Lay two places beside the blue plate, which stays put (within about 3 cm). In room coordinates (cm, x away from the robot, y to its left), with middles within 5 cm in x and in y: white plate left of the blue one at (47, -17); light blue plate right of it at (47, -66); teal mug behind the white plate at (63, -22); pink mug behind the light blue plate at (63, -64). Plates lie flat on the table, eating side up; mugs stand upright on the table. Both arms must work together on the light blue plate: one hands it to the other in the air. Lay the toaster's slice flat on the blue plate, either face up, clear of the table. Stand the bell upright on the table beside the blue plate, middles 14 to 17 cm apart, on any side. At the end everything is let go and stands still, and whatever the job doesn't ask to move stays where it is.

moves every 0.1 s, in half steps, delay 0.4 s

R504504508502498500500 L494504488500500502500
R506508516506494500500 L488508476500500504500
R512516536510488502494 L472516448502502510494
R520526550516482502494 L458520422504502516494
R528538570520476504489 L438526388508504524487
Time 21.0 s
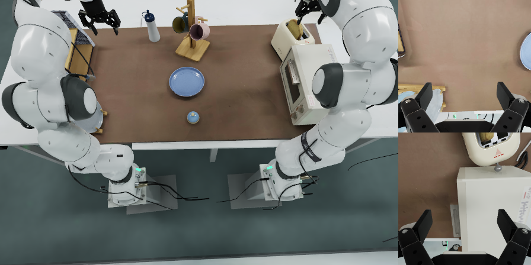C568 R614677449499600494600501501088e602625336 L393677437500600492600500498088e395623324

R534548584524472506494 L428530362510506528492
R536554598528468508487 L420536338512508530485
R538558608532464510492 L416542326512510532492
R536560604532466510487 L414548322512510532485
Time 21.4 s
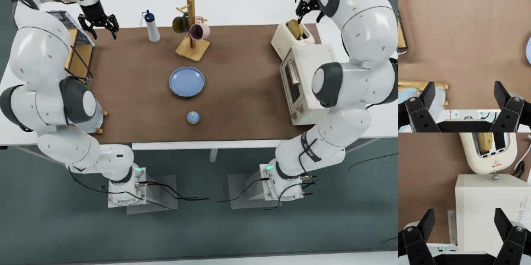C568 R616679455500600501600500507081e602625338 L389680431495599491600505498081e396622317

R532558596528468508495 L414550322512510532493
R520564576522476506494 L414552326514510532485
R510570560516482504500 L414552330514512532492
R500564542510488504500 L418552342514512532487
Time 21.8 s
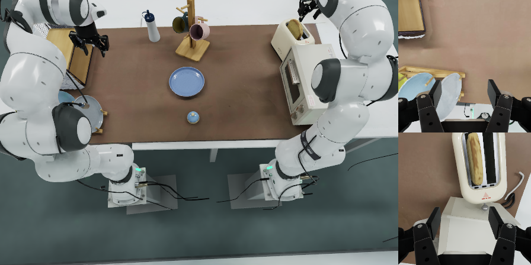C568 R622688472495598517597500525065e604627343 L376686407478597494598522496063e397624292

R494556528506492504500 L422550352514512530494
R494534516506494504500 L430558386512510524493
R494514508504496504500 L436568418512510518500
R492502504504496504500 L448566452510508512500
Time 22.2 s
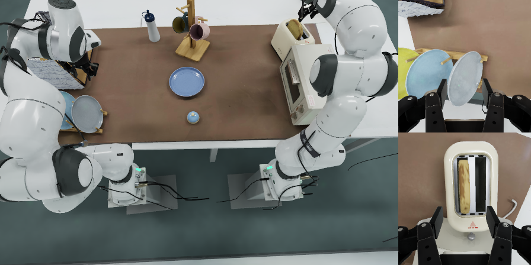C568 R625697481493597523594499533062e605630348 L365692386465594497594534495051e400630270

R492498502504496504500 L458562476506506508500
R492498502504496504500 L472538490504506506500
R492498502504496504500 L480518498504506504500
R492498502504496504500 L486502500504504504500
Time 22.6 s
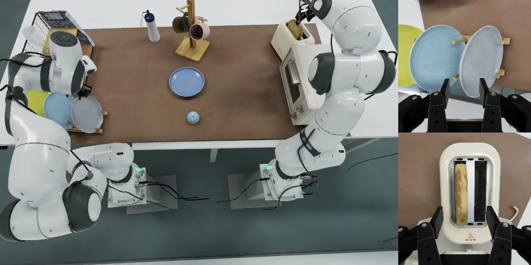C568 R625701483493597523594499534062e605631350 L356702371457590501590543494044e403641253

R492498502504496504500 L486496500504504504500
R494498500 L488494498504504504500
R496498498 L488494498504504504500
R498500496 L488494498504504504500
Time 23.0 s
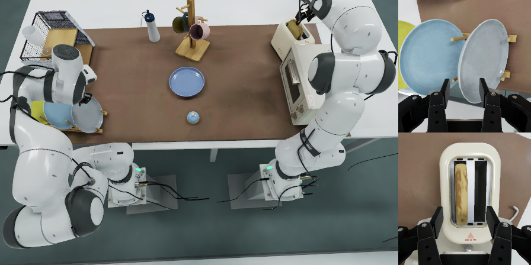C568 R625701483492597524594499534062e605631350 L354706370457590501590543494044e404643251

R500498496 L488494498504504504500
R500498494 L488494498504504504500
R500498494 L490496498504504504500
R500498494 L494498498
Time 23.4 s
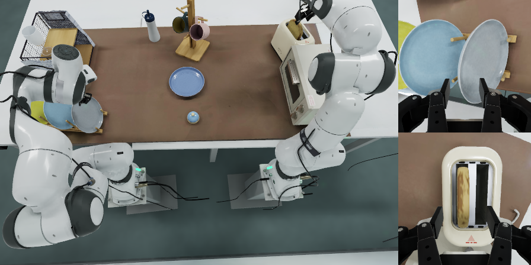C568 R624701483491596525594500535062e605631350 L354706370457590501590543494044e404643251

R500498494 L496500496
R500496494
R500496494
R498496496
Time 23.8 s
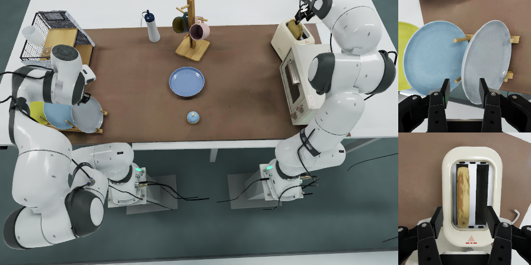C568 R624702483491596525593500535062e605631350 L353705370455590503589545493044e404643251

R498496496
R498498496
R498498496
R498498496
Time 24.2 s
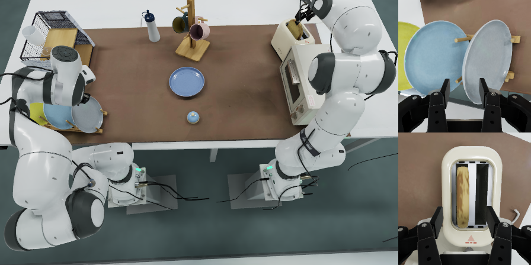C568 R624701483491596525594500535062e605631350 L352705370455589504589545493044e404644250

R498496496
R498496496
R498496496
R500498496
R500498496
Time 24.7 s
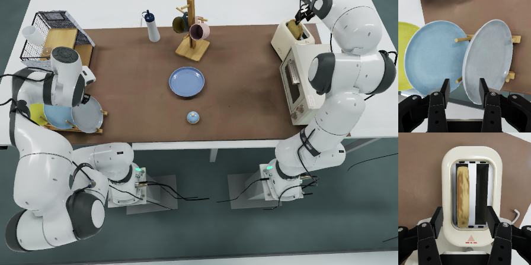C568 R624702483491596525594500535062e605631350 L352705370455589504589545493044e404645249

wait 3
R498510502 L494512502
R496520504 L488524502
R496534510500500500495 L482540502500500500492
R496544514500500500495 L478550502498500500492
R496552520500500500493 L478552502498498500489
R496558524 L478550504
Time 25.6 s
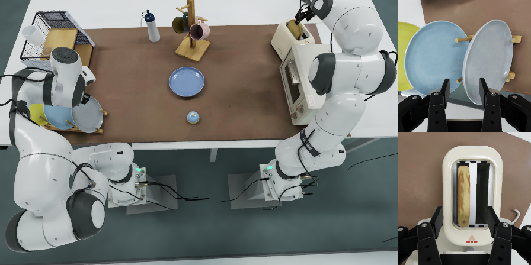C568 R624702483491596525594500535062e605630349 L352706370455589504589545493044e404645249

R498556526 L484534506
R500552528 L490520506
R500536524 L494510508496498498467e484480518
R502522520 L496506508496498498467e484482518
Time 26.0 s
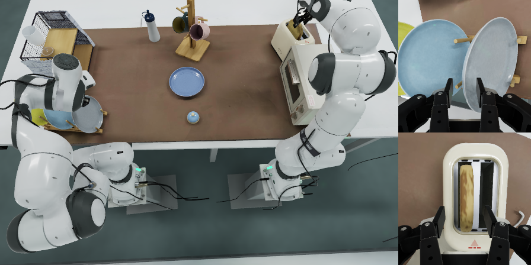C568 R623707483490596525594500535054e605631350 L349713370454589506589546492033e405645249

R502512518 L498504508496498498468
R502506516 L502504510496498498485
R502506516 L502504510496498498494
R502506516 L502504510496498498494
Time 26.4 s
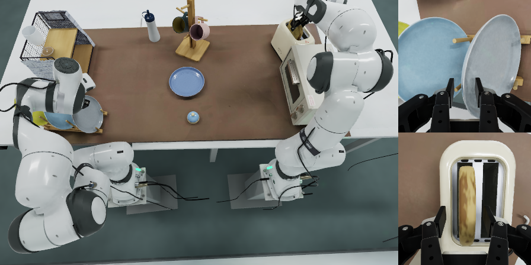C568 R622713485490596525594500535054e605632352 L347715369455589505589546493015e405644250

R502506516 L504504510496498498494
R502506516 L502504510
R502506516 L504504510
R502506516 L504504510
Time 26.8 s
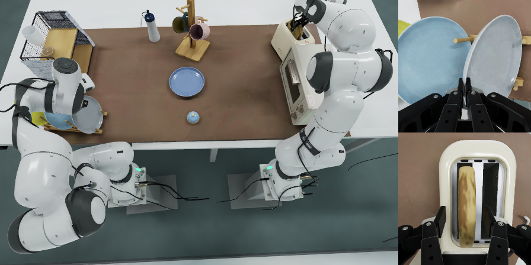C568 R622713485490596525594500535054e605632353 L347715369455589505589546493006e405644250

R502504514 L504504510
R502500510500500500460 L504504510
R502498504500500500460 L504504510
R502496500500500500460 L504504510
R502496498500500500463 L504504510
R502496498500500500479 L504504508
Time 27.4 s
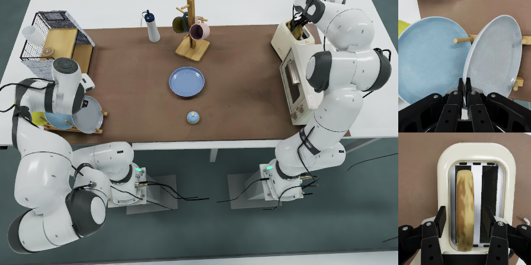C568 R623714486490596525594500535053e605633354 L347715369455589505589546493006e405644250

R502496498500500500486 L504504506
R502496498500500500486 L504506504
R502496498500500500486 L502506502
R502496496 L502506500
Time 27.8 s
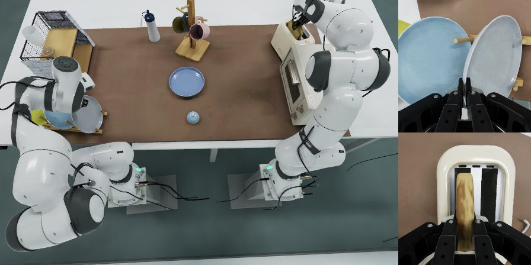C568 R622714487490596525593500536014e605633354 L347715370455589504589545492005e404643251

R502496496 L502508500
R502496496 L502508498
R502496496 L502506498
R502496496 L502506498
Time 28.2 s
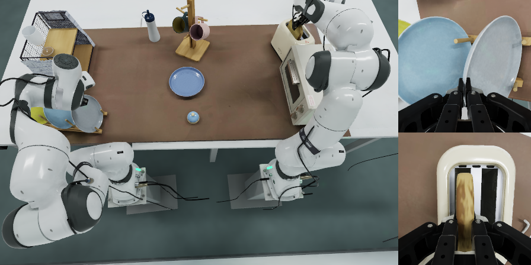C568 R622714487490596525593500536014e605633354 L347714371455589503589545492005e403641253

R502496496 L502506498
R502496496 L506494498
R502496496 L510482498
R502482496 L512456498
R502468496 L510432498
R502440496 L510408496
R504416496 L510394494
R504396492 L512406492
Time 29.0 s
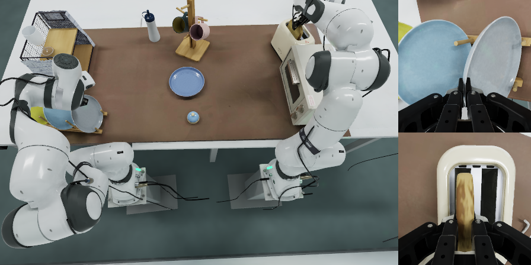C568 R622714487490596525593500536014e605633354 L347713371455589503589545492005e402641253

R504390490 L514420490
R504392488 L514448488
R504400488496504498490 L516470488
R504420490494504498490 L516484488
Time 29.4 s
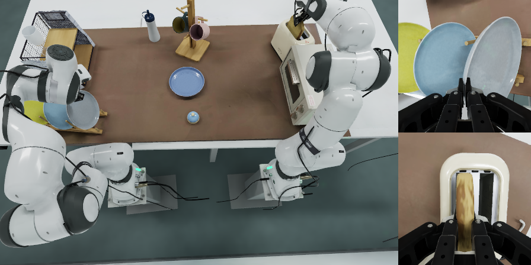C568 R622703488489596527593500537014e605633353 L347700372454589503588547493005e401641252

R504438490494506498490 L518488488
R504466492494506498490 L518488488
R506486494494508496490 L518488488
R506500494494508496490 L516488488
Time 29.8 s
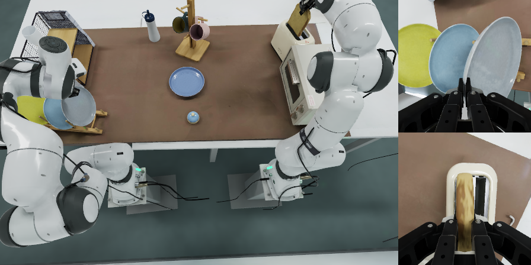C568 R622689488488596527592500538014e605632352 L346697372453588503588547493005e401641252

R506506494494508496490 L516488488
R506508494494508496490 L512488488
R506508494494508496490 L510488488
R506508494494508496490 L508490488
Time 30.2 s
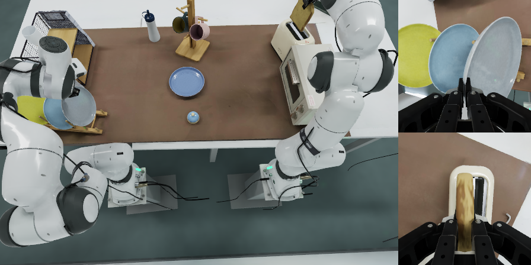C568 R622683487488595527592500539014e605632352 L347697372454589503589546493005e401641252

R506508494494508496490 L508490488
R506508494494508496490 L508490490
R506506496494506496490 L508490490
R504504498496504498490 L508490490
L508490490
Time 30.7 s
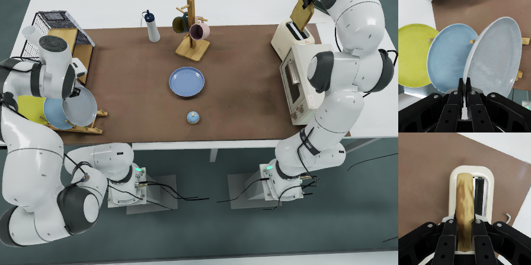C568 R622684487488596527592501538014e605632352 L347697372454589503589546493005e401641252

L508490490
L506490490
L502492490
L498494490
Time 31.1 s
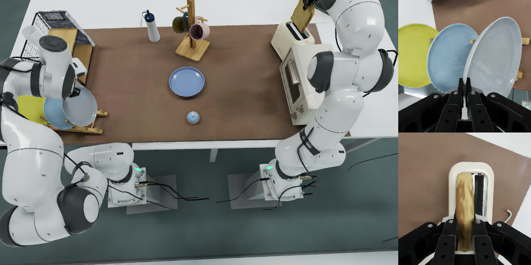C568 R623684486489596525593501536014e605632352 L348697372455589503589545493005e401641252

L498496490
L498498492
L500502494
L502504498
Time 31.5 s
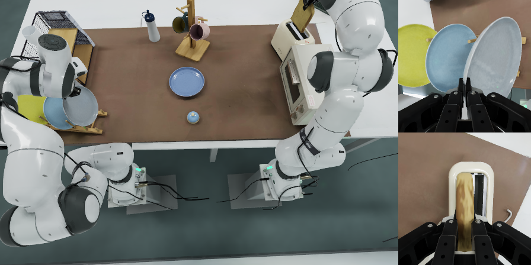C568 R623684486490596525593501536014e605632353 L349695371456590503589545492005e402642252

L502506500
L502508500
L502508500
L502508500
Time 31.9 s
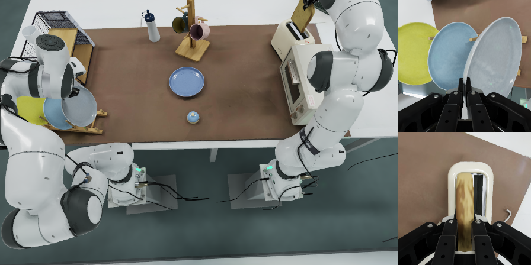C568 R623684487490596525593501535014e605633353 L348694371455589503589545493005e403642251

L502508500
L502508500
L502508500
R488500494498500502490 L506510504502500498495
R476500490498502506490 L512512510502498494495
R452500480496502512490 L524516524504496486495
R430498470496502518490 L532518536504492480495
R398496456494502526490 L544524554504490470495
R372494442492502534490 L552530570504486462495
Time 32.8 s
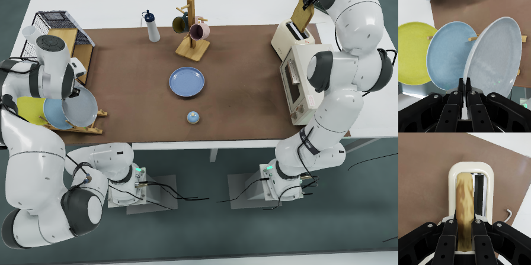C568 R621685486490597524594501535014e605633353 L350696370457590503590543493005e403642252

R348494424490502542490 L564536590504482454495
R332496412488502546490 L572540604502480446495
R326502404488502550490 L584546616500478438495
R324508402488504550490 L592550624500476434495
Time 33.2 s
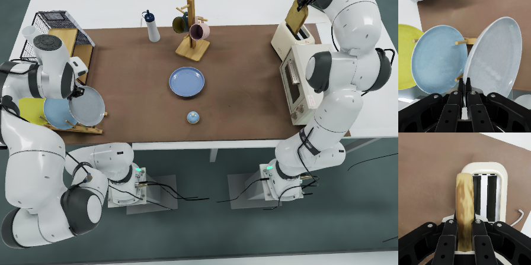C568 R611685484483596521594509533014e604632352 L356699373468595505595532496005e402640254

R326518400488504550490 L596554630498474430495
R328526402488506548490 L598556632498474430495
R332534406488506546490 L594570628498474432495
R334540410490508546490 L590584624498474434495
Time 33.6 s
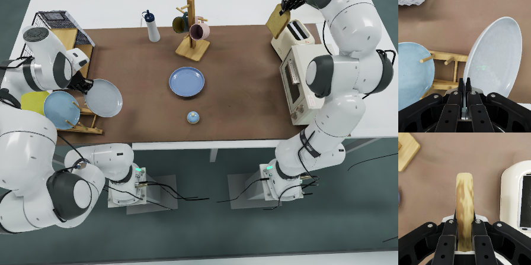C568 R586685475462592514589532531014e601629346 L370705386499600507600501504005e396633264

R336542412490510544490 L578612610498480442495
R338544414490510544490 L564634598496482450495
R344546414490510542490 L548650580496486462495
R348550416492510542490 L538656566496488470495
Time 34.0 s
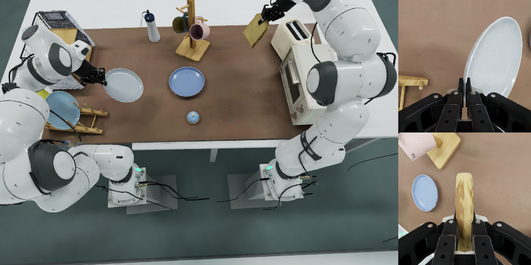C568 R557690462440580506578556527014e599626339 L389715404539591513590459515005e387626283

R354560422494510538490 L526644552494490480495
R358568426496508534490 L518630544494492486495
R366582430498508528490 L506606532494494494495
R368590438500508526490 L496588528
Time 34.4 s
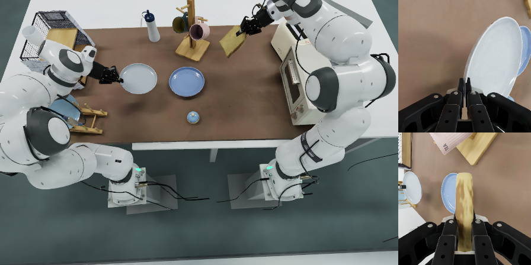C568 R534697453426568502567572520014e596625336 L398730414558579516577439520005e385623300

R374604448500508522490 L488568522
R376616456500508520490 L486558520
R380622464500506516490 L488542518
R382624468500506516490 L488532516
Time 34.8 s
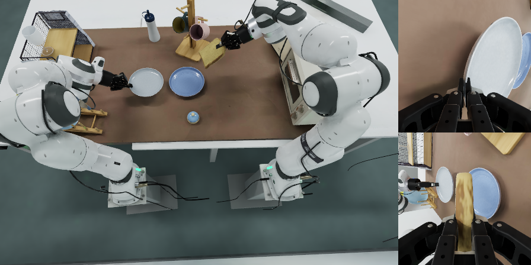C568 R510706442416555500554583515014e592625336 L402746417564575517571433523005e387622316

R400614476500506512490 L488526516
R416604484502508510490 L490522514
R448586500504508506490 L490522514
R474574510506508504490 L490522514
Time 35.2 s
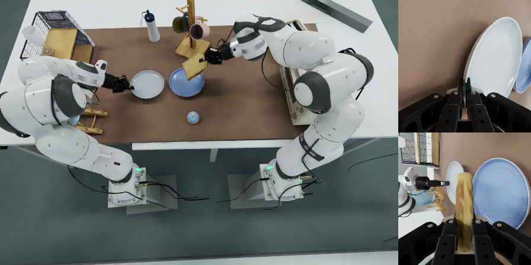C568 R490722434411546499546588512014e587629342 L402750418565574517571433523005e389623322

R494558516506506502490 L490522514
R502548518506506502490 L490522512
R504530516506508502490 L490522512
R506520514506508502490 L492520512
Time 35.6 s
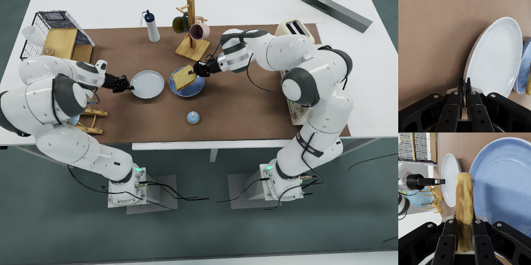C568 R479737430410543498542590510014e581634350 L402750418565574517571433523005e389623322

R506514512506506500490 L492518510
R508510510506506500490 L492516510
R508510510506506500490 L492516508
R508510510506506500490 L492516508
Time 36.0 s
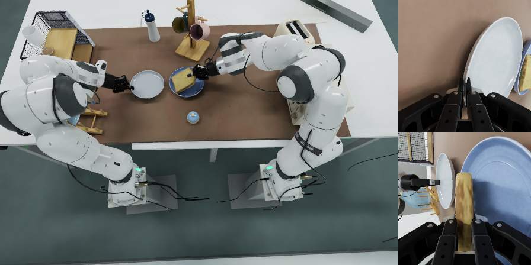C568 R478741431409542499542590509014e580636354 L401751418564575517571434523005e389623323

R508510510506506500490 L494514508
R508510510506506500490 L494514508
R508510510506506500490 L494514508
R506510508506506500490 L494514508
R506508504 L494514508
R504506500 L494514508
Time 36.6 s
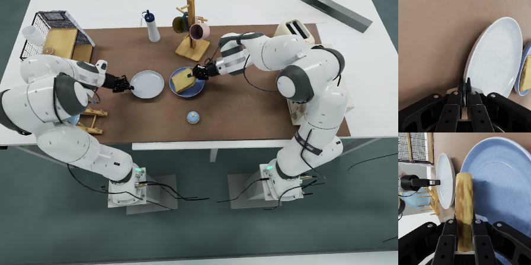C568 R478741431409542499542590510014e580637354 L401751418564575517571434523005e389623323

R504504498 L496512506
R504502496 L498508504
R504502496
R504502496
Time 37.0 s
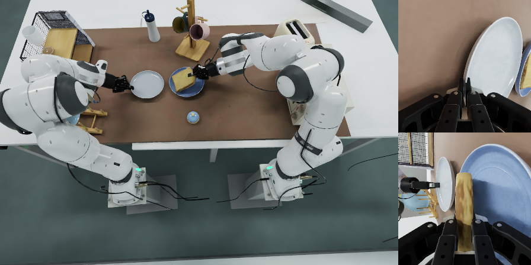C568 R479742432409542502542590511014e580637354 L401752419563576517572435524005e390624324

R504502496
R504502496
R504502494
R504502494
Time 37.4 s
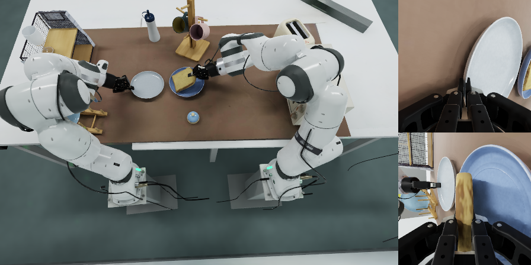C568 R479742433409542502542590511014e580637355 L401753420563576516572435524005e390624326

R504500496
R504500496
R504500496
R502500496500498500519 L500498498502500500517
R502500496500498500519 L500498498502500500517
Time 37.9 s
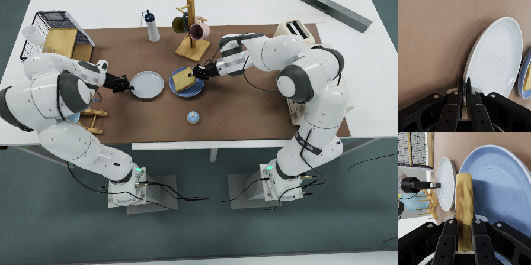C568 R479743433409542503542590511014e580637355 L400753420563576516572435524005e390624326

R502500496500498500519 L500498498500500500517
R502498494500498500510 L500498496500500500506
R500498494
R500498496
R500496496
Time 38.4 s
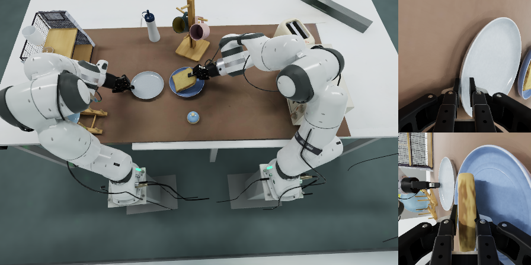C568 R479743433409542503542590511033e580637355 L400753420563576517572435524022e390624326

R500496496
R500496496
R500496496
R500496496
R500496496
R500496496
R516496496 L490486494
R532494496 L480474492
R554492494 L466454486
R572488492 L454438480
R576466490 L448418468496504508500
R576444486 L448404460496506514500
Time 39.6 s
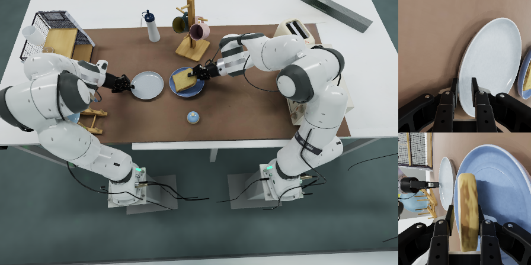C568 R480743433409542503542590511032e581637355 L400753420563576518572435524022e389624324

R562412474502494492500 L444382450496506524500
R552390460502492486500 L442366442496508530500
R528412428504484468510 L434352432496510536500
R510442402508478454511 L428346426496510540500
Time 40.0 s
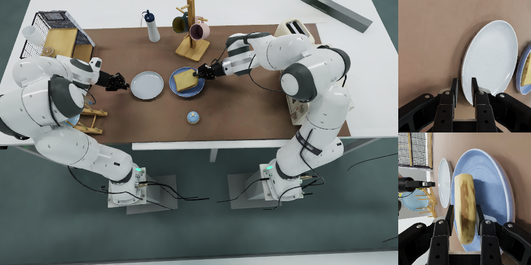C568 R489742434409541503541590512032e584634352 L392745418559579516576438522022e386623315

R494476380514474442518 L414350420494510548500
R484496372518474434509 L402358416494512554500
R480504370520472432517 L386378410492512562506
R482502374522472432509 L374396406492514570506
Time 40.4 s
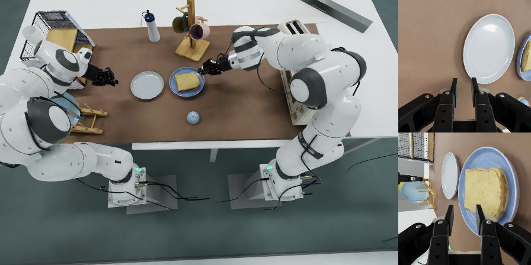C568 R494730428414551497549585519043e587628342 L383725410547588512586452518022e384623296

R486500380524472434517 L362418402490514576511
R488500386526472434509 L356432398490514578506
R488498390526474436516 L358442398490514576510
R486498390524474438509 L362448398490516574505
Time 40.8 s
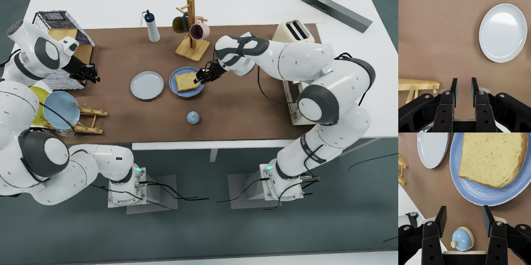C568 R490731408438578489569561538061e587624329 L368705399522597509597478509027e387627279

R488496398522476442515 L376458402492516568509
R486492412520478448507 L388464408492514562500
R486512440516484458509 L402492426494512550505
R486534460512490468500 L412518444496508540500
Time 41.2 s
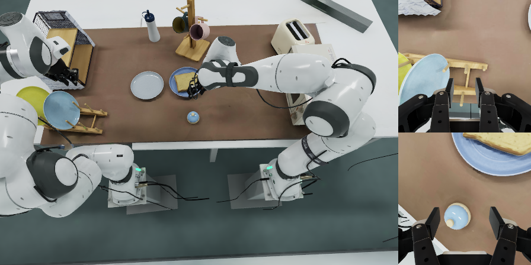C568 R487733389471595491576529558078e586622322 L347695386485599505599515501038e392631268

R486552484506496480500 L430538462496506528500
R486560500502502490500 L444546474496502518500
R484544510500504496500 L462532482496502512500
R482524514 L472514486498500510500
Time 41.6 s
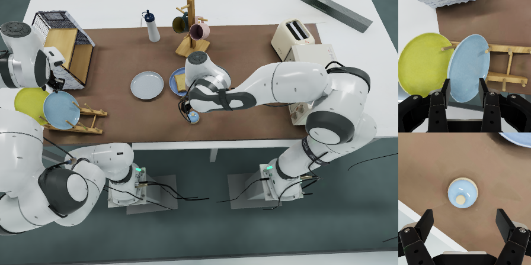C568 R487735374497600499571503570087e583623320 L332693376460592505591540493043e397635260

R482508516504506500500 L476498488498500510500
R482496516506506500500 L478492488498498510500
R482494516506506502500 L478492486498498510500
R482494514504506502500 L478492486496498510500
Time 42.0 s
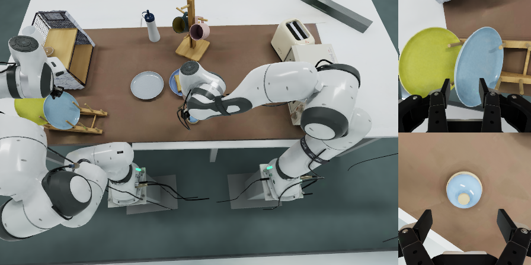C568 R487742373500600498570501571087e581624323 L329699375458591506590542492043e399636259

R484496514504506502500 L478492486496498510500
R484496514504506502500 L478492486496498510500
R484496514504506502500 L478492486496498510500
R484496514504506502500 L478492486496498510500
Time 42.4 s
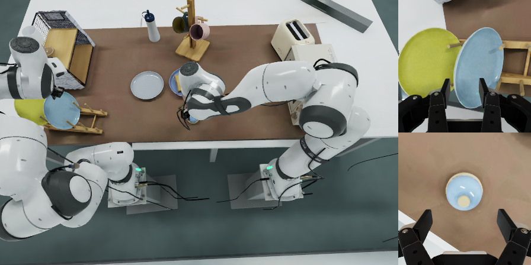C568 R487743373501600498570501571087e580624324 L329699375458590506590543492043e399636259

R484496514504506502500 L482494488498498508500
R486496512504506500500 L490496490
R488500508 L496498494
R492502504
R494504502
R496504502
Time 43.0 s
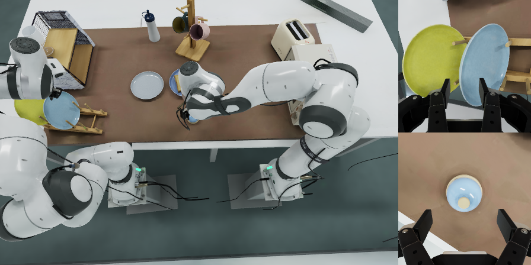C568 R486742375500600499571500570087e580624324 L326699373455589504589545492043e399636259

hold
hold
hold
hold
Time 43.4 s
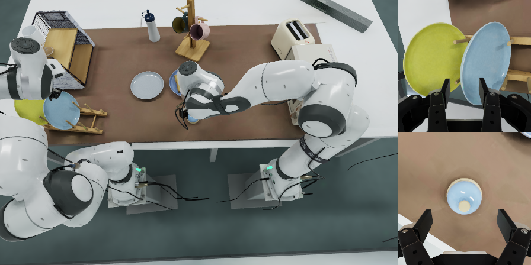C568 R485742375500600500572500569087e580624324 L326699373454589504588546492043e400636259

hold
hold
hold
hold
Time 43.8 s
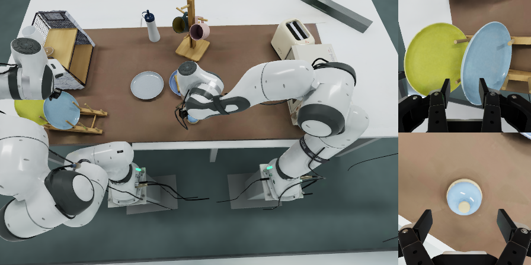C568 R485742375500600500572500569087e580624325 L326698373454589504588546492043e400636259

hold
hold
R502512500 L494512500
R502524498 L488524500
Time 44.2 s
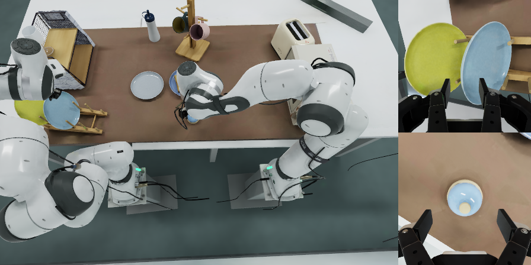C568 R485742375500600500572500569087e579625326 L326698373454588505588547491043e400637258

R502542498 L478540500500500500493
R502558498 L472552500500500500493
R504568496 L470554500500500500490
R506572494 L470552502
R506564494 L478538504
R506556494 L484524506
R506536496 L488512508498496500467
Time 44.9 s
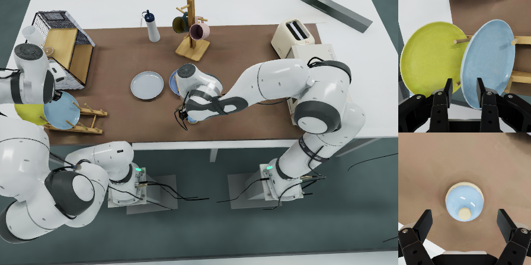C568 R484748375501600500572500569087e577626328 L323704372453588506587548490036e401637258

R506518496 L488508508498496500467
R506506498 L488508508498496500468
R506500498 L490510506498496498485
R506498498 L492512506496496498495
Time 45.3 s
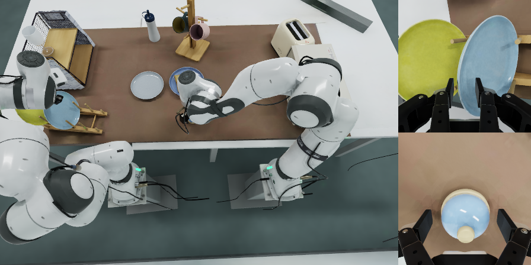C568 R484757375501600499572500569087e574628332 L322707372453588507587548490032e401637258

R506498498 L492510506496496498495
R506498498 L492510506496496498495
R506498498 L492510506496496498495
R506498498 L492510506496496498495
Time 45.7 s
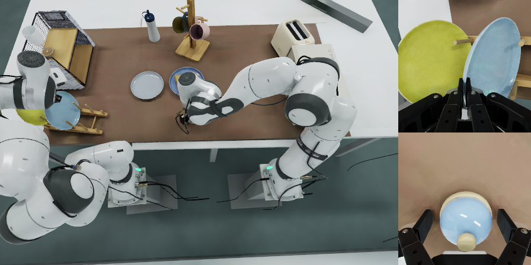C568 R484758375501600499572500569087e574628333 L321707372452587507587549490005e401637259

R508498498 L492510506496496498495
R508498498 L492510506496496498495
R508498498 L494510504
R508496500 L496508502
R508494500502500500460 L498508500
R508494500502500500460 L502506500
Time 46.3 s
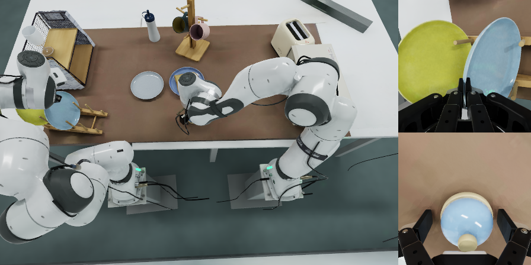C568 R484759375500600499572500569087e574628333 L321707373452587506587549490005e401636260

R508494500502500500460 L502506498
R510500496500500500460 L502506498
R510504498500500500460 L502506498
R510502498500500500460 L502506498
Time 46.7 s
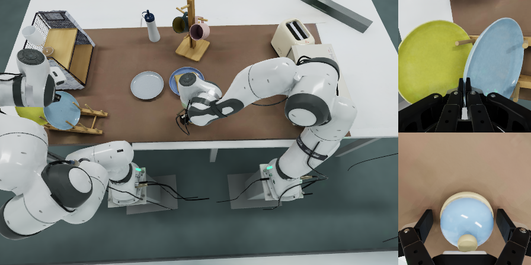C568 R484758375500600500572500569069e574628333 L320708373452587505587549490005e400635261

R510502498500500500460 L502506498
R510502498 L504506498
R510502498 L502506498
R510502498 L504506498
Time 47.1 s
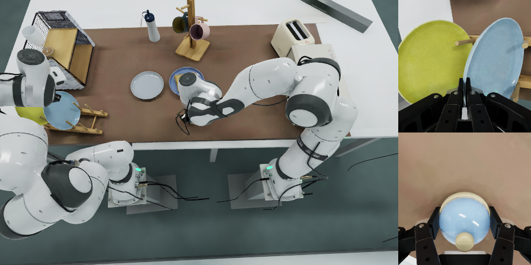C568 R484758375500600500572500569066e574628333 L320708373452587505587549490005e400635261

R510502498 L504506498
R510502498 L506494498
R510502498 L510482498
R510502498 L512456498
R508502498 L512432498
R506492498 L512396498
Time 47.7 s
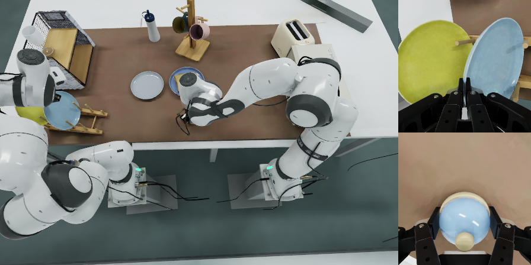C568 R484758375499600501572500569066e574628332 L320708373452587505587548490005e400635261

R506482498 L514368502
R504460498 L518362504504504496495
R502438498 L520366502504504496495
R498418498 L522390500504506496495
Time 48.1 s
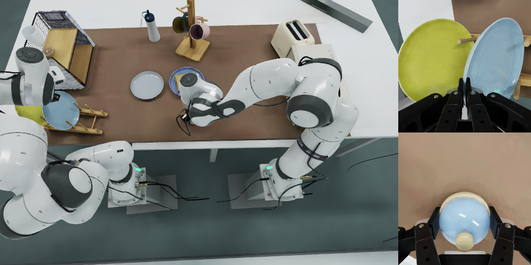C568 R485758375499600501572500569066e575628332 L319704372451587503587549491005e400635261

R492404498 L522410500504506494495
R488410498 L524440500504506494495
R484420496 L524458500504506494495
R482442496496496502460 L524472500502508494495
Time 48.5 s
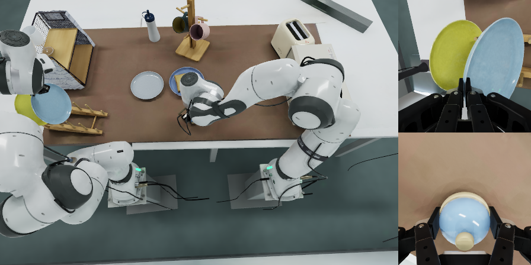C568 R487755375501600501573499568066e576626329 L318687373450587502586550493005e400634262

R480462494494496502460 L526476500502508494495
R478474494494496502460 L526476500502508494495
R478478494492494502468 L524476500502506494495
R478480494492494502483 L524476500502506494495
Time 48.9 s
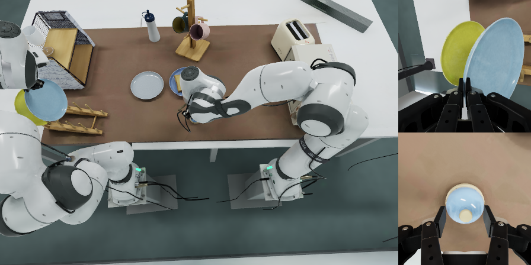C568 R488745375501600503574497568045e580624325 L318683373450587503587550493005e400634262

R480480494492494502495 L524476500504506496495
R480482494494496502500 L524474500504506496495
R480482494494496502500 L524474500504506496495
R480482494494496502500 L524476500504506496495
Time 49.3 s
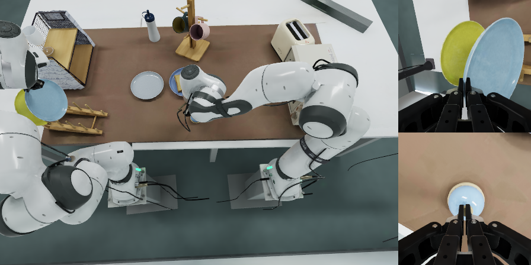C568 R488744375501600503574498568000e580624324 L318683373451587502587549493005e400634262

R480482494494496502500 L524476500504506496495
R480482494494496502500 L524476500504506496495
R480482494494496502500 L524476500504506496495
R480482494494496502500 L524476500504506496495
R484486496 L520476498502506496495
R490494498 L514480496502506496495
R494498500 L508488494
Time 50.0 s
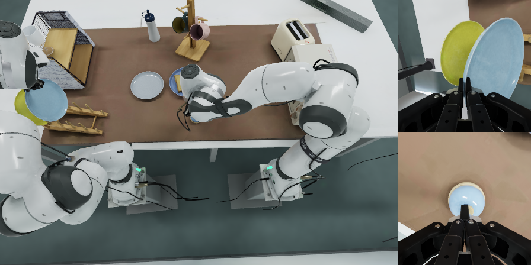C568 R487743375500600501573499568000e580624324 L319682373451587503587549493005e400634262

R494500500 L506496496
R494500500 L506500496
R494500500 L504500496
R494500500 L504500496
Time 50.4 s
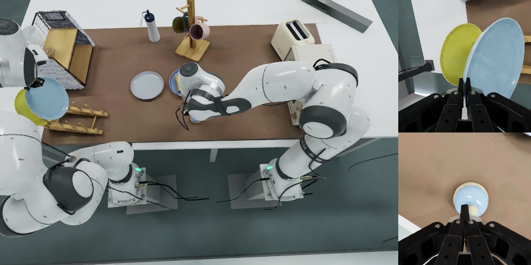C568 R486742375500600501573500569000e580624323 L321680373452588504587548491005e400635261

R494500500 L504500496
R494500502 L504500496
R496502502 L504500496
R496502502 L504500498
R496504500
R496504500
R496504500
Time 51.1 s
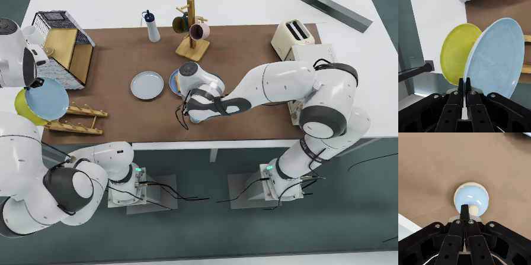C568 R486742375500600500572500569000e580624323 L321680373452588504587548491005e400635261

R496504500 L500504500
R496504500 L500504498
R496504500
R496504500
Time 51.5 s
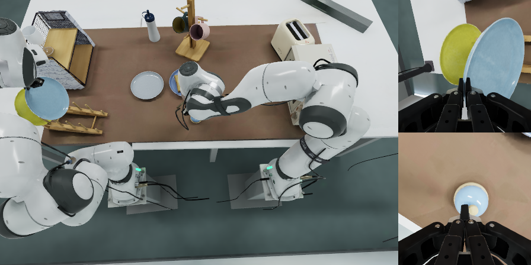C568 R486742375500600500572500569000e580624324 L321679373453588505587548491005e400635260

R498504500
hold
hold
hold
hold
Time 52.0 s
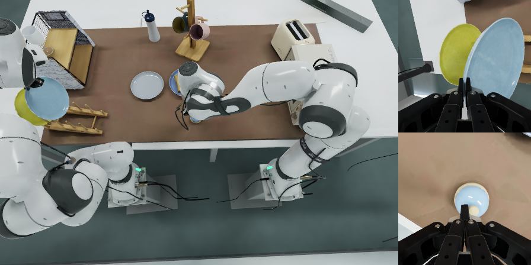C568 R485742375500600500572500569000e580624324 L321679373453588505588547491005e400635260

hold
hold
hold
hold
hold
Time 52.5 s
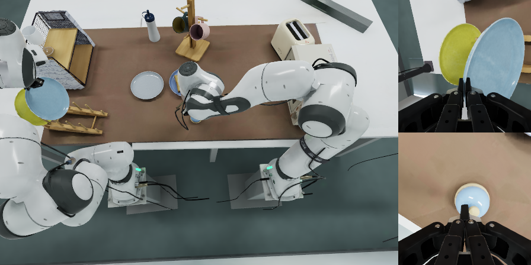C568 R485742375500600500572500569000e580624324 L322680373453588505588547491005e400636260

R500498500500500500540
R500498500500500500540
R500498500500500500540
R500500500500500500540
R500500500500500500540
R500500500500500500540
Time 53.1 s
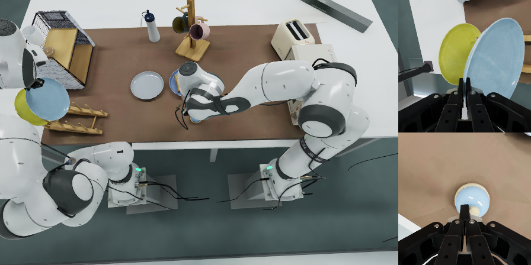C568 R485742375500600500572500569020e580624324 L322680373453588505588547490005e400636260

R500500500500500500537
R500500500500500500524
R500500500500500500512
hold
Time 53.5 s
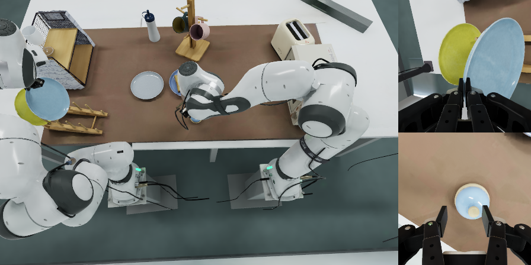C568 R485742375500600500572500569063e580624324 L322680373453588505588547490005e400636260

hold
hold
hold
hold
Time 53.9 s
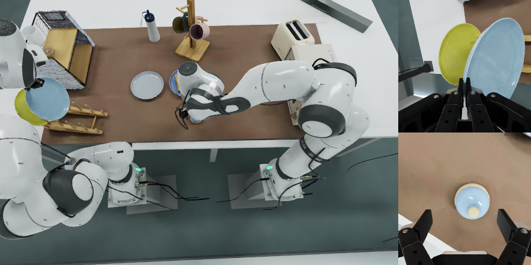C568 R485742375500600500572500569087e580624324 L322680373453588505588547490005e400636260

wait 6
R508502502500496500500
R516504502500492500500
R526516504500490500500
R534528502500488498500
R530544500502492498500
R520556500502494500500
R510566502
R506572504
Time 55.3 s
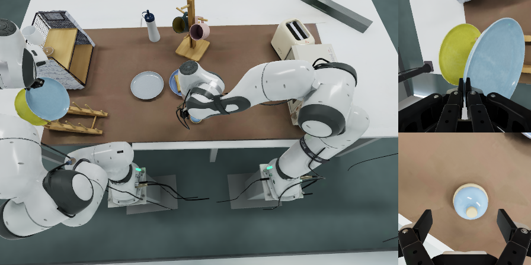C568 R487743375500600499569501572087e580624325 L322680373453588505588547490005e400636260

R506568508506498502500
R506562510506498502500
R506544512508500500500
R506526512508500500500
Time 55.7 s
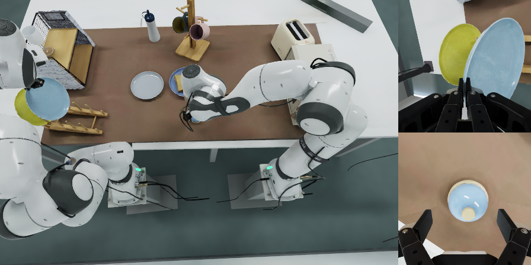C568 R489750374500600497568502574087e579625327 L322680373453588505588547490005e400636260

R506514512508502500500
R506508510510502500500
R506506510510502500500
R506506510510502500500
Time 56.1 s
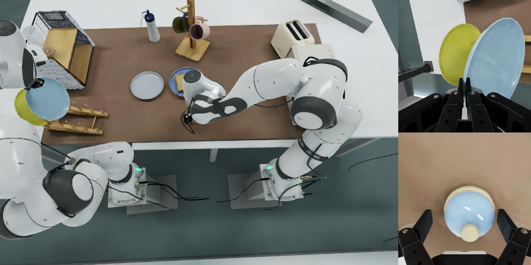C568 R489757374500600496566503575087e577627330 L322680373453588505588547490005e400636260

R506506510508502500500
R506506510508504500500
R506506510508504500500
R506506510508504500500
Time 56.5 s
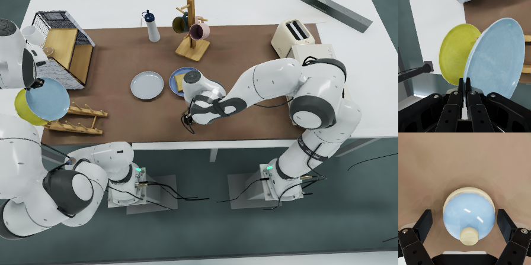C568 R489757374500600496566503575087e576627331 L322680373453588505588547490005e400636260

R506506510508504500460
R506506510508502500460
R506506508508502500460
R504506502506502500460
R504504500504500500460
R504504500504500500460
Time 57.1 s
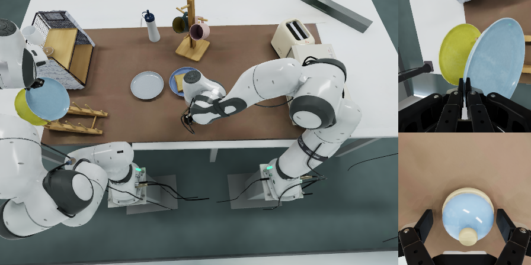C568 R489757375500600498567502574067e576627331 L322680373453588505588547490005e400636260

R504504500504500500460
R504504500
R504504500
R504504500
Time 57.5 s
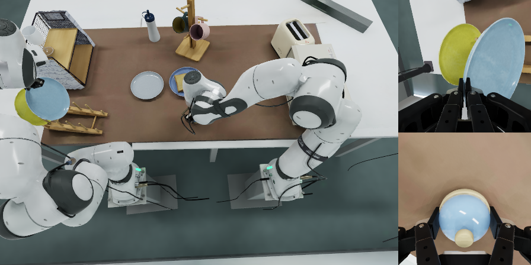C568 R489758375500600498567501574065e576627331 L322680373453588505588547490005e400636260

R504504500
R504504500
R504504500
R504504500
R504504500
R504494500
R504484500
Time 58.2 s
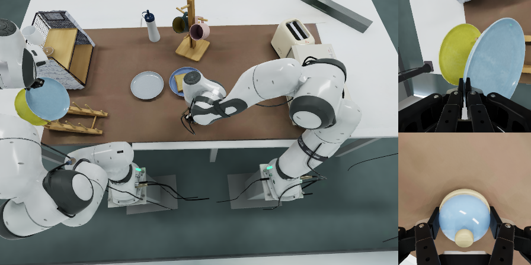C568 R489757376500600499567500574065e577626330 L322680373453588505588547490005e400636260

R504462500
R504440500
R504420498
R506406494
R506412490
R504422488
R502444486494496500490
R500462484492496500490
R498474484492496500490
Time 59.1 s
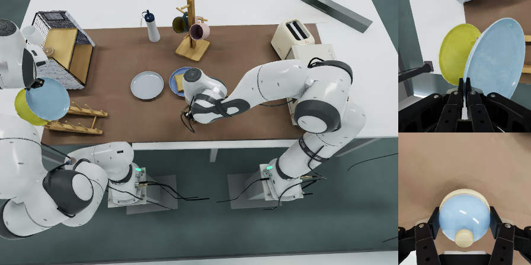C568 R489748377500600503568498573065e579625326 L322680373453588505588547490005e400636260

R498480484492496500490
R498480484492496500490
R498480484492496500490
R498480484492496500490
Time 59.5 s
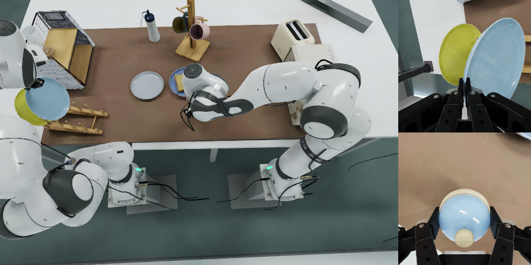C568 R490744377500600503569498573065e581624323 L322680373453588505588547490005e400636260

R498480484492496500490
R498480484492496500490
R500480488494496500490
R500484492
R500490496
R500496496
hold
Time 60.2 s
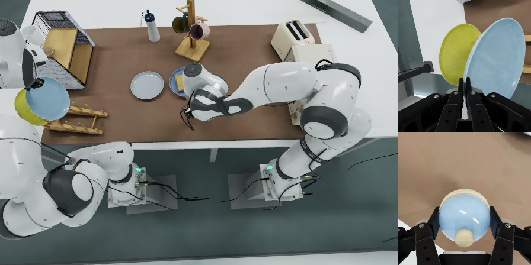C568 R489743376500600500568500573065e581623323 L322680373453588505588547490005e400636260

hold
hold
hold
hold
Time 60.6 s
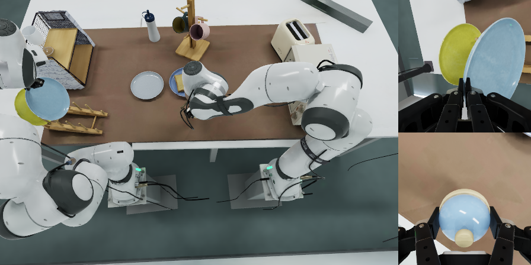C568 R489742375500600500568500574065e582623322 L322680373453588505588547490005e400636260

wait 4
R498504516 L510498506500498498495
R496508530 L520496510500498494495
R488518562 L542492518500498486495
R480532588 L566490528498498478495
R474556602 L598484540496498466495
R472580604 L616476550496498460495
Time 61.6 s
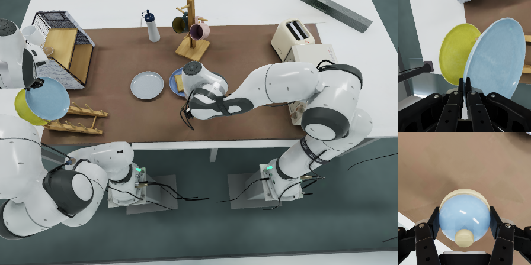C568 R489742376499600500568501574065e581624323 L322680373453588505588547491005e399635260

R472592584 L640476562494498452495
R474596562 L654476572494496446495
R476584542 L666492580494496442495
R482570528 L670504586492496440495
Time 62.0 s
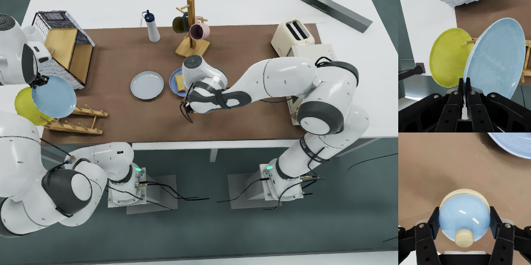C568 R488744386499600500568501573065e579626329 L331679376463593505592538492005e398634262

R486548522 L668528590492498440495
R488532520506500500490 L664542590492498440495
R490522520506500500490 L660556588492498442495
R490520520506500500490 L654562590494498442495
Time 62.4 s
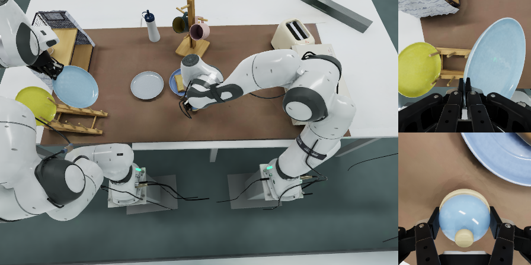C568 R486754391500600497567502574065e575630338 L353678386487599505599513494005e394630270

R490520518506500500522 L652564592496498444495
R492522518506500500522 L652568592496496444495
R492522516506500498522 L654570590498496444495
R492522516506500498515 L654570588498496444495
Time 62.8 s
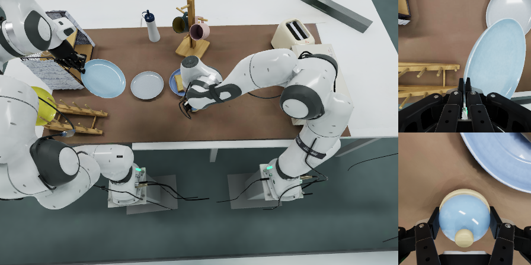C568 R486756392500600497567503574065e574631339 L376687399514599501599486496005e391625281

R492506516506500498500 L642564580498498448495
R494492514 L630558574498500452495
R494458514 L610546564500500458495
R498426510 L596536558502500462495
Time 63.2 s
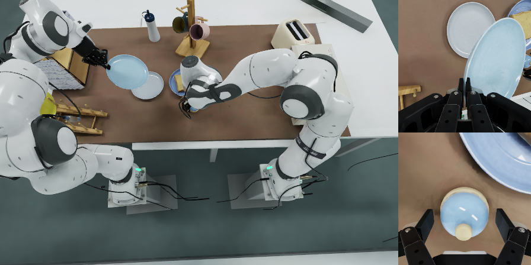C568 R486755392500600497567502574087e574631339 L397699412539592500592461499005e389622294

R502398502508496498500 L576520546504500470495
R502384492510490498500 L562508538504502474495
R506388478520476496485 L544494526506502480495
R510400468530464492485 L530484520506502484495
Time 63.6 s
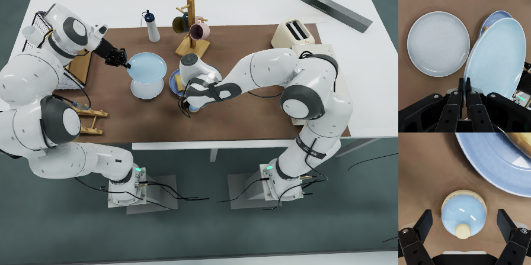C568 R485751394500600498567501574087e575630337 L413709421555583499583445502005e389621306

R502408466540454490475 L522480518506502486495
R500414468548446488488 L522478516506502488495
R476422480552440486485 L522478516506502488495
R454426496554438486500 L524480514506502488495
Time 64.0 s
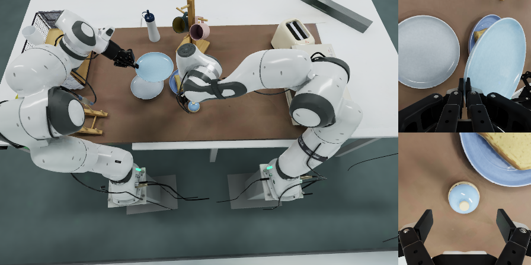C568 R483732392500600505560496580072e579626329 L418713424560580499580440503005e390622312

R428432508554436488492 L524480514506502488495
R410436516552436490500 L524480514506502488495
R396436520550436492493 L524480514506502488495
R388436522548436492500 L524480514506502488495
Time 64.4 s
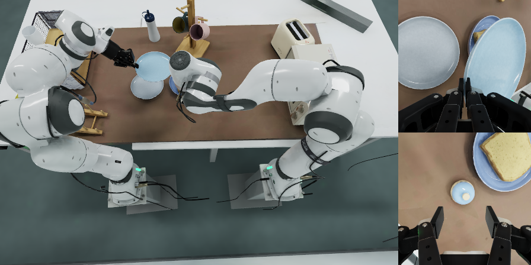C568 R478715387500595533530469590056e583623318 L417713424560580499580440503005e390622312

R390446520544440492493 L518484512504502490495
R392456520538446492500 L512490508502502494495
R402488540528456494500 L504494504
R410512560520466496500 L502498502
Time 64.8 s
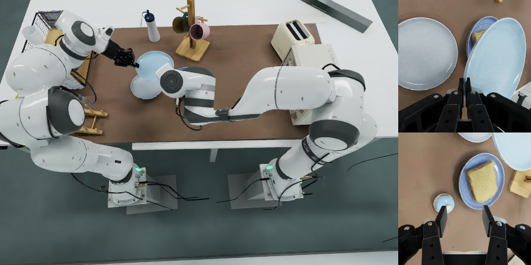C568 R466703388491583555500444583048e582622316 L419711425563578500578437501005e390622312

R426534568512476498500
R438546568506484500500
R452542552502490502500
R462532534500492502500
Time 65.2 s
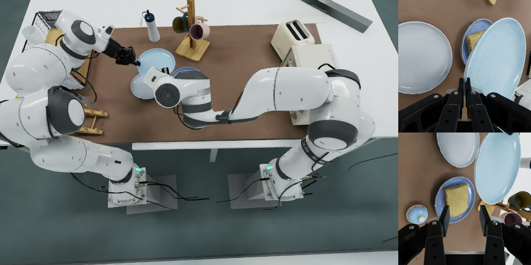C568 R457696391483574565483433572045e580623318 L420710426564577501577436501005e390622312

R468520518502492502500
R472514512502492502500
R476514510502494502500
R476516510502494502500
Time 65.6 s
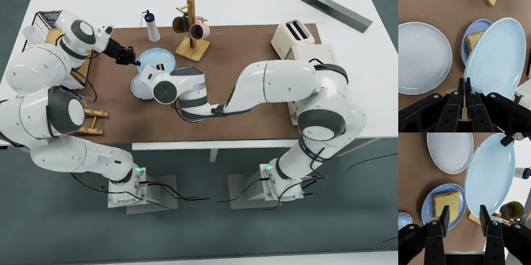C568 R453700398482574565479432571045e577625323 L420710426564577501577436501005e390622312

R476516508502494502500
R478518508502494502500
R478518508502494502500
R478518508502494502500
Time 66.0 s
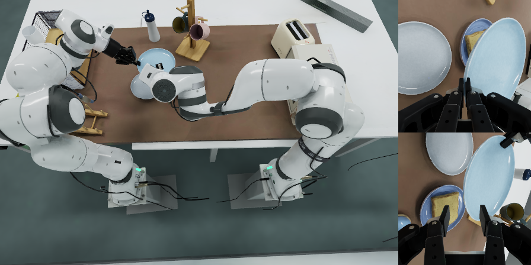C568 R453700399482573565479432570045e576625325 L420710426564577500577436501005e390622313

R478518508502494502500
R478518508502494502500
R478518508
R482516506
R488508506
R492502502
R494498502
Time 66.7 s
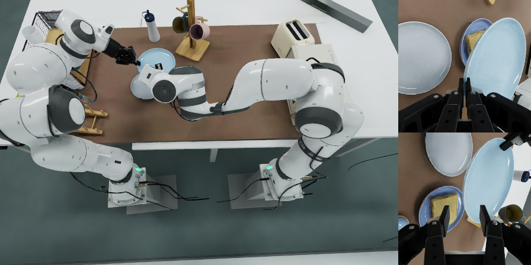C568 R451701399480573566477432569045e575626325 L420710426564577500577436501005e390622313

R496498500
R496498500
hold
hold
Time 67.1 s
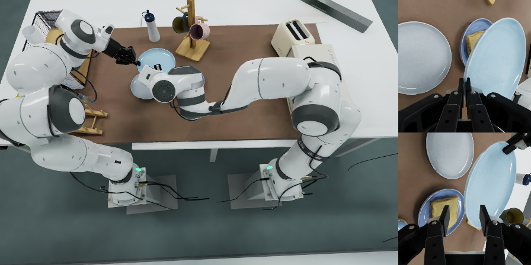C568 R450702400480573565477432569045e574626327 L420710426564577500577436501005e390622313

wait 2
R494510508500500504495
R492520516500502504495
R490534526500502504490
R488544530500502502495
R486544530498502502491
R484540528
R486526520
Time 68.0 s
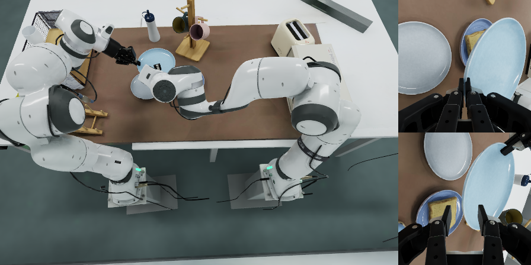C568 R450704402479572566477431569037e573627328 L420710426564577500577436501005e390622313

R490512510
R494502502500502504470
R496496500500502504470
R498496498500502504472
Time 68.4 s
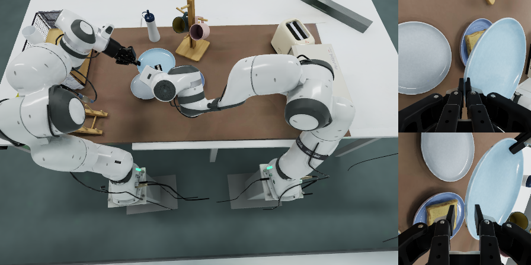C568 R448710406479573565477431569030e571629332 L420710426564577500577436501005e390622313

R500496500500502502487
R502500498500502502493
R502500498500502502493
R502500498500502502493
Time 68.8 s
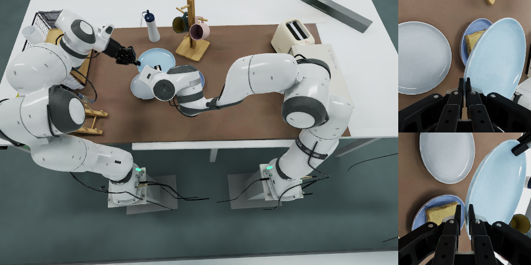C568 R447710407478573565478431569007e570630333 L420710426564576500576436501005e390622313

hold
hold
hold
hold
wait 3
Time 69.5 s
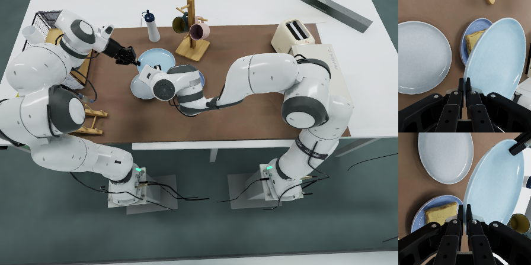C568 R447710407478572565479431569007e570630333 L420710426564576500576436501005e390622313

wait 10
L502498500500500500530
L500498500500500500530
L500498500500500500530
L498500500500500500517
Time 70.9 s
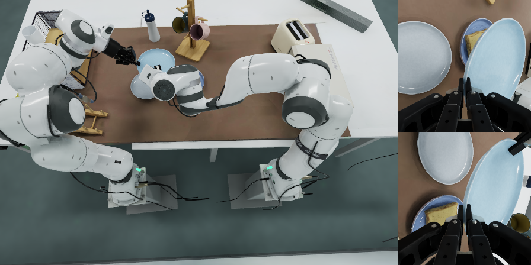C568 R447710407478572566480431569007e570630333 L420710426564576500576436501005e390622313

R500492502 L496504500
R500490504 L496506500
R500490504 L496508500
R500490504 L496508500
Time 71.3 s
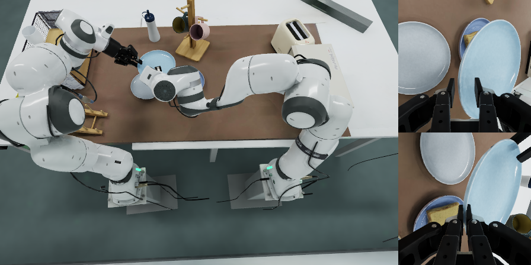C568 R448711406478573565479431570006e570630333 L421709426564576500576436500034e390622312

R500490504 L496508500
R500490502 L496508500
R500490502 L496508500
R500492502 L496506502
R500496502 L496506502
L496504504
L486492504
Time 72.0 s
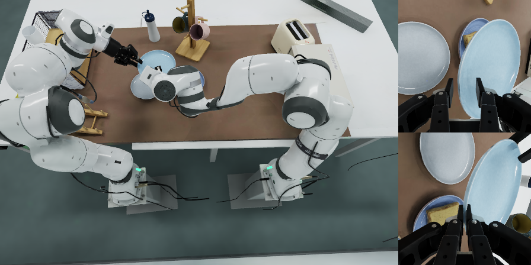C568 R448711406478572565479431569006e570630333 L421709425564576500576436500034e390622312

L476480504
R512500504 L458456506
R524500504500504498494 L442430506502500502500
R552502508498508498494 L458430524512504508500
R578504508498512498494 L480440542524506514500
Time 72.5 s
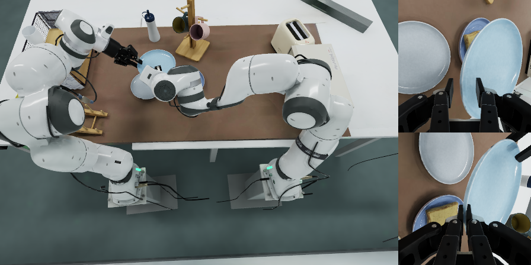C568 R448710406478572565479431569006e571629332 L420710426565576500576435500034e390622312

R612508510496520498494 L518464566536508522500
R638508508496524500494 L546484586548510526500
R662510508494528500494 L570496604558512532500
R678510506494530500494 L582502614564514532500
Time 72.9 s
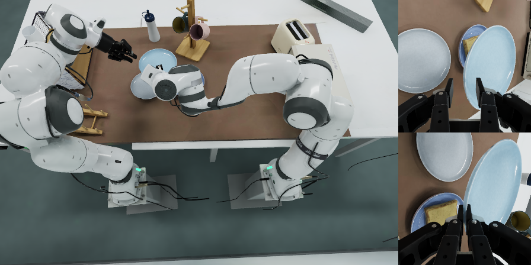C568 R453711409481572566481431570006e573628330 L415700431564576507577436497034e390622311

R686510506494530500494 L588506620568516532506
R688510504496530502494 L590510628568516532506
R686512504496532502494 L588512630568514530507
R686514502494532502494 L588512632566512530500
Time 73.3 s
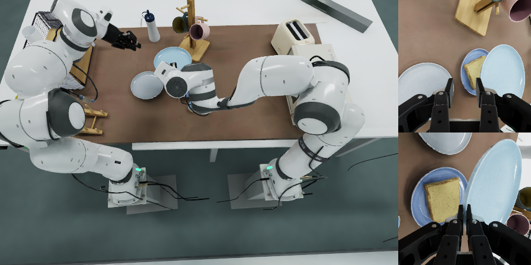C568 R471712412490574567489432573006e580624324 L424698445555579526584449480034e392622312

R678530502494530502494 L582512624560512528500
R670544502494528502494 L576508620554512526500
R654576502496526502494 L570512616544510522500
R638600500496524502494 L564518616534508518500
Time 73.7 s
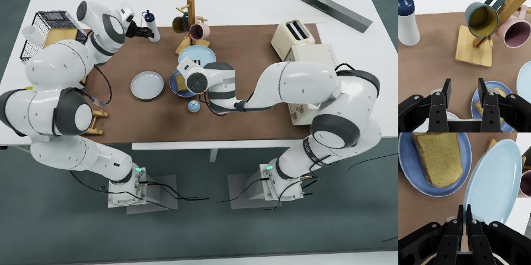C568 R498713415501575566501434575006e589621313 L437698463545573552588473461041e397622318

R614620500498520500494 L560530610524506512500
R596630502498516500494 L556538608518504508500
R572624504496512500494 L548536594512504506500
R552618508496508500494 L540532584508504504500
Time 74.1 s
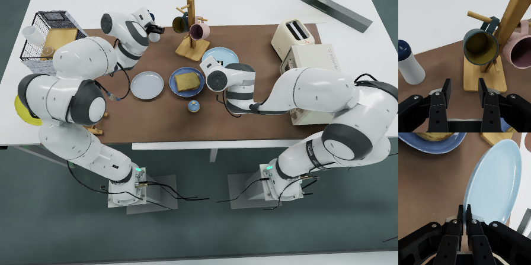C568 R523722417510576564513435575006e594620307 L447701476540563566588493454041e404625329

R526600510496504500494 L526516562506502502500
R506586510 L516502544506502500500
R494568508 L510494530506502500500
R486554508 L510490522506504500500
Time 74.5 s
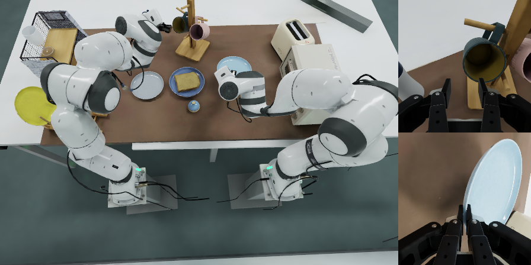C568 R538739417516576563519435574006e593621310 L453708487539561569588499452041e409630340

R484534512 L508490518504504500500
R482520514 L508492518
R482512516 L508492518
R484508516 L510492516
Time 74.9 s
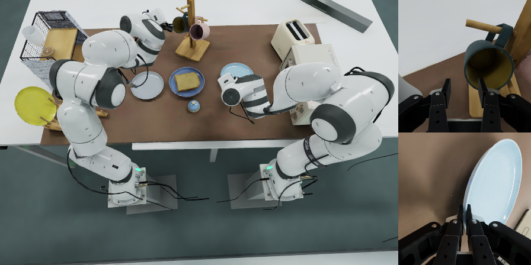C568 R541750416517577562520436574006e591621317 L454709490538561570588499453041e411633344

R484508514 L510494516
R484508514 L510494516
R484510514 L510494516
R486510514 L510494516
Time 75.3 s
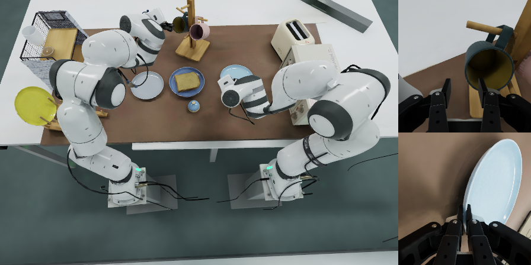C568 R541751417517577562520436574006e590621320 L454708491539560570588499452041e411633345

R486510514 L510494516
R486510514 L510494516
R486510514 L508496516
R486510514 L506500512
R486510512 L504502508
R488508508 L502502504
R490506504
R494502500
hold
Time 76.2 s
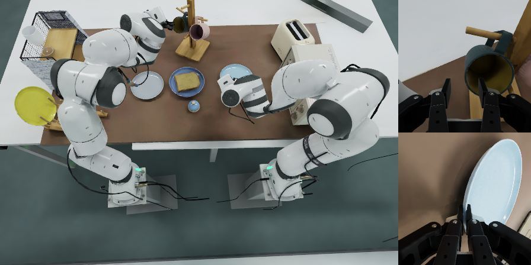C568 R540752418516577562520436574006e590622321 L455708493539560570588500452041e411633345

R500500496
R500500496
R502498496
R502498496
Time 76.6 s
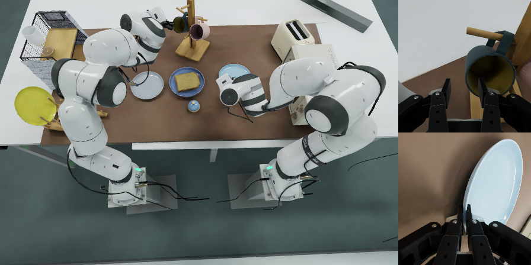C568 R539752419516577562520436575006e589622323 L455708493539560570587500451041e411634346

R502498496
R502498496
R502498496
R502498496
R502498496500500500516 L504504504
R502498496500500500516 L508510512
R502498496500500500516 L514520524
R504498496500502500505 L518528534
R502486486 L522536544500498502494
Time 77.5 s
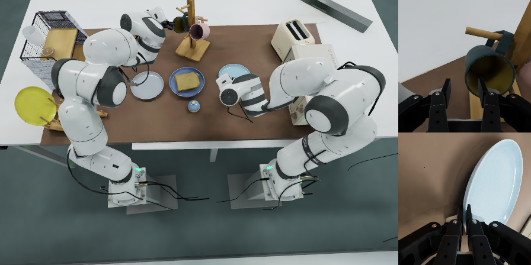C568 R539752419516577562519436575012e589622323 L455708493540560570587500451041e412634346

R500472476 L522538550500498502494
R496450462 L520536548502498502492
R498428450 L520530546
R504392450 L514520534
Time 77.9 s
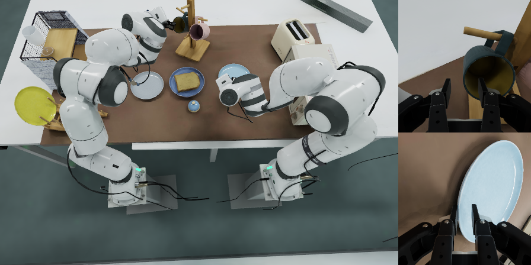C568 R538752418515577562520436575022e589622322 L458711496540560569587499451039e413636349

R512366452 L508510524
R504358474510510504500 L502504516502496502467
R494364494514522514500 L500502512502496502466
R476394520518538526500 L498502508502496502468
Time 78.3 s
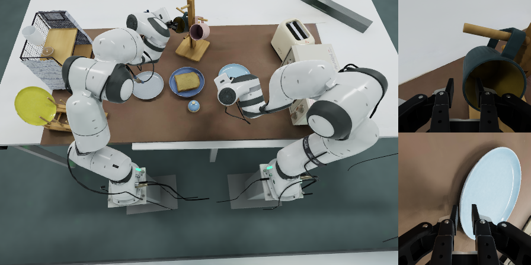C568 R534744415515579560522438575022e591621314 L460716500540560569587499450033e415639353

R458420542520550534500 L498502508502496502485
R440440558522558542507 L500506506500496502492
R428452570522562546507 L500508506500498502492
R422460580522562548509 L494496504500498502492
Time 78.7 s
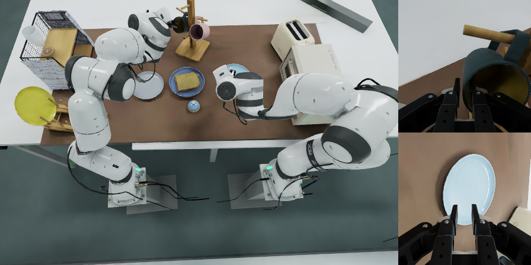C568 R532727415515575565531434569022e594621304 L460715501540560570587499450009e415640355

R420464588524562546500 L488484502
R420464592524562546505 L468474508
R420462592524562546500 L448464514
R418460590524562548505 L432460520
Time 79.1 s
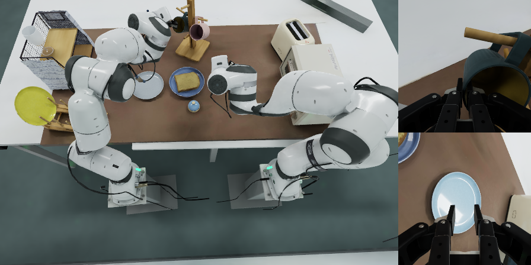C568 R523716422518569570564438545029e592621308 L460715501540559570587499450008e415640355

R418458590526562548500 L426458520
R418458588526562548505 L424460522
R416460586526562546500 L428464520
R418464582524560544505 L440470518
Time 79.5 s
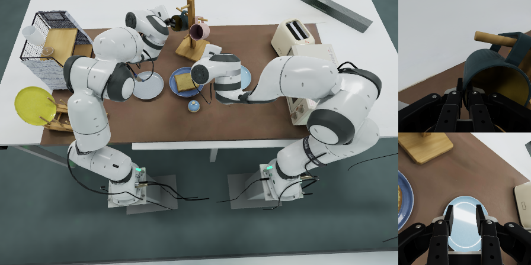C568 R512709434523564573587453513034e585623321 L455712504539559570587501450008e413640355

R420466578522556542500 L452474514
R438486582518548536500 L472482506
R458504590516542528500 L488486502
R486530594510530518500 L498492498
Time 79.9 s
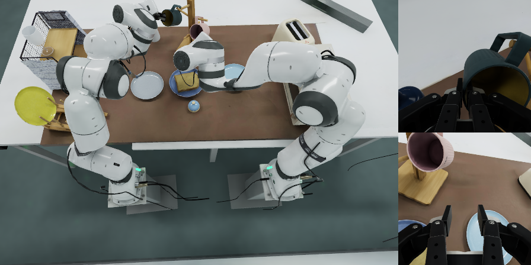C568 R502701446530560574595478479039e578628335 L443707507540559570587501450008e410639355

R506548594506522510500 L500492496
R516550576504512504500 L500494496
R516544560502506500500 L500494496
R504526536 L500494496
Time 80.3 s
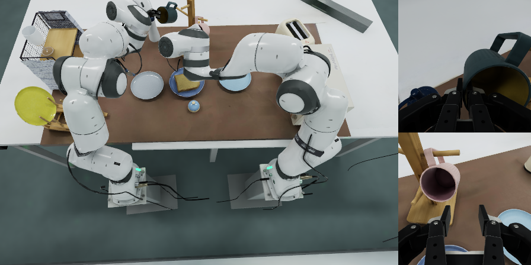C568 R495699458535559572591498458042e571635347 L440706509540559570587501450008e408639355

R498510518 L500494496
R494502508 L500494496
R494498504 L500494496
R494500504 L500494496
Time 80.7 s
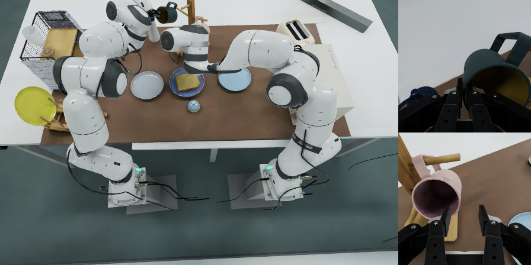C568 R499706469538560571588500453042e569641353 L440706509540559570587501450008e408639355

R494500502 L500496496
R494502502 L500500496
R494502502 L502502496
R494502502 L502502496
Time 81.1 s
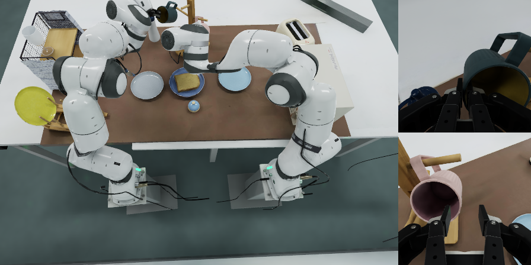C568 R498706469538560571588500452042e568641354 L439705509539560570587500451008e408639355

R494502502 L502504496
R496502502 L500504496
R496502502 L500502496
L500504496
L500502496
L500504496
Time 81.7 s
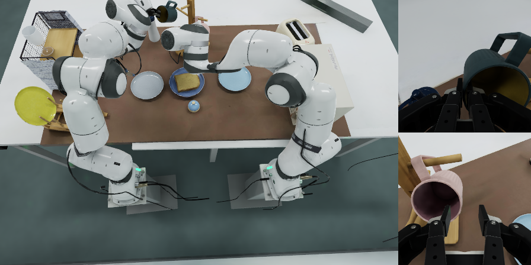C568 R498706469538559571588500453042e568641354 L440705509539559570587500451008e408639355

L500504496
L502504496
L502502496
L502502496
L500502496
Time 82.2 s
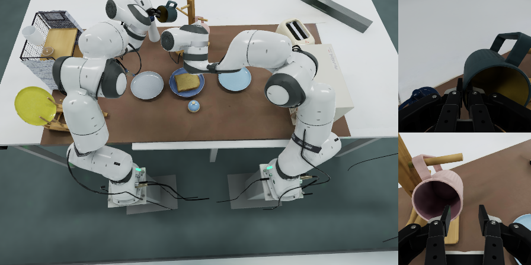C568 R498706469538559571588500453042e568642354 L439705509539559570587500451008e408639355

L500504496
L500504496
R504504508 L494502488496498502492
R508512514 L488502482492498504492
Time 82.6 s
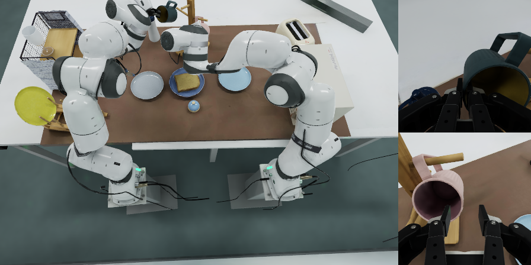C568 R498707469538559571588500453042e568642354 L439705509539560570587500451008e408638354

R514520524 L474502466486500508492
R518528532 L464502450480500512492
R520532536500500500493 L452508430470500516492
R520532538500500502493 L448512416464498518492
R518528536500502502492 L454530404454498524492
R516524532 L462548398448500528492
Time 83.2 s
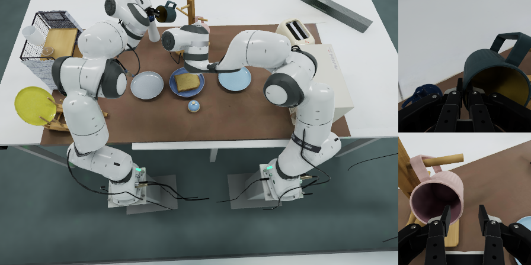C568 R499709472538559571588500453042e567643355 L437705507537565567587500451008e408637353

R510516520 L470564394442500530492
R506508510 L474572396440500532492
R504502504500500504466 L476570408442500532492
R502498502500500504466 L480564422446500532492
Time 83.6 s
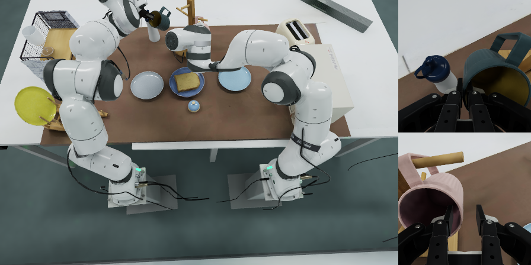C568 R502713477539558571588499453033e567645358 L428708495527582550587500451008e407634348

R504498502500500502469 L484560442454502528492
R506500500500502502484 L488564458460502526492
R508506496498502502491 L496580482472502518492
R506508494498502502492 L500592498482502512492
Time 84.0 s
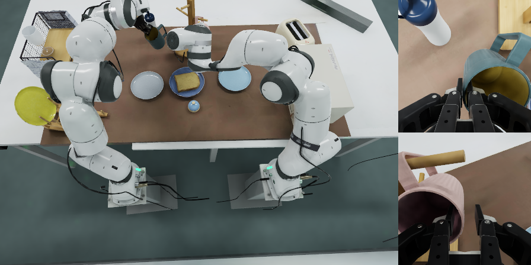C568 R502714479538558572588500453012e567646359 L422718475511598516588498452008e408634348

R508496488498502502492 L506590510492502508492
R508484482 L506582512496504504492
R524474468 L508564516
R540464452 L510552514
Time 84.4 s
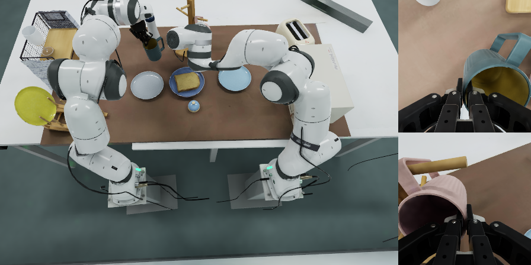C568 R502713479538558572588500453008e567646359 L420727470502600502588499453008e410636351

R558458436 L512534512
R574458422 L514524510
R582462412 L514516508504504498492
R586466408 L514514508504504498492
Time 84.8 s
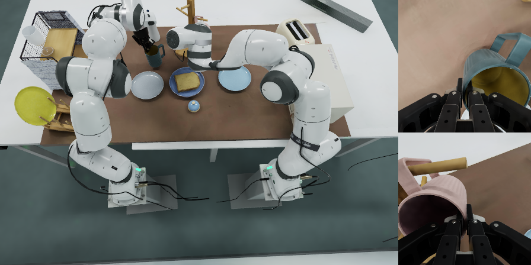C568 R502712479538557572588500453008e568644357 L420737470500600498588500453008e411640355

R580472414 L514514506
R572478420 L514514506
R554488436 L514514506
R538496450 L514514506
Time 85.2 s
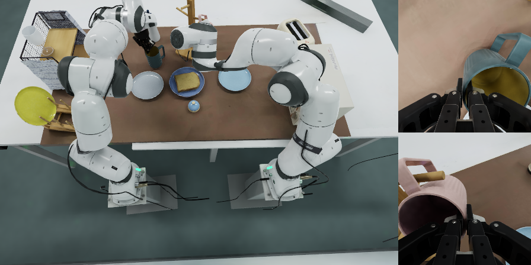C568 R510705472538557572588500453008e573637350 L419738470499600499588500453008e412640356

R526502460496502504492 L514514506
R520506468496502504492 L514514506
R518504470496504504492 L512514504
R518502472496504504492 L508510502
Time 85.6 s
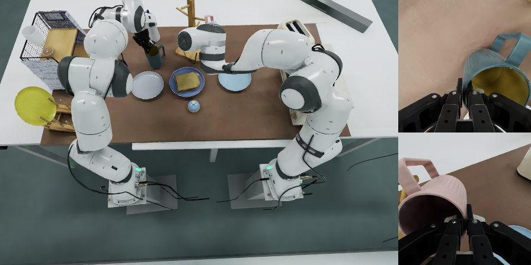C568 R516703467539557573589499454008e577632345 L420738471499600499588500453008e412640356

R518500472496504506492 L504506502
R518500472496504506492
R518500472496504504492
R518500472498504504492
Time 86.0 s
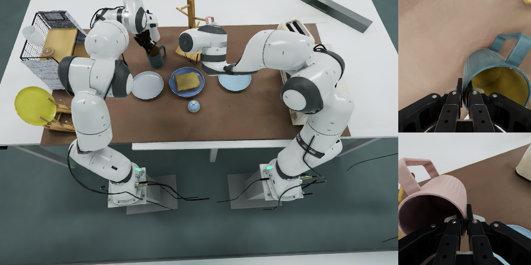C568 R516703466538557573589499454008e578631344 L421739471500600500588500452008e412641356

R518500472498504504492
R518500472498504504492
R518500472498504504492
R518498472498504504492
R516498474
R514496480
R510498484
R508500488
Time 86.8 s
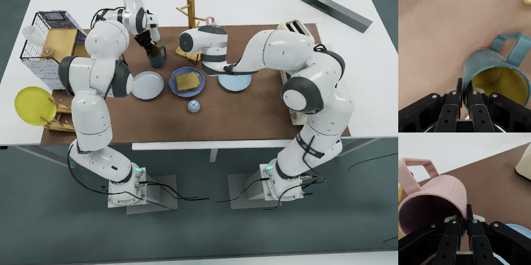C568 R517704465539558572588500453008e578631343 L421740471500600500588500452008e412641356

R506500490
R506500490
R506500490
R506500490
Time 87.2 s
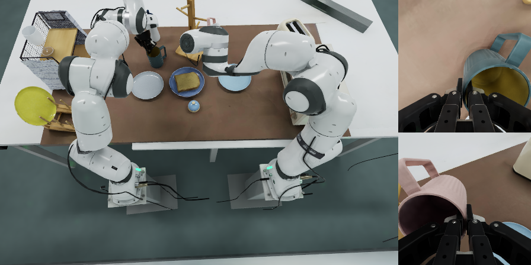C568 R518703464539558572588500453008e579630342 L421740471500600500587500451008e412641356

R506500490
R506500490
R504498492
R504498494
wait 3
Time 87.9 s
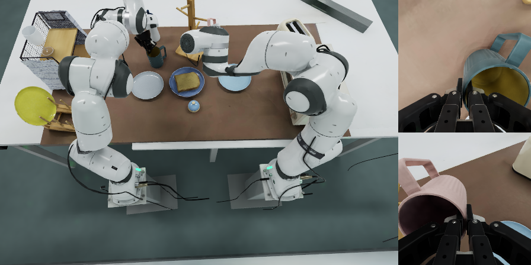C568 R518703463539558571588500452008e579630342 L421740471500600500587500451008e412641356

hold
hold
hold
R502504502496498502492 L500502500500500500536
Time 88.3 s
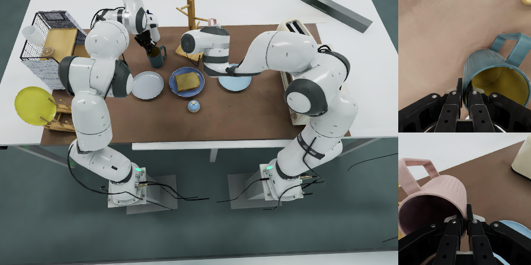C568 R518703463539559571588500452008e579629341 L421740471500600500587500452008e412641356

R508506504492500506492 L500502500500500500536
R518514510484498508492 L500502500500500500535
R526516514476498510492 L498498500500500500523
R536524520468496514492 L498478500500500500510
R540528526462496516492 L498460500
R548534532454494522492 L498434500
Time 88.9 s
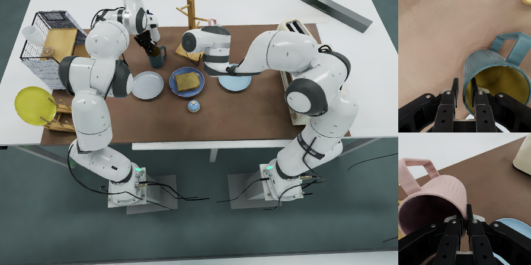C568 R519705463537562569587502451008e580629341 L421741471500600500588500452033e412641356

R552540538448494526492 L498412496
R554544546442494530492 L494392490
R554550552440494534492 L488380484
R546556556440492534492 L480372478
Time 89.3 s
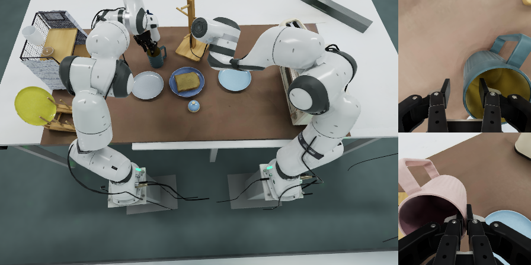C568 R526710464530578555587502450008e584629343 L422739472500600501587500452043e412641356

R540564556440492532492 L474370472
R528568552446492528492 L472388474498500506500
R518568546450492526492 L472408476498500508500
R502582536464492520492 L474440480498498508500
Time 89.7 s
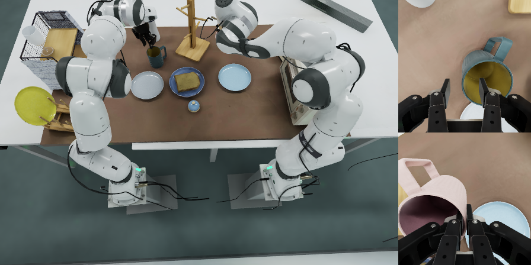C568 R537715468514594530586503449008e589631348 L423726472503600501587498451043e411639354

R492592528474492514492 L478464484498498510500
R484590518484492508492 L478480486498498510500
R482580510490490504492 L478484488498498510500
R482562510494490504492 L480484488498498510500
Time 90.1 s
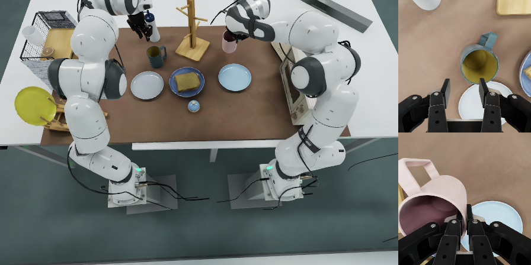C568 R545723473502600508586503448008e592637359 L422712470505600501587496451043e409636351

R486552512496492502492 L480484488498498510500
R488538510498492502492 L480484488498498510500
R490530508498492502492 L480484488498498510500
R490524508498492500492 L480484488498498510500
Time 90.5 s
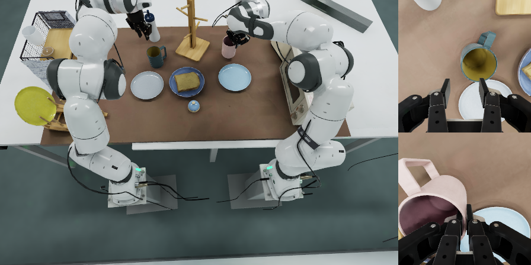C568 R544734474499600502586502448008e593643365 L422712470505600501587496451043e408636350

R492522506498492500492 L484482488500498508500
R492520506498492500492 L490484490
R492520506498492500492 L498488492
R492520506498492500536 L500494492
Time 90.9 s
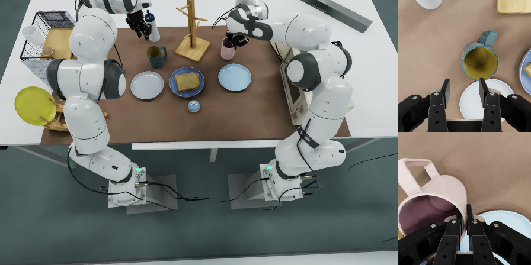C568 R544736474498600502586503448008e593644367 L420712470502600500587498451043e408636350

R492520506498492500536 L502498494
R492520506498492500535 L502500494
R492520506498492500523 L502500494
R494518508498494500511 L502500494
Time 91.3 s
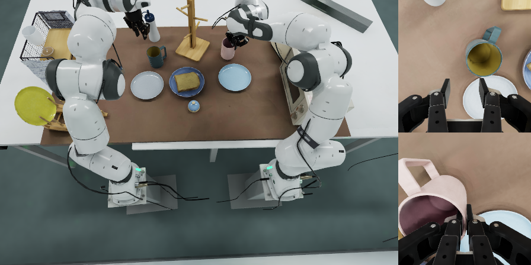C568 R544736474498600502586503449014e593644367 L419710469501600501587500451043e408635350

R498512510 L502500494
R500504510 L502500494
R500500510 L502500494
R500500510 L500500494
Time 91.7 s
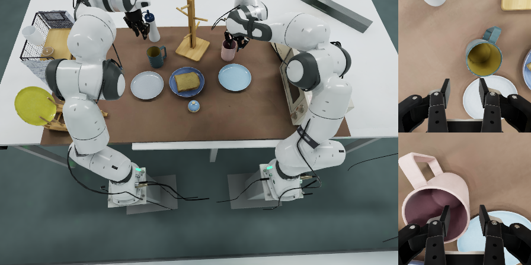C568 R543738474498600501587502451043e593644367 L419710469501600501587500451043e408635350

R500500510 L500498494
R500500510 L500500494
R500500510 L500500496
R500500510 L500500496
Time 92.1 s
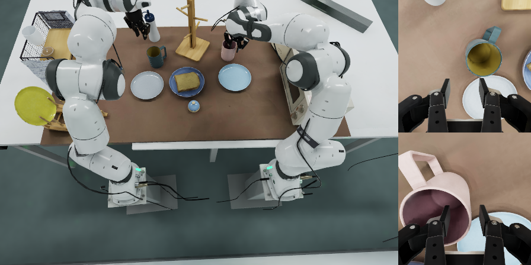C568 R543739474498600501587502451043e593645368 L419710469500600501587500452043e408635350

R500500508 L500502496
R502486508 L500502496
R502472504 L500500496
R504448502 L498500496
R506428498 L498502496
R508408490 L498502496
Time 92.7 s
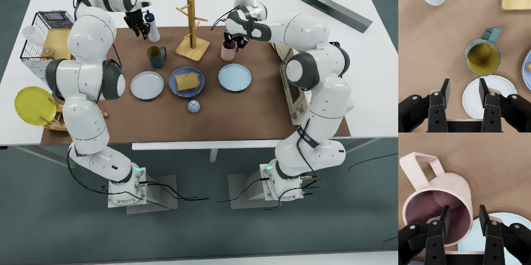C568 R542739475497600501587503452043e592645368 L419710469500600501588500452043e408635349

R512396482 L498502496
R516384474 L498502496
R520380470 L498502496
R520396470 L500500496
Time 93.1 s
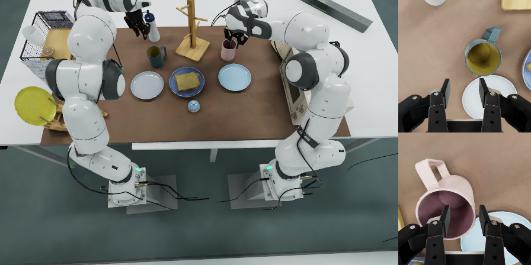C568 R542731477498600502588503452043e592645367 L419710469500600501588500452043e408635349

R518416472
R516450478
R512476480
R510492484
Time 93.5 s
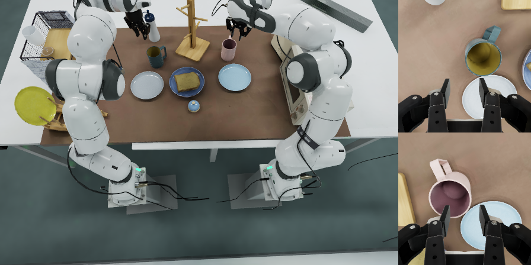C568 R544714476498600503588503452043e592642364 L419710469500600500588500452043e408635349

R510496484
R510496484
R510496484
R510496484
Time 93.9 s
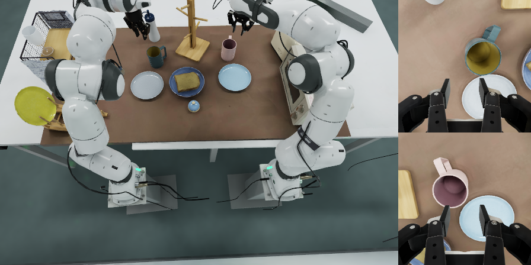C568 R544710475498600503588503452043e592641363 L419710468500600500588500452043e408635349

R508494486
R506492488
R504492492
R504494494
R504496494
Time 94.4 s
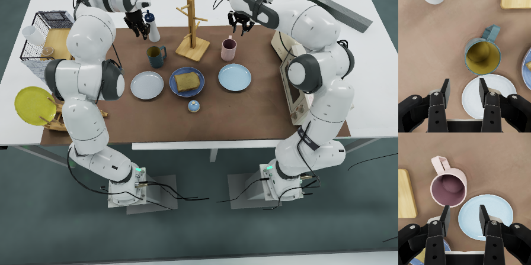C568 R545710474498600501588502452043e592640363 L419710468500600500588500452043e408635349

R504496494
R504496494
R504496494
R502496494
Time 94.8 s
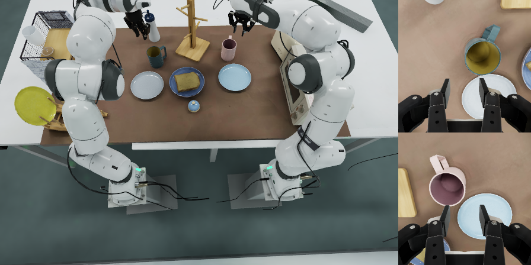C568 R545709474498600501588502452043e592640363 L419710468500600500588500452043e408635349

R502496494
R502498494
R502498496
R502500496
R502500496
R502500496
R502500496
R502500496
R502500496
R502500496
R502502496
R502502496
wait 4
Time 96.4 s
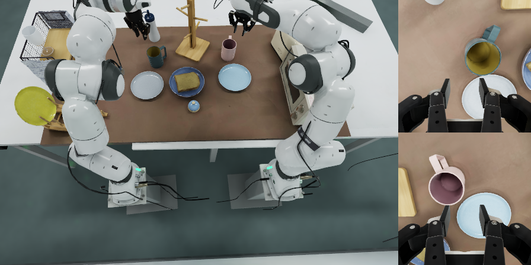C568 R546709473498600501588502452043e592640362 L419710468500600501588500452043e408635349

hold
hold
hold
hold
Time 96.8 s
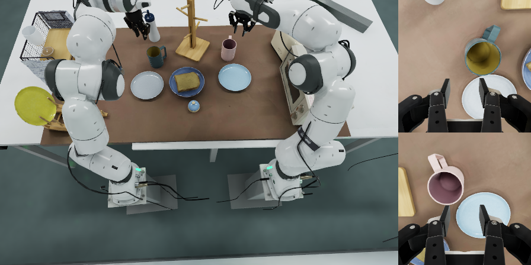C568 R546709473498600500588502452043e592640362 L419710468500600501588500452043e408635349

hold
hold
hold
hold
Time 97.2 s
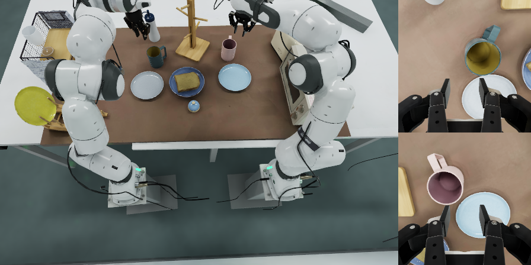C568 R546709473498600500588502452043e592640362 L419710468500600501588500452043e408635349

hold
hold
hold
hold
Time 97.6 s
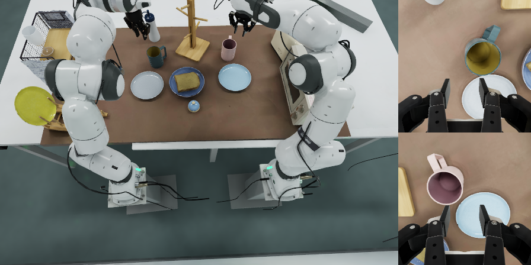C568 R546709473498600501588502452043e592640362 L419710468500600501588500452043e408635349

hold
hold
hold
hold
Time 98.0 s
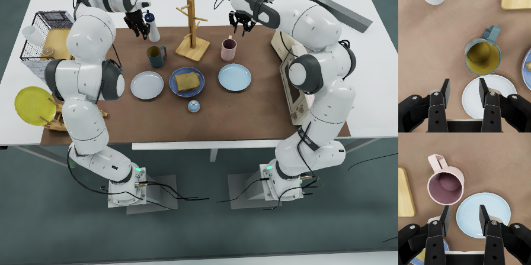C568 R546709473498600501588502452043e592640362 L419710468500600501588500452043e408635349

done
